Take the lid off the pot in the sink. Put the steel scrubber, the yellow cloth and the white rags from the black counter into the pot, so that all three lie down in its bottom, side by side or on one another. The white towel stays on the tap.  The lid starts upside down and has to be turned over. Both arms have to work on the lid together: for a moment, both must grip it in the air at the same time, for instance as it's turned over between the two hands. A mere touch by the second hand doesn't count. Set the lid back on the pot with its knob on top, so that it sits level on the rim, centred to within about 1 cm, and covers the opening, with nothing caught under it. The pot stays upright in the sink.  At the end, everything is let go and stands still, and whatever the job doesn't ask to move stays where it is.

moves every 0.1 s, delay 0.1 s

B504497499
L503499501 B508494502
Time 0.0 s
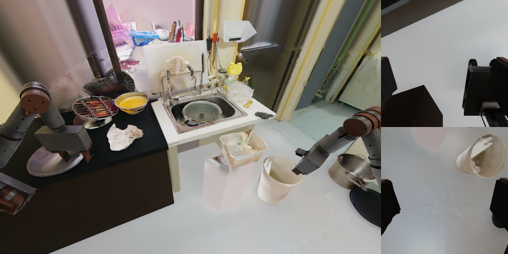C540 R612647361501596527576481563072e653626299 L385634359500600497600500501072e349612317 E500539

L503499501 B511490504
B514488505
B515487505
B515487506
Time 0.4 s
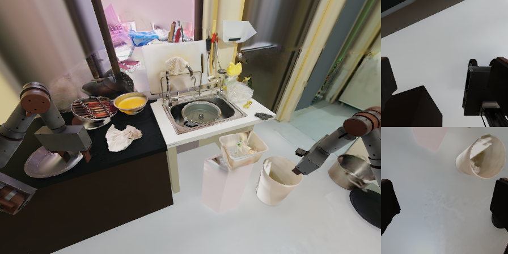C539 R615644356501596527576481563072e655623293 L387631354500600497600500501072e350609312 E500539

B515487506
B515487506
B515487506
B515487506
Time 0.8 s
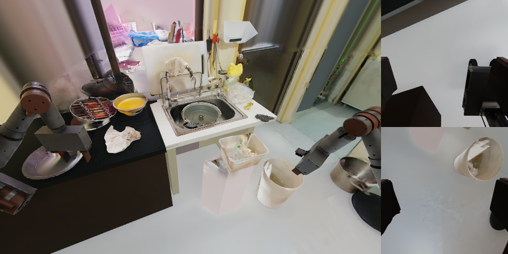C540 R614640361501596527575481563072e655619299 L387627357500600497600500502072e350605314 E500539

B515487506
B515487506
B515488506
B515488506
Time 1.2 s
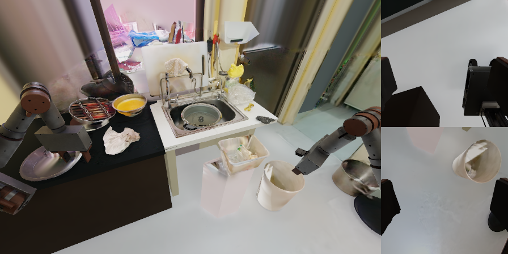C539 R616641363501596527576481563072e656620300 L389628360500600497600500501072e352606319 E500539

B515488506
B515487506
B515487506
B515487506
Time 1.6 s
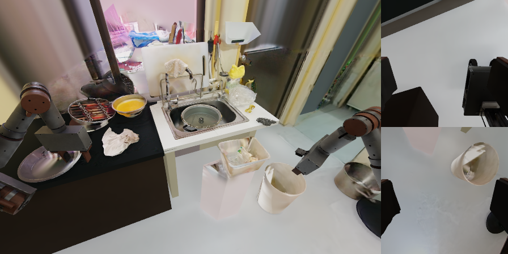C539 R616645357501596527576481563072e656624295 L389632355500600497600500501072e352610313 E500539

B515487506
B515487506
B516487506
B516487506
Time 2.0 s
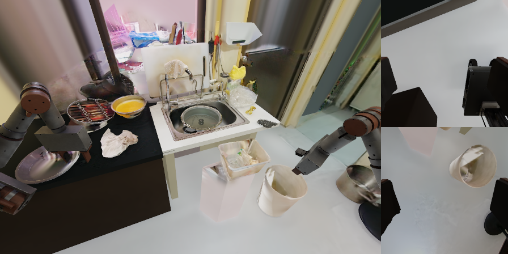C539 R620645360501596527575481563072e660624297 L392632357500600497600500501072e355610315 E500539

B515487506
B515487506
B515487506
B515487506
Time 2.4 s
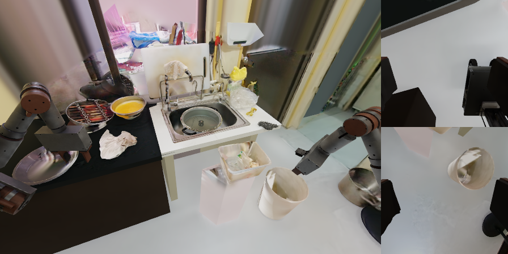C538 R616641363502596527577481561072e656621300 L389628364500600497600500499072e351606323 E500539

B515487506
B515487506
B515487506
B515487506
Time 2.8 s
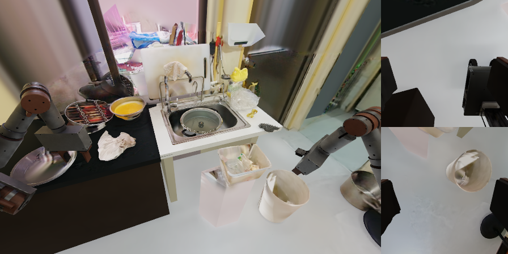C539 R616644363502596527576481562072e655623300 L388631363500600497600500500072e351609321 E500539

B515487506
B515487506
B515487506
B515488506
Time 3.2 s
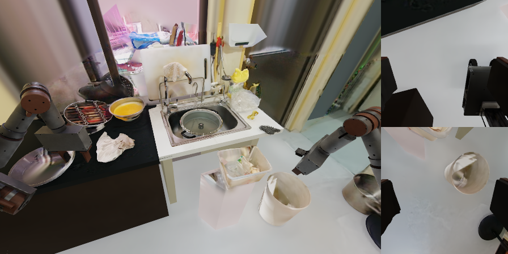C539 R616645359501596527576481563072e656624297 L389632356500600497600500501072e352609315 E500539

B515488506
B515488506
B515487506
B515487506
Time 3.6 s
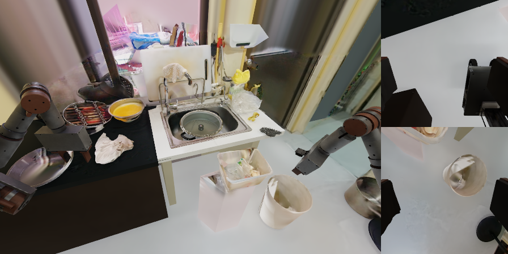C539 R615643359502596527576481562072e655622296 L388630358500600497600500501072e351607316 E500539

B515487506
B515487506
B515487506
B515487506
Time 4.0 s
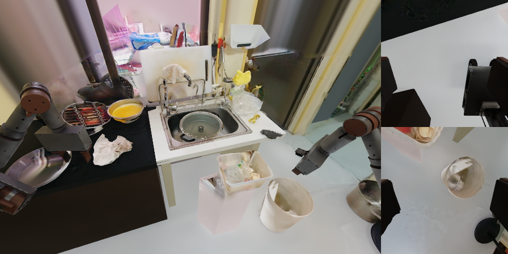C538 R618637364502596527576481562072e658616301 L391624362500600497600500501072e353602321 E500539

B515487506
B515487506
B515487506
B515487506
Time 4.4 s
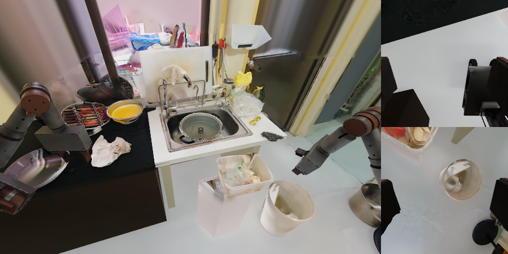C540 R616643361501596527575481563072e656622299 L388629358500600497600500502072e352607316 E500539

B515487506
B515487506
B515487506
B515487506
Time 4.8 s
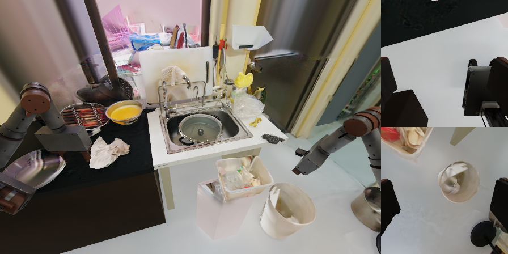C539 R617643358501596527575481563072e658622296 L390630354500600497600500502072e353608312 E500539

B515487506
B515487506
B515487506
B515487506
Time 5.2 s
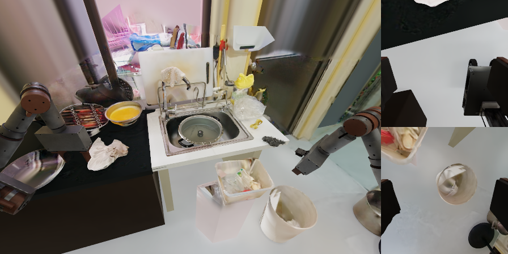C540 R618647363501596527575481563072e659626300 L391634359500600497600500502072e354612317 E500539

B515487506
B515487506
B515487506
B515487506
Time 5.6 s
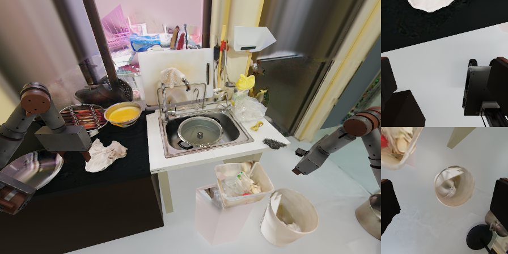C539 R617642358501596527576481562072e657621296 L390629357500600497600500501072e353606315 E500539

B515487506
B515487506
B515487506
B515487506
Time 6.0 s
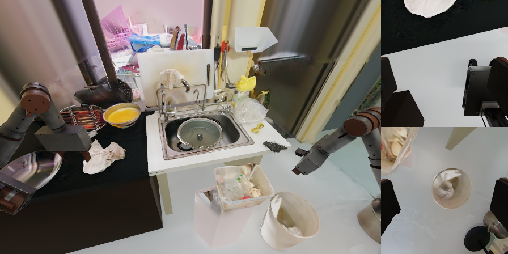C539 R620646360501596527575481563072e661625298 L393632357500600497600500501072e356610315 E500539

B515487506
B515487506
B515487506
B515487506
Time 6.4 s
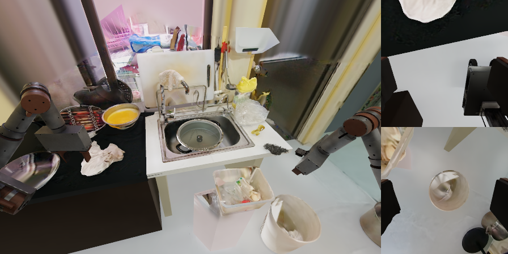C539 R617640356501596527575481563072e657619294 L390627353500600497600500502072e353605311 E500539

B515487506
B515487506
B515487506
B515487506
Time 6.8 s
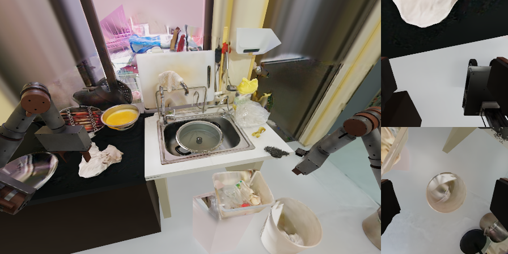C540 R614646360501596527575481563072e654625298 L387633356500600497600500502072e350611314 E500539

B515487506
B515487506
B515487507
B515487506
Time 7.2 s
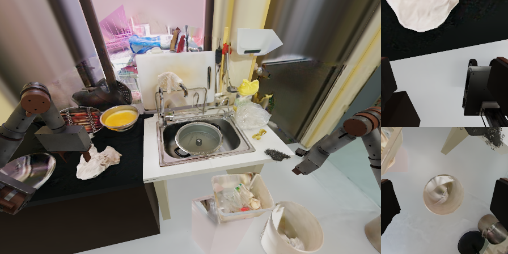C540 R615644359501596527575481563072e656623296 L388631356500600497600500501072e351609314 E500539

B515487506
B515487506
B515487506
B515487506
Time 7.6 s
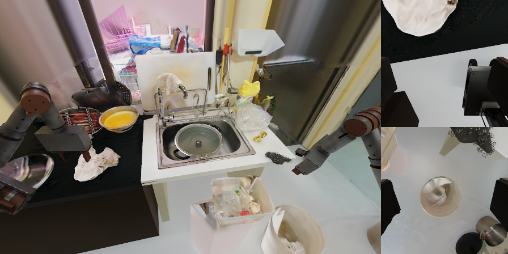C540 R616644361502596527576481562072e656623298 L389630360500600497600500501072e351608318 E500539

B515487506
B515487506
B515487506
B515487506
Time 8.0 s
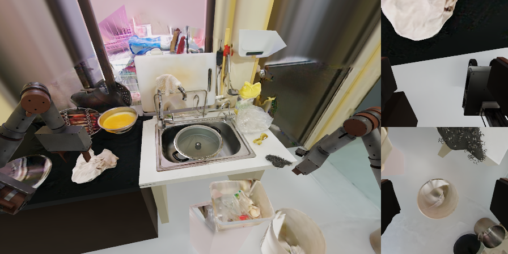C539 R614640364501596527575481563072e654619302 L387627360500600497600500502072e350605318 E500539

B515487506
B515487506
B515487506
B515487506
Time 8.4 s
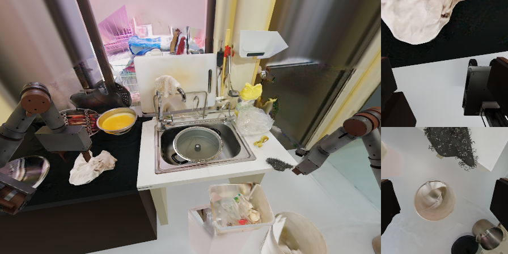C540 R616643357501596527576481563072e656622295 L389629355500600497600500501072e352607313 E500539

B515487506
B515487506
B515487506
B514487506
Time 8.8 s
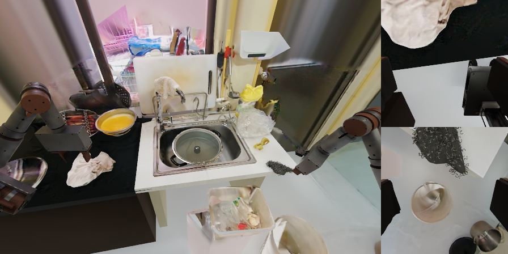C540 R616643360501596527576481563072e656622297 L389629358500600497600500501072e352607316 E500539

B514487506
B514487506
B515487506
B515487506
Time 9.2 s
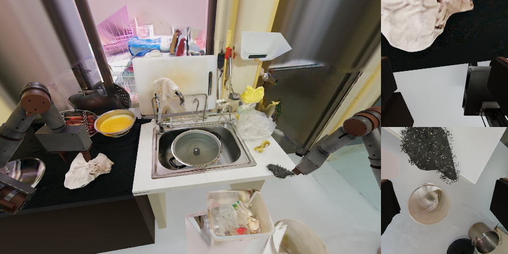C539 R615645357501596527576481563072e655624295 L387632355500600497600500501072e350610313 E500539

B515487506
B515487506
B515487506
B515487506
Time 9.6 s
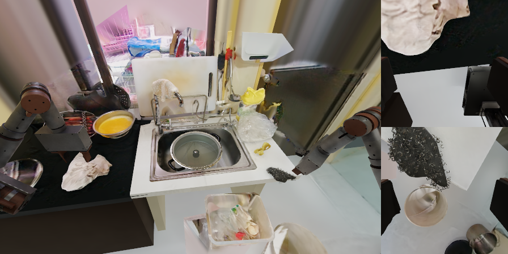C539 R615642360501596527575481563072e655621297 L388629357500600497600500501072e351606315 E500539

B515487506
B515487506
B515487506
B515487506
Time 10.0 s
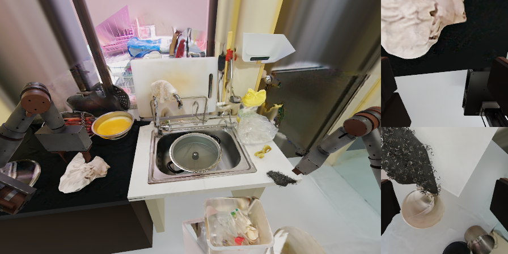C540 R618638359501596527575481563072e658617297 L391625356500600497600500502072e354603314 E500539

B515487506
B515487506
B515487507
B515487507
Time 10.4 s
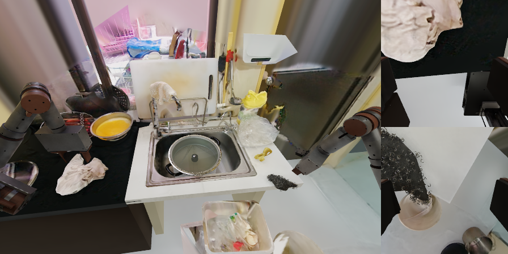C539 R615643358501596527575481563072e655622296 L388630355500600497600500502072e351608313 E500539

B514487506
B511490504
B507494503
hold
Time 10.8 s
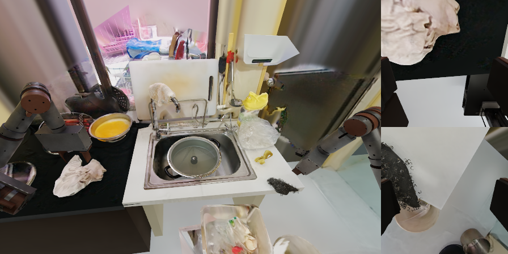C540 R616649356501596527576481563072e656628294 L388636354500600497600500501072e351614312 E500539

hold
hold
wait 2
R490500501499505502500
R481500503498511505500
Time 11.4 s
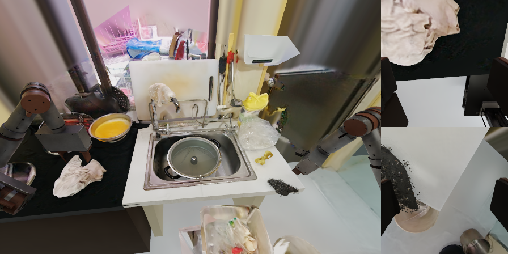C540 R614649356502596528578481560072e652629295 L388636354500600497600500501072e351614312 E500539

R467500506498517508493
R457500507497522509493e465504520
R451500507496524511493e462502520
R450499508496524511494
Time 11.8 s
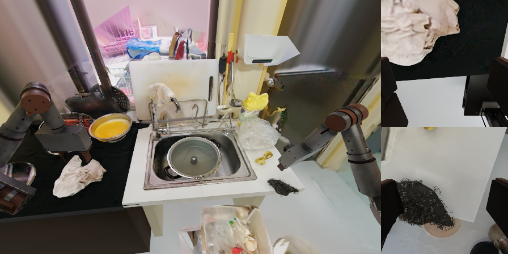C540 R598649359497597523595496531063e638632301 L388636354500600497600500501072e351614312 E500539

R448500508496525512493
R448500508496525512495
R448501507496525512493e457503506
R449500507496526512494e459501504
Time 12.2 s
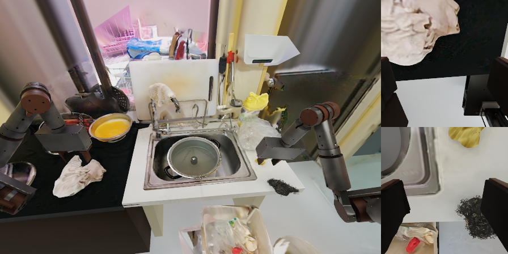C540 R576650362488597520599514491053e617635305 L388636354500600497600500501072e351614312 E500539

R450500507496525511493
R448500506495525511494
R451502506495523511493
R452504506496521510495
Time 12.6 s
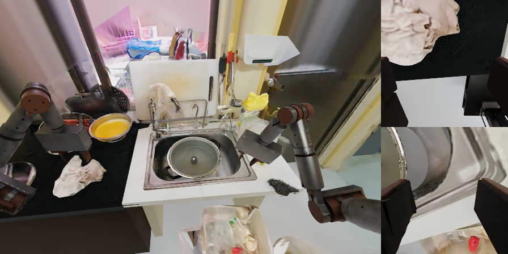C540 R555651366480596520584527453043e598635304 L388636354500600497600500501072e351614312 E500539

R456511505497516507500
R459517505498511505500
R471517503499505503500
R481516501
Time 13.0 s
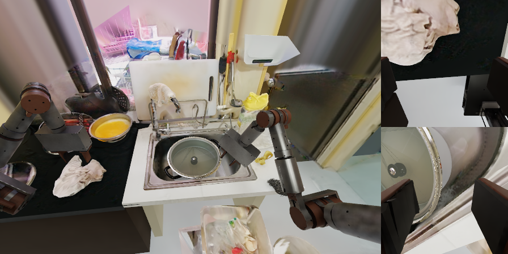C540 R538656369475594521571533438042e585636301 L388636354500600497600500501072e351614312 E500539

R491509501
R497502499
hold
hold
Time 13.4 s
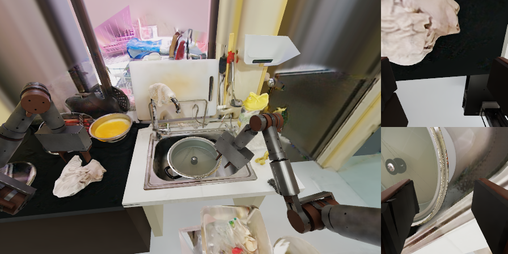C540 R536659369475595521571533438042e583637299 L388636354500600497600500501072e351614312 E500539

hold
R498507501
R496515502
R494524502
R492530503
R493527503
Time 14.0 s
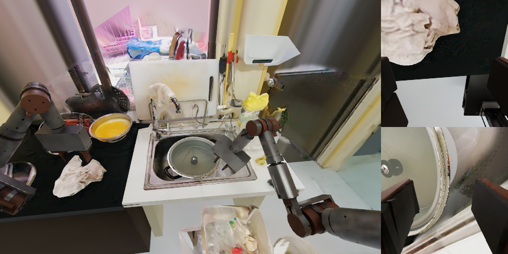C540 R534668371475594522571533438042e583638297 L388636354500600497600500501072e351614312 E500539

R495522503
R496516502
R496513501
R498507501
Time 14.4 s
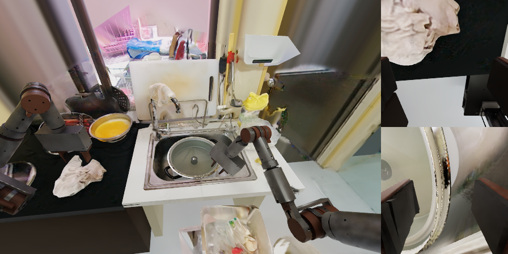C540 R532676372475594521571533437042e583639295 L388636354500600497600500501072e351614312 E500539

hold
hold
hold
R500500500500500500460
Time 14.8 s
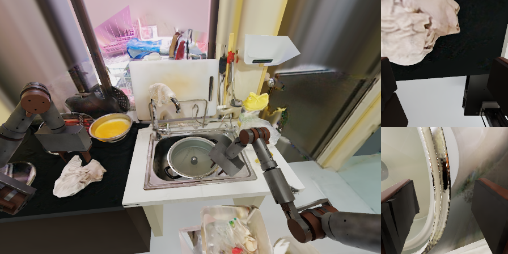C540 R531677372475595521571532437042e583640294 L388636354500600497600500501072e351614312 E500539

R500500500500501500460
R500499500500500500481
R500500500500499500485
R500500500501499499485
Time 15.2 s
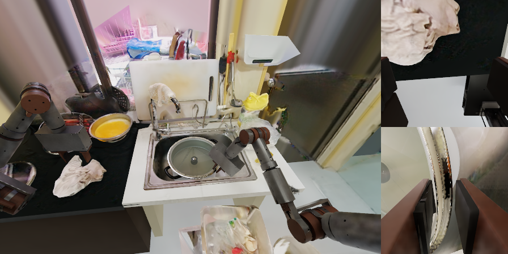C540 R531676373475594522570533437016e582640294 L388636354500600497600500501072e351614312 E500539

R500499500501500499485
R501491499 L498499500501505499500
R502482497 L495499501501510498500
R503475495500499502490 L492500502502516498500e471481492
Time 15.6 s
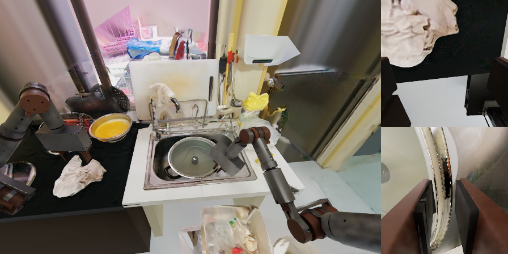C540 R533674372477595522569532435016e583640295 L388636354502600498600498493072e348612311 E500539

R504472494500498503490 L490499503503520497500e464477489
R509473491500502507490 L486499502503521498500
R512475486501501511490 L489499502503522497500
R516478481500501515490 L489499503503522497500
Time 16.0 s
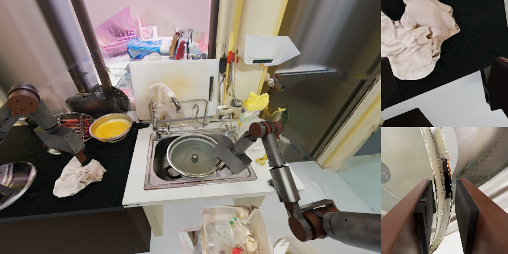C540 R535662365466592520569539439016e585641293 L384635355507600501591494459072e338606307 E500539

R519479478499501518490 L489499503503521497500e482489489
R521481477499501519490 L489499502503521497500e483490489
R521482478500500520490 L488499502503522497500
R522485479500500521490 L490500503503522496500
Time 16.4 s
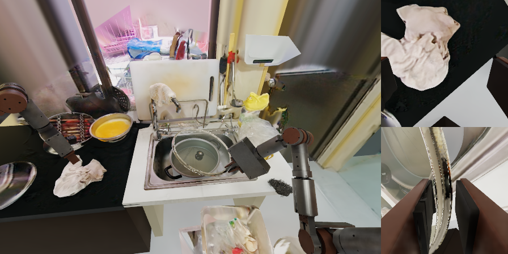C540 R543653356440578519555557439016e591648285 L380635357513599502571493430072e331603303 E500539

R523486480499500522490 L489500503503521497500
R525489482498501523490 L489499502503522497500
R525490482498500524490 L490499502503522496500
R526491483498500524490e509509478 L490499503503521497500
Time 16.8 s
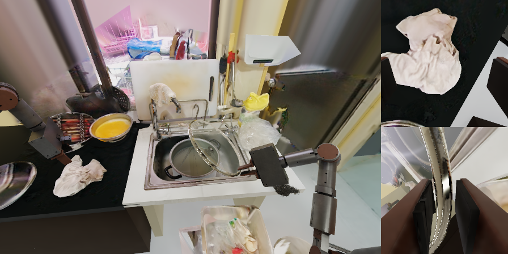C540 R553647347416551517532573440016e595653275 L375635358519598501541493409072e328601300 E500539

R524491485499500524490 L490499503503521497500
R525493485499499525490 L490499503503522497500
R526493485498499526490 L489499502503522497500
R525493486498499525490 L490499502503521496500
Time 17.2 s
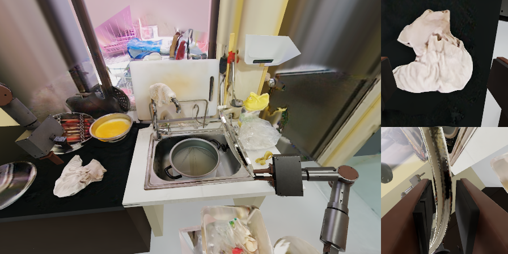C540 R564642340402515515503579439016e597656268 L371635359524597498507496400072e325599299 E500539

R524493486499499524490 L491499503502520496500
R518495489499499519490e507503489 L492499503502516498500
R513496492499500514490e510503489 L494499502502512498500
R507499496499500506490 L497500501501506499500
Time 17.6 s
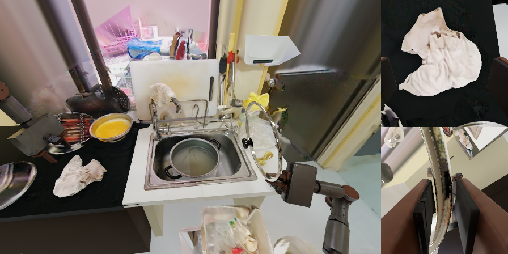C540 R573639335402485515479576439016e598657264 L368635360528596495481500402072e325597299 E500539

L500499500
hold
hold
hold
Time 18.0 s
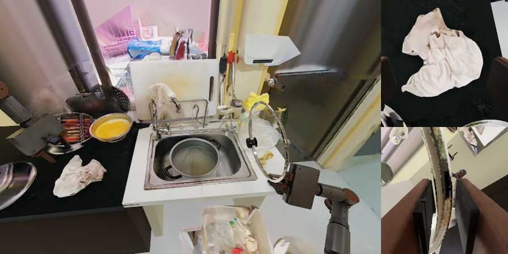C540 R573640335402484515478576439016e599657263 L367635361528596495480500402072e326597300 E500539

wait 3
L499508503497501503500
L499516506495501507500
L500526509493502512500
L500534512491503515500
L501537513490504516500
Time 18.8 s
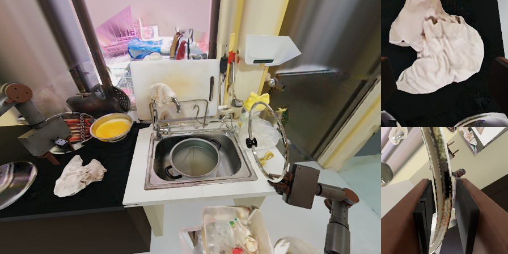C540 R573640335402484515478576439016e599657263 L366646364511598484480486403072e333597307 E500539

L501539513490504516500
L502532509493503511500
L502525505495501506500
L501522503498501503500
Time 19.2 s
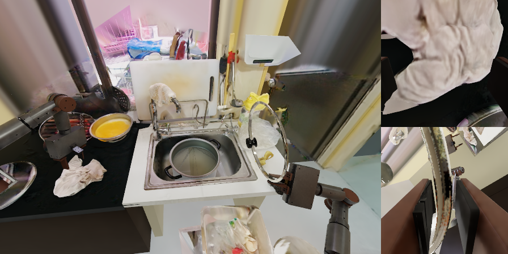C540 R574640335402484515478576439016e599657263 L366660368492596472480471407072e344599316 E500539

L501519501
L500517500
L500517499
L500509499
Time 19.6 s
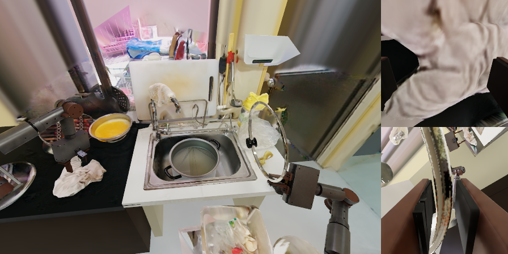C540 R573640335402484515478576439016e599657263 L366667369492596472479471406072e346601317 E500539

hold
hold
hold
L500499500499500500460
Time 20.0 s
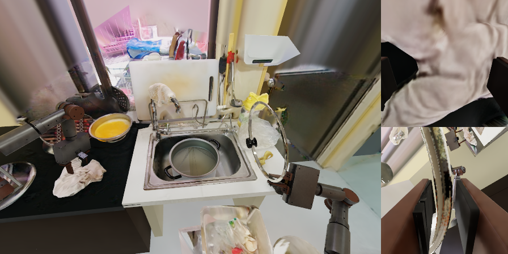C540 R573640335402484515478576439016e599657263 L366668368492596472479471407072e346602317 E500539

L500500500499500500460
L500500500500500500460
L500499500500500500464
L500500500500500500474
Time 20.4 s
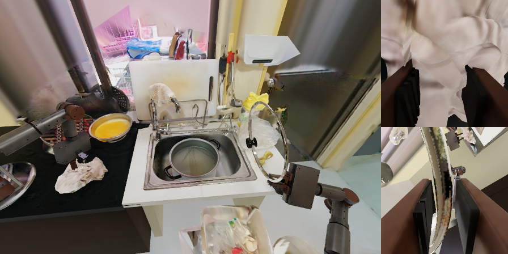C540 R573640335402484515478576439016e599657263 L366668368492595471479470407026e346602317 E500539

L500500500500500500475
L500500500500500500475
L500491499501500500490
L500483498503500499490
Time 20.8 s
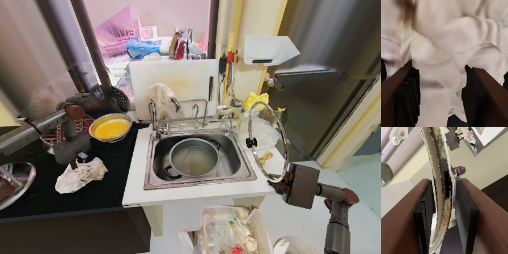C540 R573640335402484515478576439016e599657263 L366667368492596472479471407026e345601316 E500539

L500472496506500499490
L501463495507499498490
L506462495508497498490
L511462495508494499490
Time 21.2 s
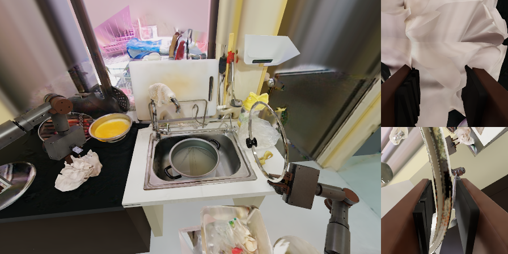C540 R573640335402484515478576439016e599657263 L368653366495598482481481404026e340599313 E500539

L522467495508489499490
L531471497509484499490
L536477498509482499490
L538482498508482499490
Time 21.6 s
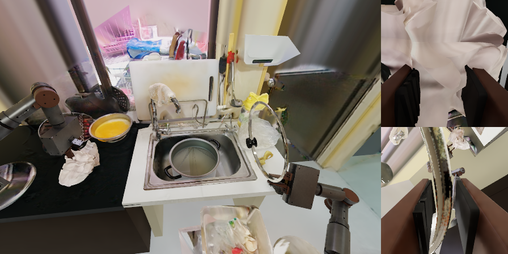C540 R573640335402484515478576439016e599657263 L380640364498600494504494400026e339599313 E500539

L530487498505487499490
L521491499504491499490
L510496500502495500490
L502499500
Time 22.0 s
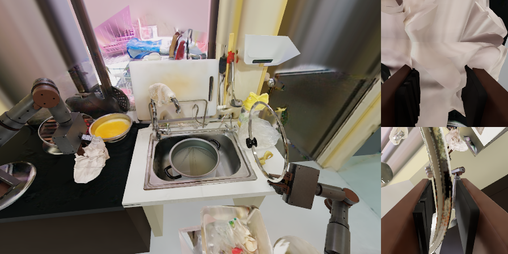C540 R573640335402484515478576439016e599657263 L389636364500600500520500402026e344601315 E500539

hold
hold
hold
hold
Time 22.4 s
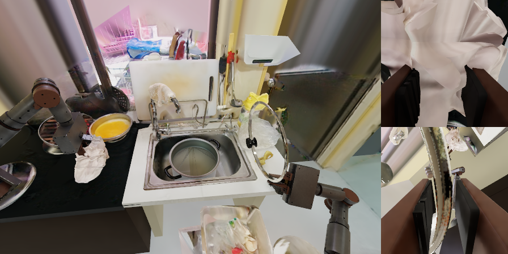C540 R573640335402484515478576439016e599657263 L389636364500600500520500402026e345602316 E500539

L511500499501497499490
L521500499501494497490
L536501498502490496490
L547501497503487495490
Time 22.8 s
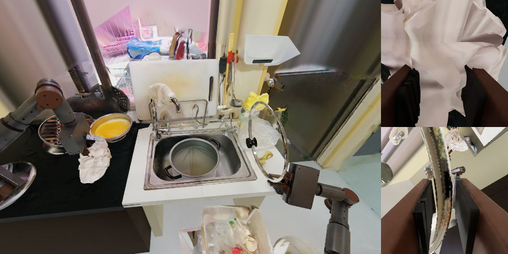C540 R573640335402484515479576439016e599657263 L398636363502600502530501405026e350604317 E500539

L557502496504485493490e528513509
L564502495505483493490e534514509
L564502495504483493490
L565502495504483493490
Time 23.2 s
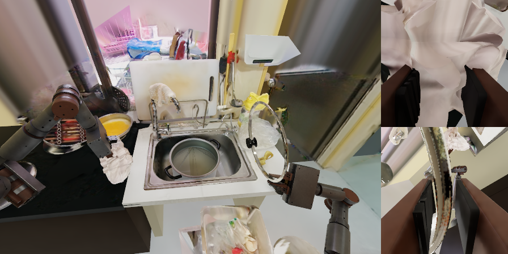C540 R573640335402484515478576439016e599657263 L424637362511599510554503416026e364611321 E500539

L565501495504483493490
L566501495504483493490
L564502498504484493490
L563503501504484493490
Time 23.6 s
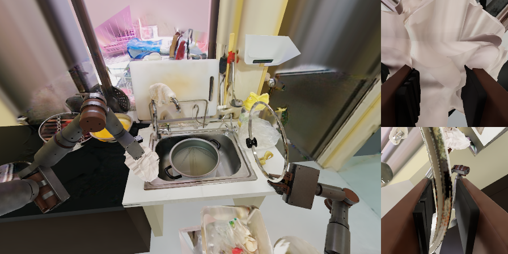C540 R573640335402484515478576439016e599657263 L452637361517596522575501434026e385617322 E500539

L559503508504484493490
L557504514504485494490
L554505523504486495490
L552504529503486494490
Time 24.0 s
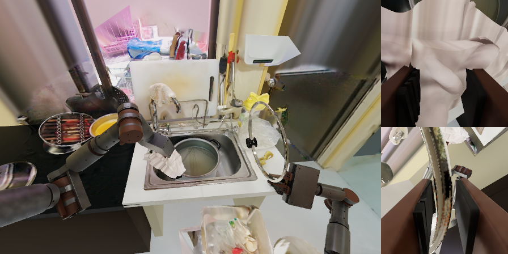C540 R573640335402484515478576439016e599657263 L477640368520593532589497454026e405618322 E500539

L548505535503486494490
L546505540503487495490
L540511538502488496490e529476506
L535515534502490496490e524476505
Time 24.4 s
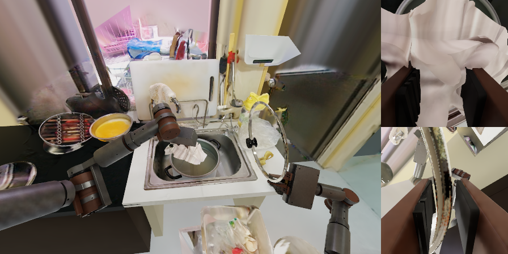C540 R573640335402484515478576439016e599657263 L498644384521589540596490473026e420612322 E500539

L523526527502493498490
L515536519501496499490
L507546512
L500552507
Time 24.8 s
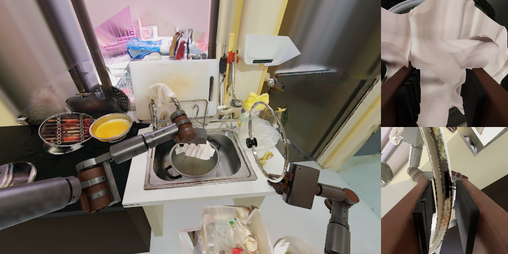C540 R573640335402484515478576439016e599657263 L505661395520588544597488480025e426610321 E500539

L498552505502503502490e496511495
L499550504503506502490e497511495
L499548503503508503490
L498547503504509504490
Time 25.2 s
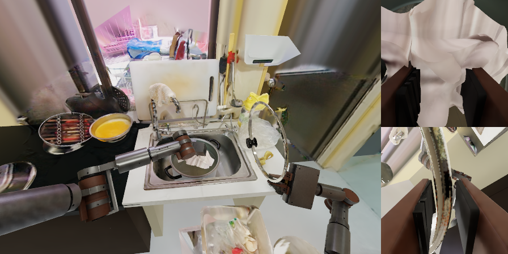C540 R573640335402484515478576439016e599657263 L505680397521586546596492472025e427614318 E500539

L498541502504507503490
L498537501503505502490
L499528500501503501490
L499520499
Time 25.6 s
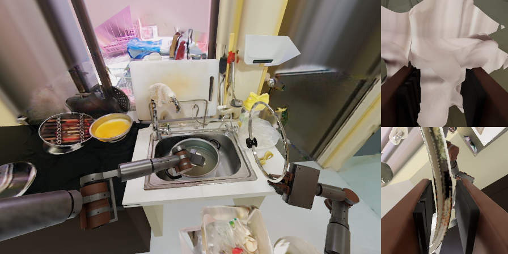C540 R573640335402484515478576439016e599657263 L504696397522585548593496464025e428617315 E500539

L500511500500500500538
L500504500500500500538
L500501500500500500525
Le503503496
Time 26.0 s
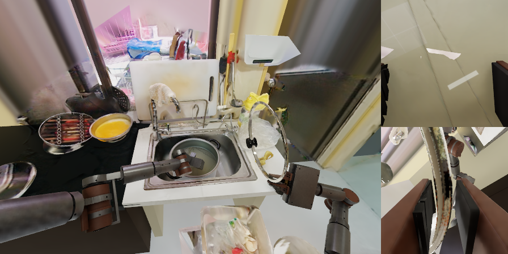C540 R573640335402484515478576439016e599657263 L505699397523585547593496463063e430617314 E500539

Le502503496
hold
hold
hold
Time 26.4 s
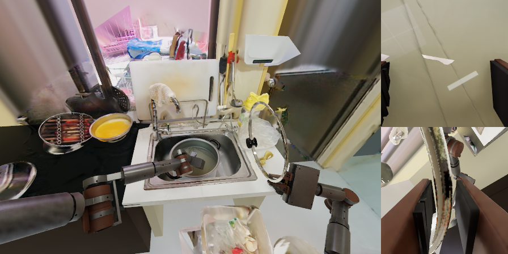C540 R573640335402484515478576439016e599657263 L505698397524585548593495462063e430618314 E500539

hold
hold
hold
hold
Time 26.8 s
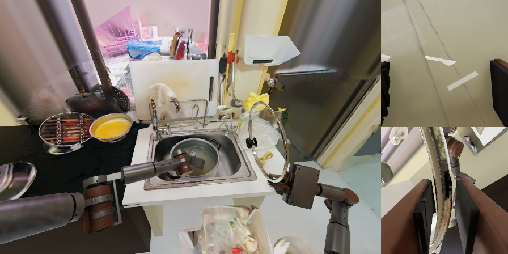C540 R573640335402484515478576439016e599657263 L505698398524585548593495463063e430618314 E500539

R501500500500502498490 L500490498
R504500500499504495490 L500480497
R505500500498505495490 L501465495
R505500500499506494490 L500453494
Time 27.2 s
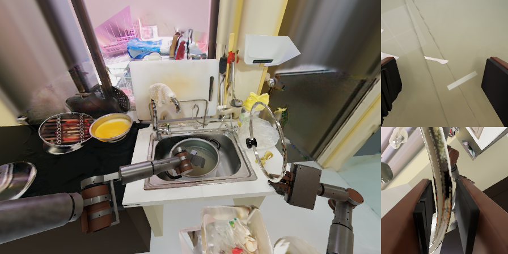C540 R575640335402490519480576439016e600658261 L505690396523585548593495463063e427619315 E500539

R503499500500504497490e505502490 L502446492500499498500
Re505501493 L502441490499498497500
L505443485498496491500
L508446480497493486500
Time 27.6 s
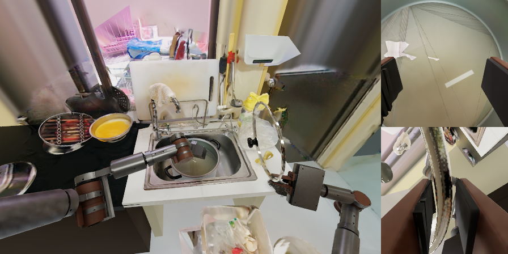C540 R575639335403492523479577439016e600658259 L507665390527584547593488466063e422620316 E500539

L508452475496490482500
L510455471495487478500
L512462471493488476500
L515464472493489474500e489517489
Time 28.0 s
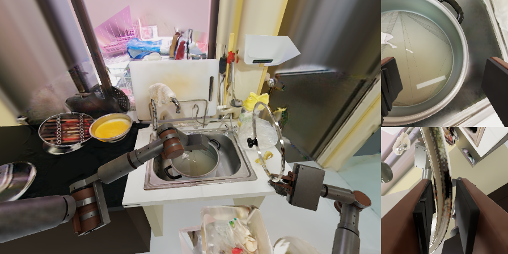C540 R575639335403492523479577439016e600658259 L511645379545576547589457485063e418626312 E500539

L515470474493490474500e487517488
L515475477494492475500
L517478479493493474500
L518480479492493473500e496523474
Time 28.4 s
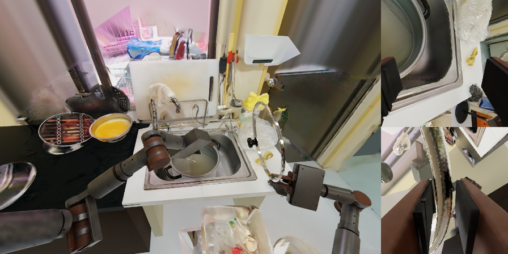C540 R575639335403492523479577439016e600658259 L519633368566559547565424502063e415636303 E500539

L519482481492494473500e494522474
L520484481493495473500
L518487482493495474500
L519487482493495473500e505520460
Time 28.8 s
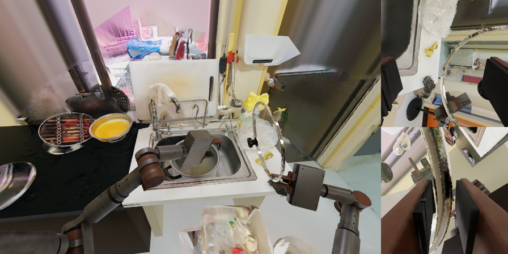C540 R575639335403492523479577439016e600658259 L528624360582532548527405516063e416645288 E500539

L519487483492495473500e506516462
L518489483493496476500
L513492488495496482500
L510494491496497486500
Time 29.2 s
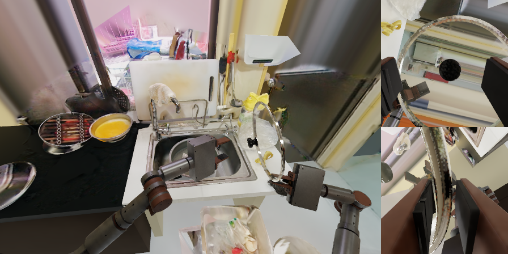C540 R575639335403492523479577439016e600658259 L535618354585505553490404525063e421651272 E500539

L505497496497499493500e500502493
Le493501507
hold
hold
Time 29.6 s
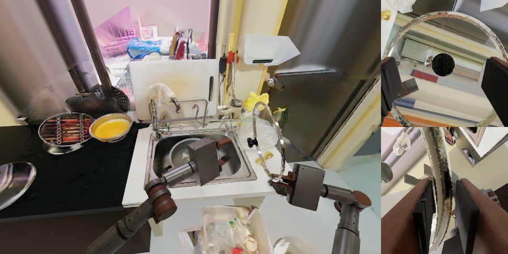C540 R575639335403492523479577439016e600658259 L536617353585501553484405528063e423652267 E500539

hold
hold
hold
L509500503501501499500
L518499507501502498500
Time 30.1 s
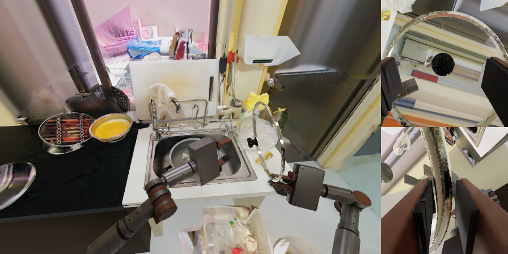C540 R575639335403492523479577439016e600658259 L538618353585501553484405527063e424651269 E500539

L527498511501503498500
L534497513501503498500e512485528
L530497510500502498500e512486524
L524496506501502499500
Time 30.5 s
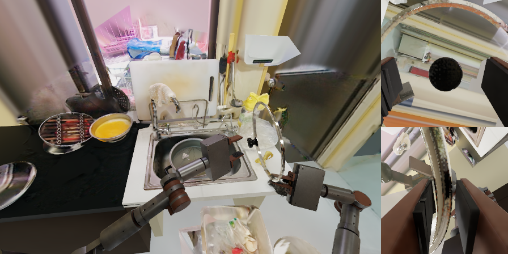C540 R575639335403492523479577439016e600658259 L550617358587497550481406527063e428647277 E500539

L519495503
L516496501
L508497500500500500460
L502499500501500501460
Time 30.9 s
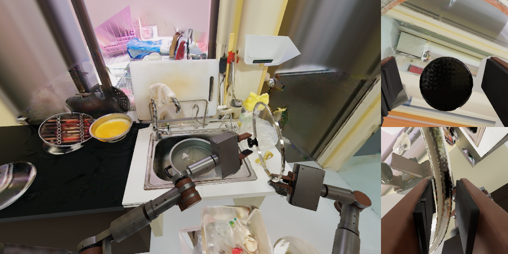C540 R575639335403492523479577439016e600658259 L557616359587497549481406528041e432643280 E500539

L500500500500500500460
L500500500500500500462
L500500500500500500462
L500499500500500500462
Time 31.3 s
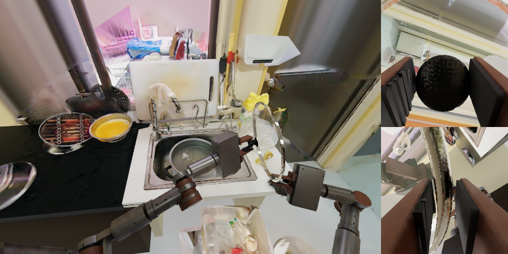C540 R575639335403492523479577439016e600658259 L557616359587496549481406527039e432643281 E500539

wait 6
R500500500500500500525
R500500500500500500525
R500500500499500500512
hold
hold
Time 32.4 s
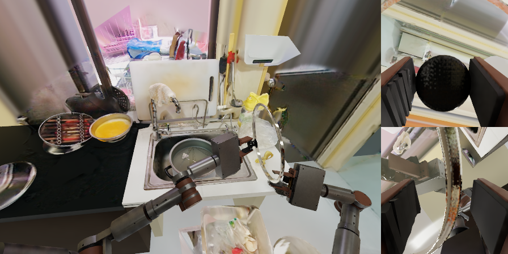C540 R575639335403492523479577440040e601658259 L557617359587498549482406528039e431644281 E500539

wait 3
R510501498 L491501500
R519502496 L482504500
R521504504499501491500 L473508500503501506490
R520506512498503483500 L466511500504502511490
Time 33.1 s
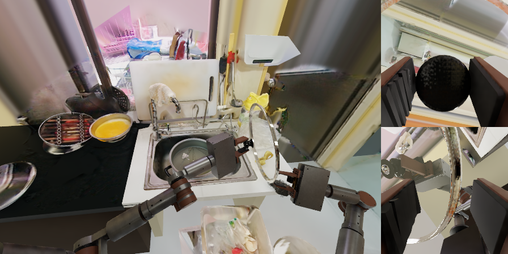C540 R581640335403497523483578439040e606658260 L550618358588500548485405527039e423644286 E500539

R515506520499504478500 L465510500507504516490
R509506527498504474500 L466511500509505521490e444477556
R508506529498504471506e533491523 L466509501510505524490e451467556
R508506530498504471506e532488527 L466510502510506525490
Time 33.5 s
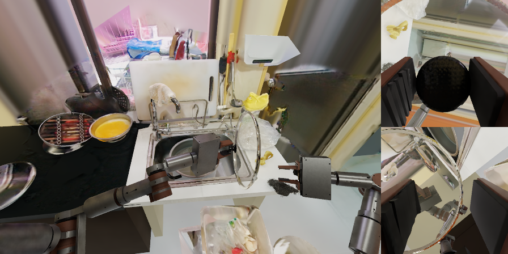C540 R587643346411535529509577437044e618656268 L534624359587522544517403516039e403637304 E500539

R508506530498504470505 L467509501510506525490
R509505531498504470500 L466508503511506526490e480470528
R509504531498504471500 L466509502511506525490e489478517
R508504531498504470500 L468508501509505523490
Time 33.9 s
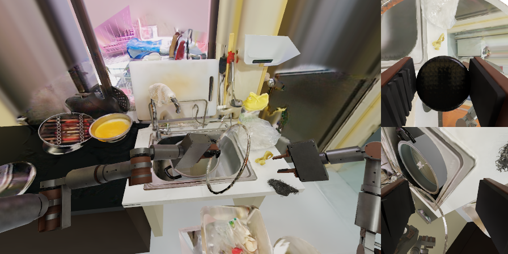C540 R590647360437571532537563431049e628648282 L520629358578548540553415499039e392623319 E500539

R508504531498504470505 L466509502509505524490
R508503531499504471505 L465508503509505524490e498483511
R508502531499504471500 L464508505508504523490e503494504
R508502531498504471500 L465508503506504521490
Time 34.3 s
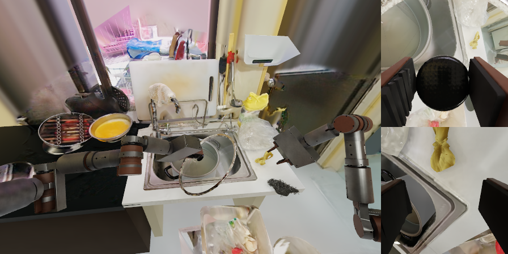C540 R594650373478592532555538426054e630637299 L503634359558569543580442485039e389613326 E500539

R507501531498504472505 L461509506507503521490
R506501529498503473505 L459508508506502520490e499498501
R504500523498502480500 L456510509504501519490e499508496
R502499516499502486500 L455510510503499517490
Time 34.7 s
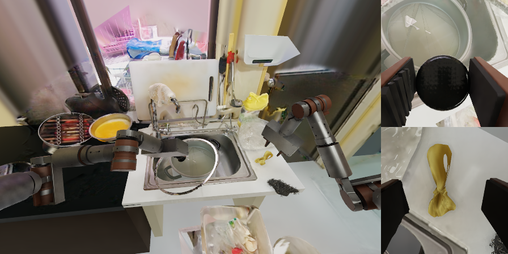C540 R598652384516595528561513422058e625627311 L485638362536580547593471478039e386609328 E500539

R501500507500501492500 L449510514502498516490
R499499502 L446510517500496515490e486508494
L449509517499495512490e491517489
L457508513499495509490
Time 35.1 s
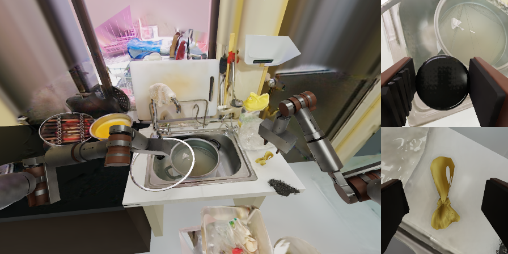C540 R598652386524593527561508421058e622624314 L463642368515586549598493482039e382610327 E500539

L468506510500497507490
L476504508500498506490e499514491
L487502504500499503490e505516492
hold
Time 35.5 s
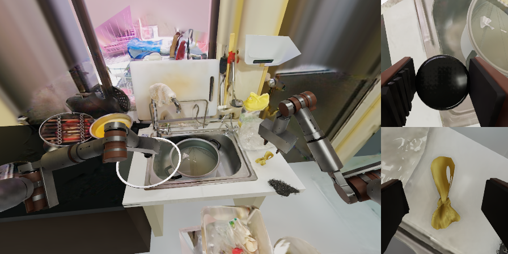C540 R598652386524593527561508421058e622624315 L452644372506587549599501486039e379614324 E500539

hold
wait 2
R499508500495499504500
R497516501490498508500
R495525501485498512500
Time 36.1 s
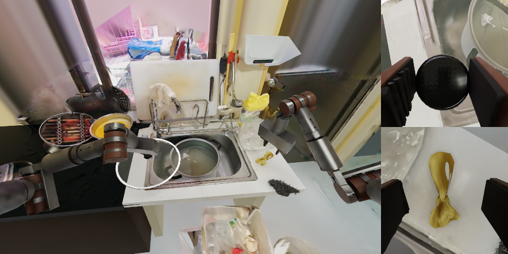C540 R598655386518596520561505421058e622623315 L452644372506587549599501486039e379615323 E500539

R494532501481498515500
R496530501486499511500
R497525500492499506500
R498521500496499503500
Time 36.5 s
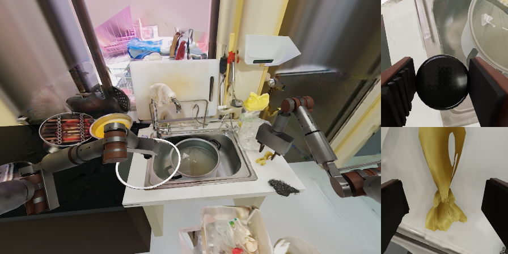C540 R596669387501600500563499423058e619621317 L452644372506587549599501486039e379615323 E500539

R500518500
R500510499
R500502499
hold
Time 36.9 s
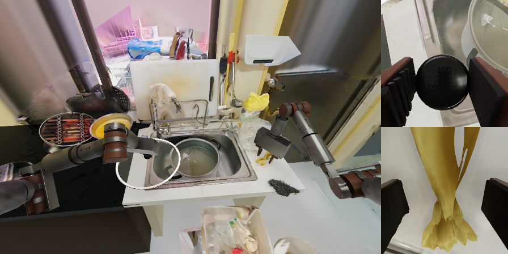C540 R595673387500600499563499423058e618622317 L452644372506587549599501486039e379615323 E500539

hold
R500500500500500500460
R500500500500500500460
R500500500500500500461
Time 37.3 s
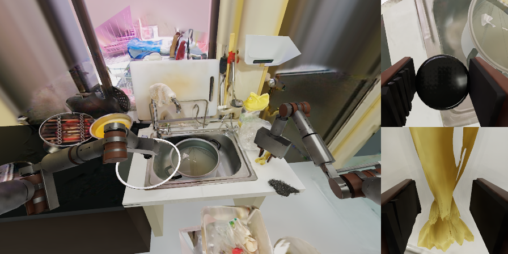C540 R595673387500600499563499423038e618622317 L452644372506587549599501486039e379615323 E500539

R500500500500500500463
R500500500500500500463
R500500500500500500463
R497490499
R495481498
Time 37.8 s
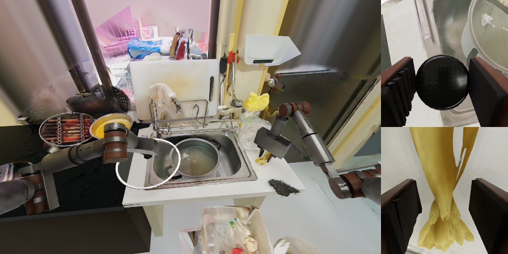C540 R595671386500600499564499423038e618621318 L452644372506587549599501486039e379615323 E500539

R489468499
R484457498501499500490
R470464501504491500490
R459474503506484500490
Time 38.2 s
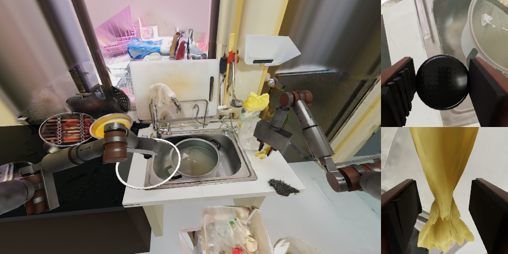C540 R587656386500600501567501426038e614618320 L452644372506587549599501486039e379615324 E500539

R448487504507477499490
R442498505508473499490
R438502505509471499490
R436504506509469499490
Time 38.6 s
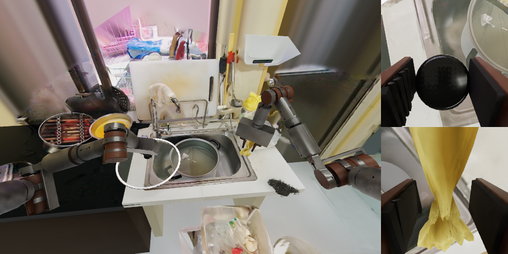C540 R563654388499599514591507459038e604616322 L452644372506587549599501486039e379615323 E500539

R435504506509469499490
R436504505509470499490
R437505505509471499490
R437505505509471499490
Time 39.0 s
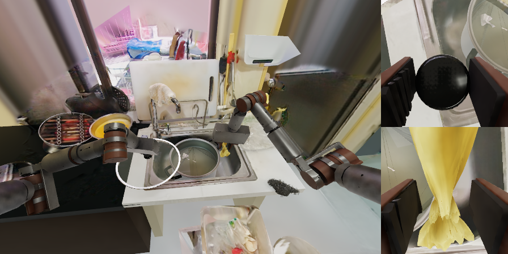C540 R535656391491596526599508507038e593614321 L452644372506587549599501486039e379615323 E500539

R446511503507475499490
R454517502506479499490
R466527502504484499490
R475534501503489500490
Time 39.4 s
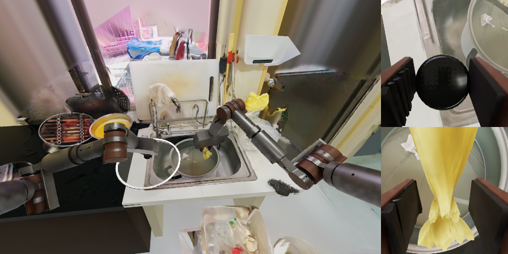C540 R514664393482594531592504540038e584613319 L452644372506587549599501486039e379615323 E500539

R485542499502494500490
R493549497500497499490
R497551497
R498551498
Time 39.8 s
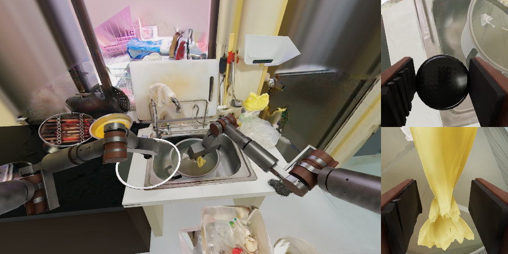C540 R510683394481593532589503546038e579616316 L452644372506587549599501486039e379615323 E500539

R499543497
R499533497
R500526498
R500519499
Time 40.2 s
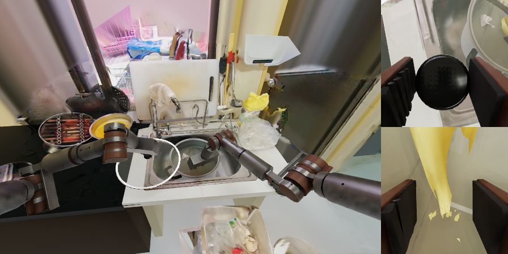C540 R510699393481593531589503546038e575617313 L452644372506587549599501486039e379615323 E500539

R500510499500500500515
R499504499500500500515
R500501500500500500509
R500500500
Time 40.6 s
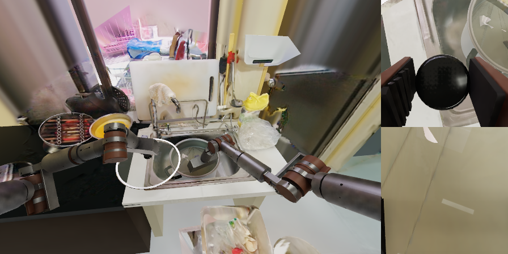C540 R510702392481593531589503546053e574617313 L452644372506587549599501486039e379615323 E500539

hold
hold
hold
hold
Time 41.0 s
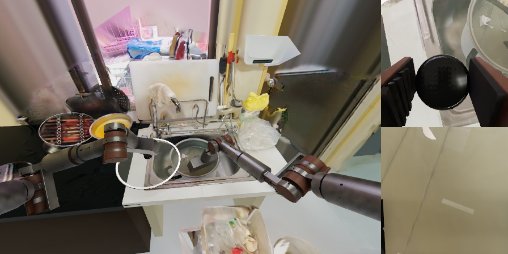C540 R510703392481593531589503546053e574617313 L452644372506587549599501486039e379615323 E500539

hold
R501490499
R503480498
R506466496
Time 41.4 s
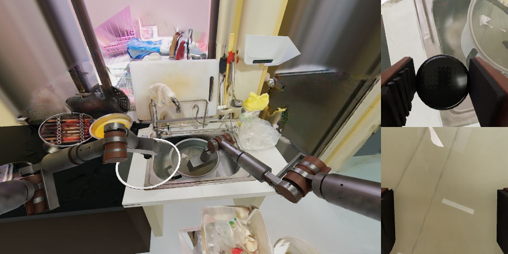C540 R509697393481593532589503546053e576618313 L452644372506587549599501486039e379615323 E500539

R508454496
R511446496
R511441495
R518447492500498500500
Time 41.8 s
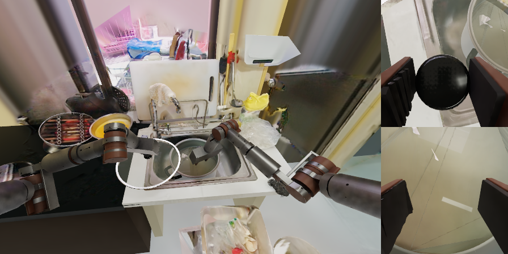C540 R514675389481593530589503546053e585620315 L452644372506587549599501486039e379615323 E500539

R524454488500495499500
R535467484500492497500
R542477480499490497500
R551487476498488496506
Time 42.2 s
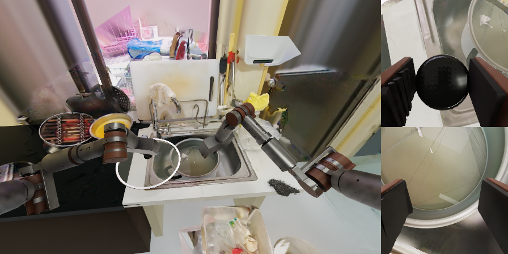C540 R527659381480594527583501556053e599620318 L452644372506587549599501486039e379615323 E500539

R556493473498486495506
R559495472497485494505
R559495472497485494500
R559495472498486495500
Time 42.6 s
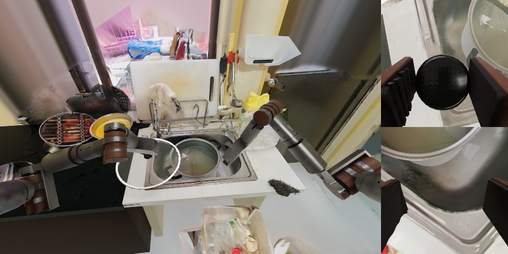C540 R551656368483597518567498574062e621621316 L452644372506587549599501486039e379615323 E500539

R559495472498486495500
R559495472497485495507
R559495472497485495507
R553495474498487495500
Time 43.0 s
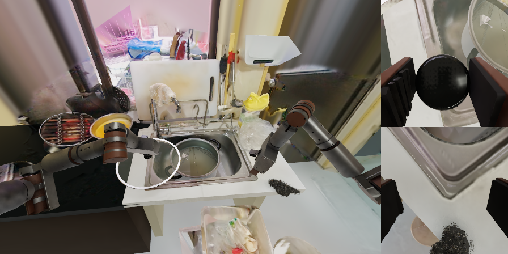C540 R576653355486598510547497588068e642618311 L452644372506587549599501486039e379615324 E500539

R548496477498489495500
R536497483498492496500
R526498488499494498500
R513499494500497499500
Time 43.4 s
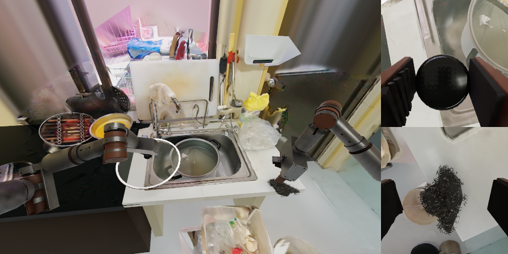C540 R592651347490599506533498594068e656614306 L452644372506587549599501486039e380615324 E500539

R504500498
hold
hold
hold
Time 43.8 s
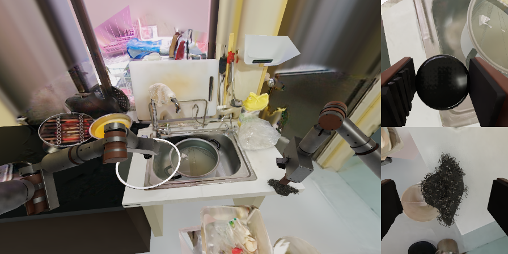C540 R593651347491599506533497594068e658614304 L452644372506587549599501486039e379615323 E500539

R503509498501500498494
R506518495502500495494
R509527492502500492508
R511533490503500491509
R507528492502500494500
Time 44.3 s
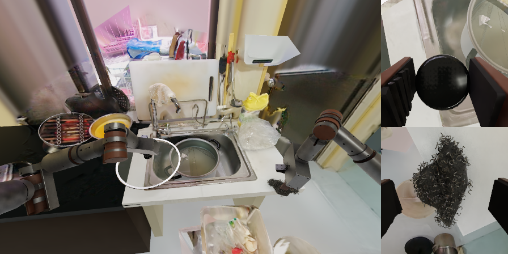C540 R597662344501599511532489594072e659616301 L452644372506587549599501486039e379615323 E500539

R504521496501500497500
R502515501
R501513502e503498498
R501512502e504497498
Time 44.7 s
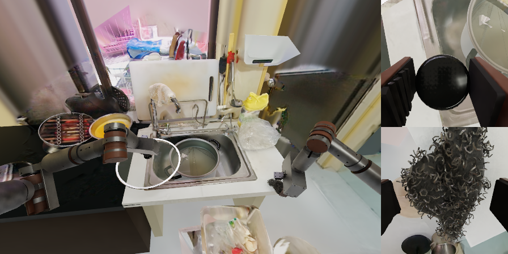C540 R598671344504599511532488594072e659619298 L452644372506587549599501486039e379615323 E500539

R503512501
R501507501
R500502499
hold
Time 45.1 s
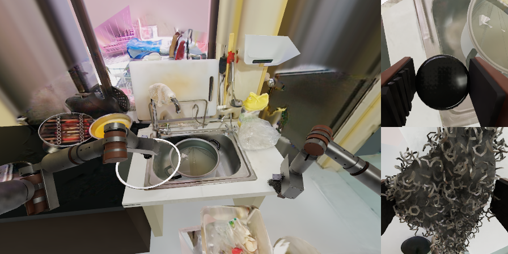C540 R598672345504599512532488594072e660619298 L452644372506587549599501486039e379615324 E500539

hold
R500500500500500500460
R500500500500500500460
R500500500500500500460
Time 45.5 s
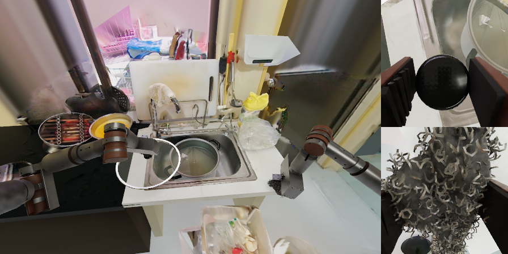C540 R598672345504599512532488594043e660619298 L452644372506587549599501486039e379615323 E500539

R500500500500500500460
R500500500500500500460
R500500500500500500460
R498490502498500501490
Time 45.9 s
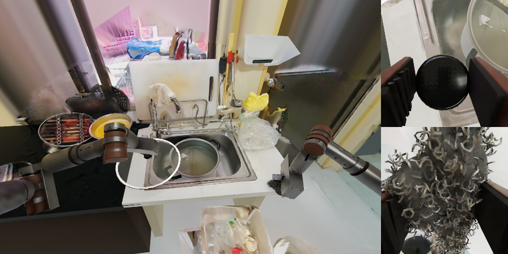C540 R598672344504599511532489594043e659618299 L452644372506587549599501486039e379615324 E500539

R495480503497500501490
R489467507496500502490
R485457509494500503490
R472463517497504504490
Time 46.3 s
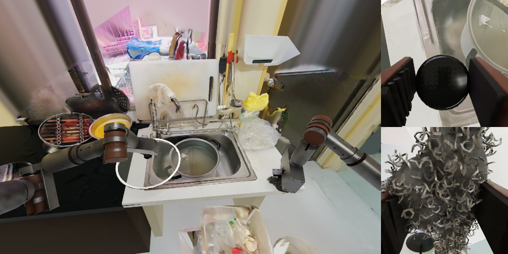C540 R595660346501600503533496594043e653616305 L452644372506587549599501486039e379615323 E500539

R461473522499507505490
R451485526501510506490
R447495529503512506490
R444500529504513506490
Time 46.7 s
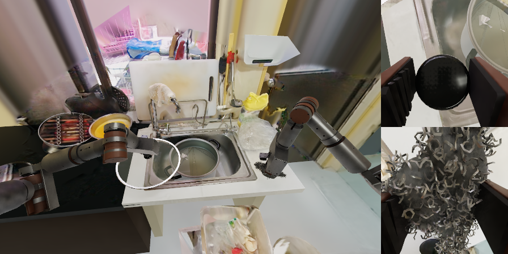C540 R576653357494600505547498588043e637616315 L452644372506587549599501486039e379615323 E500539

R443503530504514506490
R442503529504513507490
R441503529504514507490
R442504529504514506490
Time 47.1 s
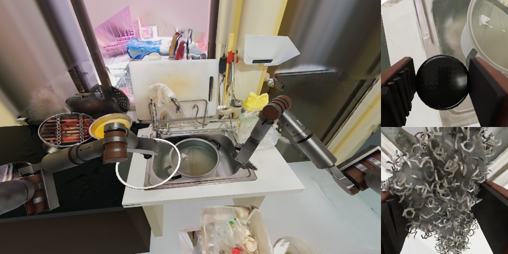C540 R551655371487598514566498575043e616617319 L452644372506587549599501486039e379615323 E500539

R442503529504514506490
R442502529504514506490
R443503528504513506490
R449508524504511505490
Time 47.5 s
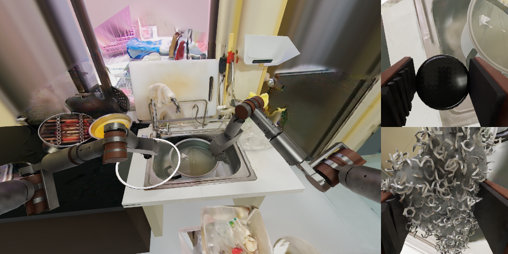C540 R527657384482595524581500559043e596616320 L452644372506587549599501486039e379615323 E500539

R456513521503510504490
R466522515502508503490
R473530510501506503490
R484540505500504502490
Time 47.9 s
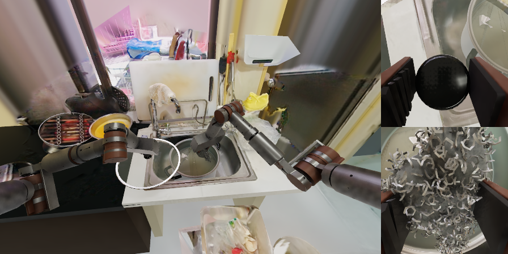C540 R511666393481593531588502548035e582614318 L452644372506587549599501486039e379615323 E500539

R492546501500502500466
R497550498500500500466
R498551497499500500466
R500543497
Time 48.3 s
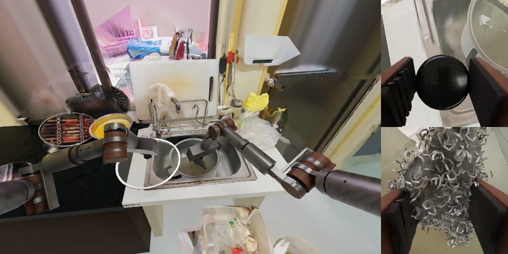C540 R509687394481593532589503546035e577616315 L452644372506587549599501486039e379615323 E500539

R499533498
R499524499
R500518498
R500511499500500500538
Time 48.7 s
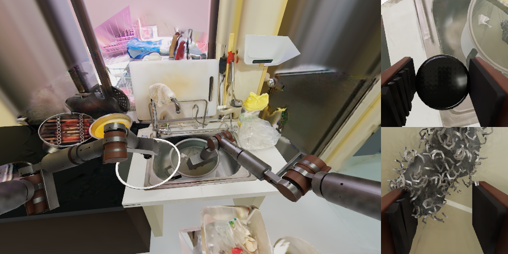C540 R509699393481593531589503545034e574616313 L452644372506587549599501486039e379615323 E500539

R500505499500500500538
R499501500500499500526
hold
hold
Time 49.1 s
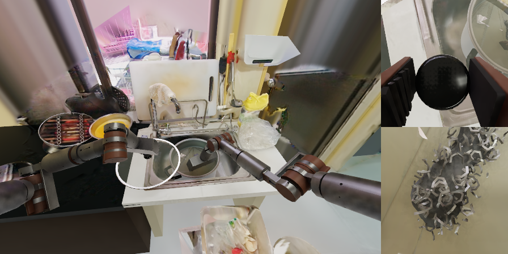C540 R509701393481593531589503546072e573616313 L452644372506587549599501486039e379615323 E500539

hold
hold
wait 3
R502490498
R504479497
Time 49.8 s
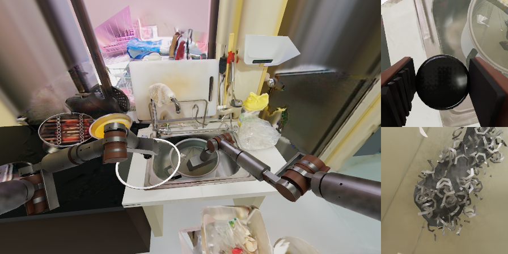C540 R508698392480593530588504547072e575617313 L452644372506587549599501486039e380616323 E500539

R507465497 Le510512493
R508453496 Le512516491
R512446495 L502500499
R515442494
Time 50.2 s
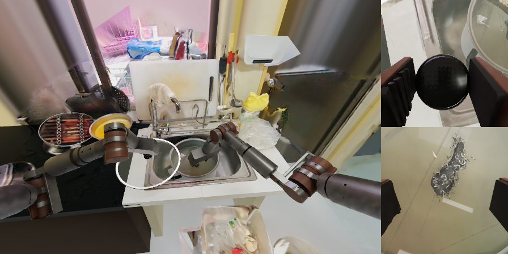C540 R512679390480593530588504547072e583619315 L452644372506587549599501486039e382619321 E500539

R524449492
R532457491 Le512514491
R544469489 L509502504e520513493
R552479486 L519504508
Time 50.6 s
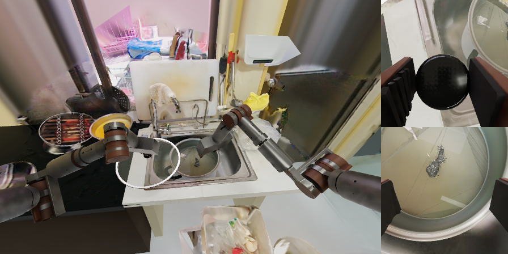C540 R525659385480593531588503547072e596620317 L453645372506587549599501486039e386620321 E500539

R559486485 L530504516
R562488484 L541505521
R564490484 L548507525e551496501
R565489484e551507486 L555508527e558492499
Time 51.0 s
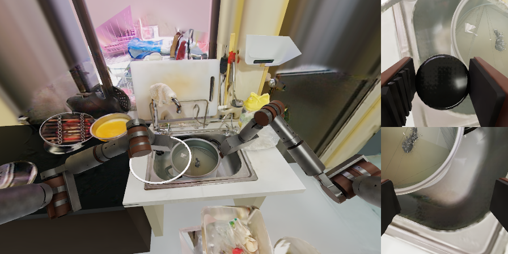C540 R551653378480593531588503547072e618624314 L470647382506587550599501486039e400617323 E500539

R559490486e545505485 L557509525
R552491486 L556508526
R539494490 L550507524
R528497493 L545506521
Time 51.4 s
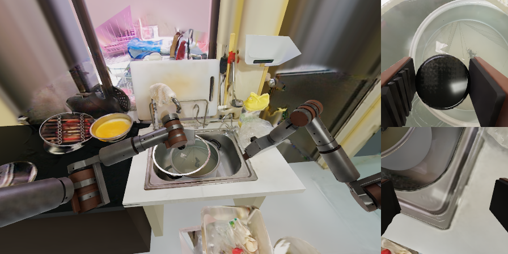C540 R573649372480593531589503546072e635625309 L494651394506587550599501487039e422609323 E500539

R514498497 L535504514
R505500500 L525503507
L513503502
L504501498
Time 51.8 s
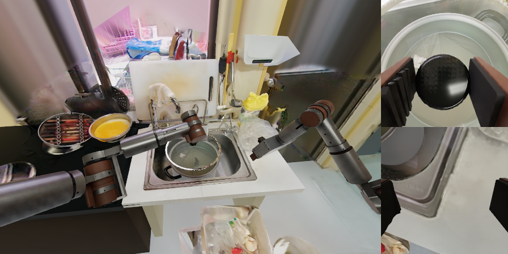C540 R576649371480593531589503546072e639625307 L504652400506586550599501487039e434600322 E500539

L501502496
L501502496
L502502497
L502502497
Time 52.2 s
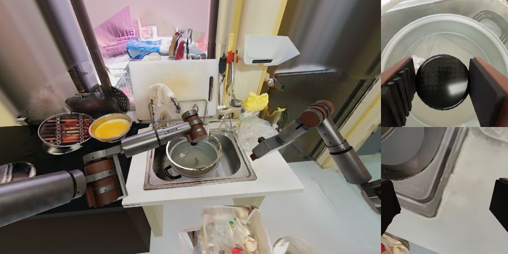C540 R576649371480593531589503546072e639625307 L504653400506587550599501487039e435599322 E500539

L501501497
hold
hold
hold
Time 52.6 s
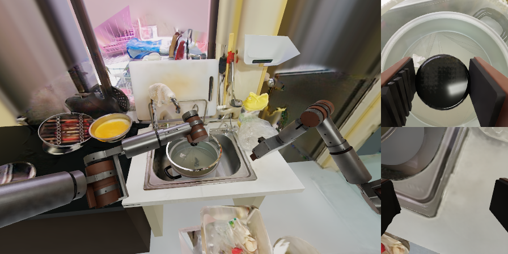C540 R576649371480593531589503546072e639625307 L504653399506587549599501486039e435600321 E500539

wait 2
L501510497
L502519495500500501490
L501521495
L501519496
L500515498
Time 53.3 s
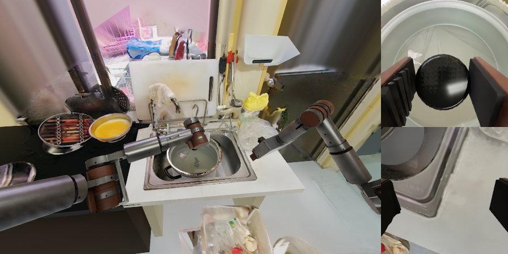C540 R576649371480593531589503546072e639625307 L505662397505587549599502486039e436603320 E500539

L500513499
L500507499
hold
hold
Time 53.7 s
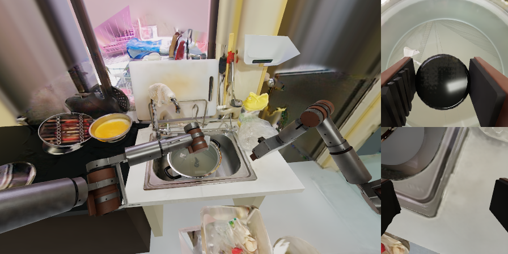C540 R576649371480593531589503546072e639625307 L505664397505587550599502486039e436604319 E500539

hold
L500500500500500501522
L500500500500500501522
L500499500500500500514
hold
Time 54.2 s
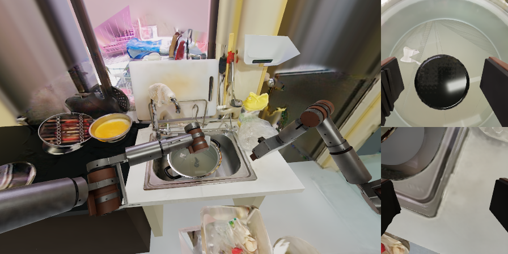C540 R576649371480593531589503546072e639625307 L506664397505587550599502486060e436604319 E500539

hold
hold
L500490500
L500481499
L501469498
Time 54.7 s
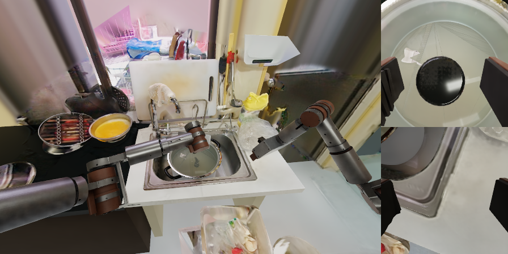C540 R576649371480593531589503546072e639625307 L506659397505586550599502486060e436603320 E500539

L500460498
L500465499
L501475500
L501487500
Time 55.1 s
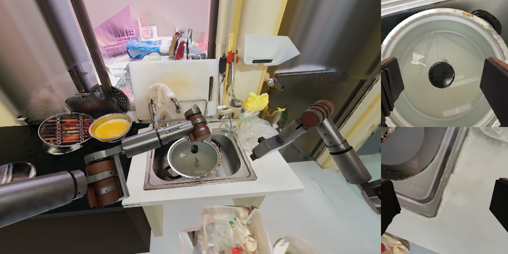C540 R576649371480593531589503546072e639625307 L506646396505586550599502486060e436599322 E500539

L500496500
hold
hold
hold
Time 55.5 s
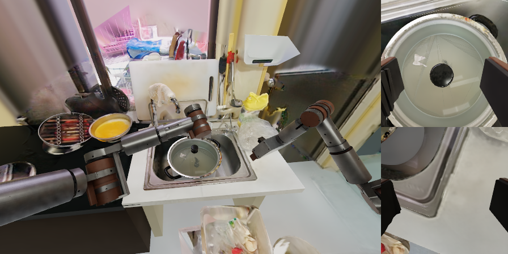C540 R576649371480593531589503546072e639625307 L506644396506586551599502486060e436598322 E500539

hold
hold
hold
hold
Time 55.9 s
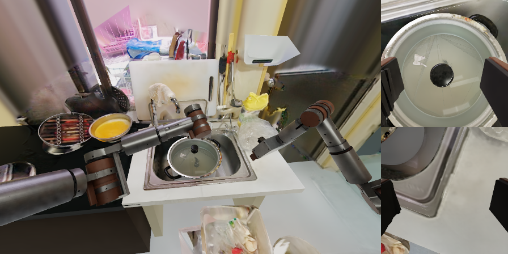C540 R576649371480593531589503546072e639625307 L506644396506586550599502486060e436598322 E500539

hold
hold
hold
hold
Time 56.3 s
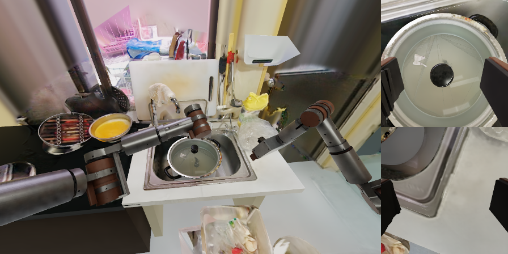C540 R576649371480593531589503546072e639625307 L506644396506586550599502486060e436598322 E500539

hold
hold
hold
hold
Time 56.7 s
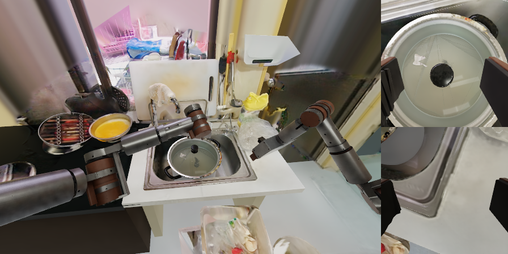C540 R576649371480593531589503546072e639625307 L506644396506586550599502486060e436598322 E500539

done
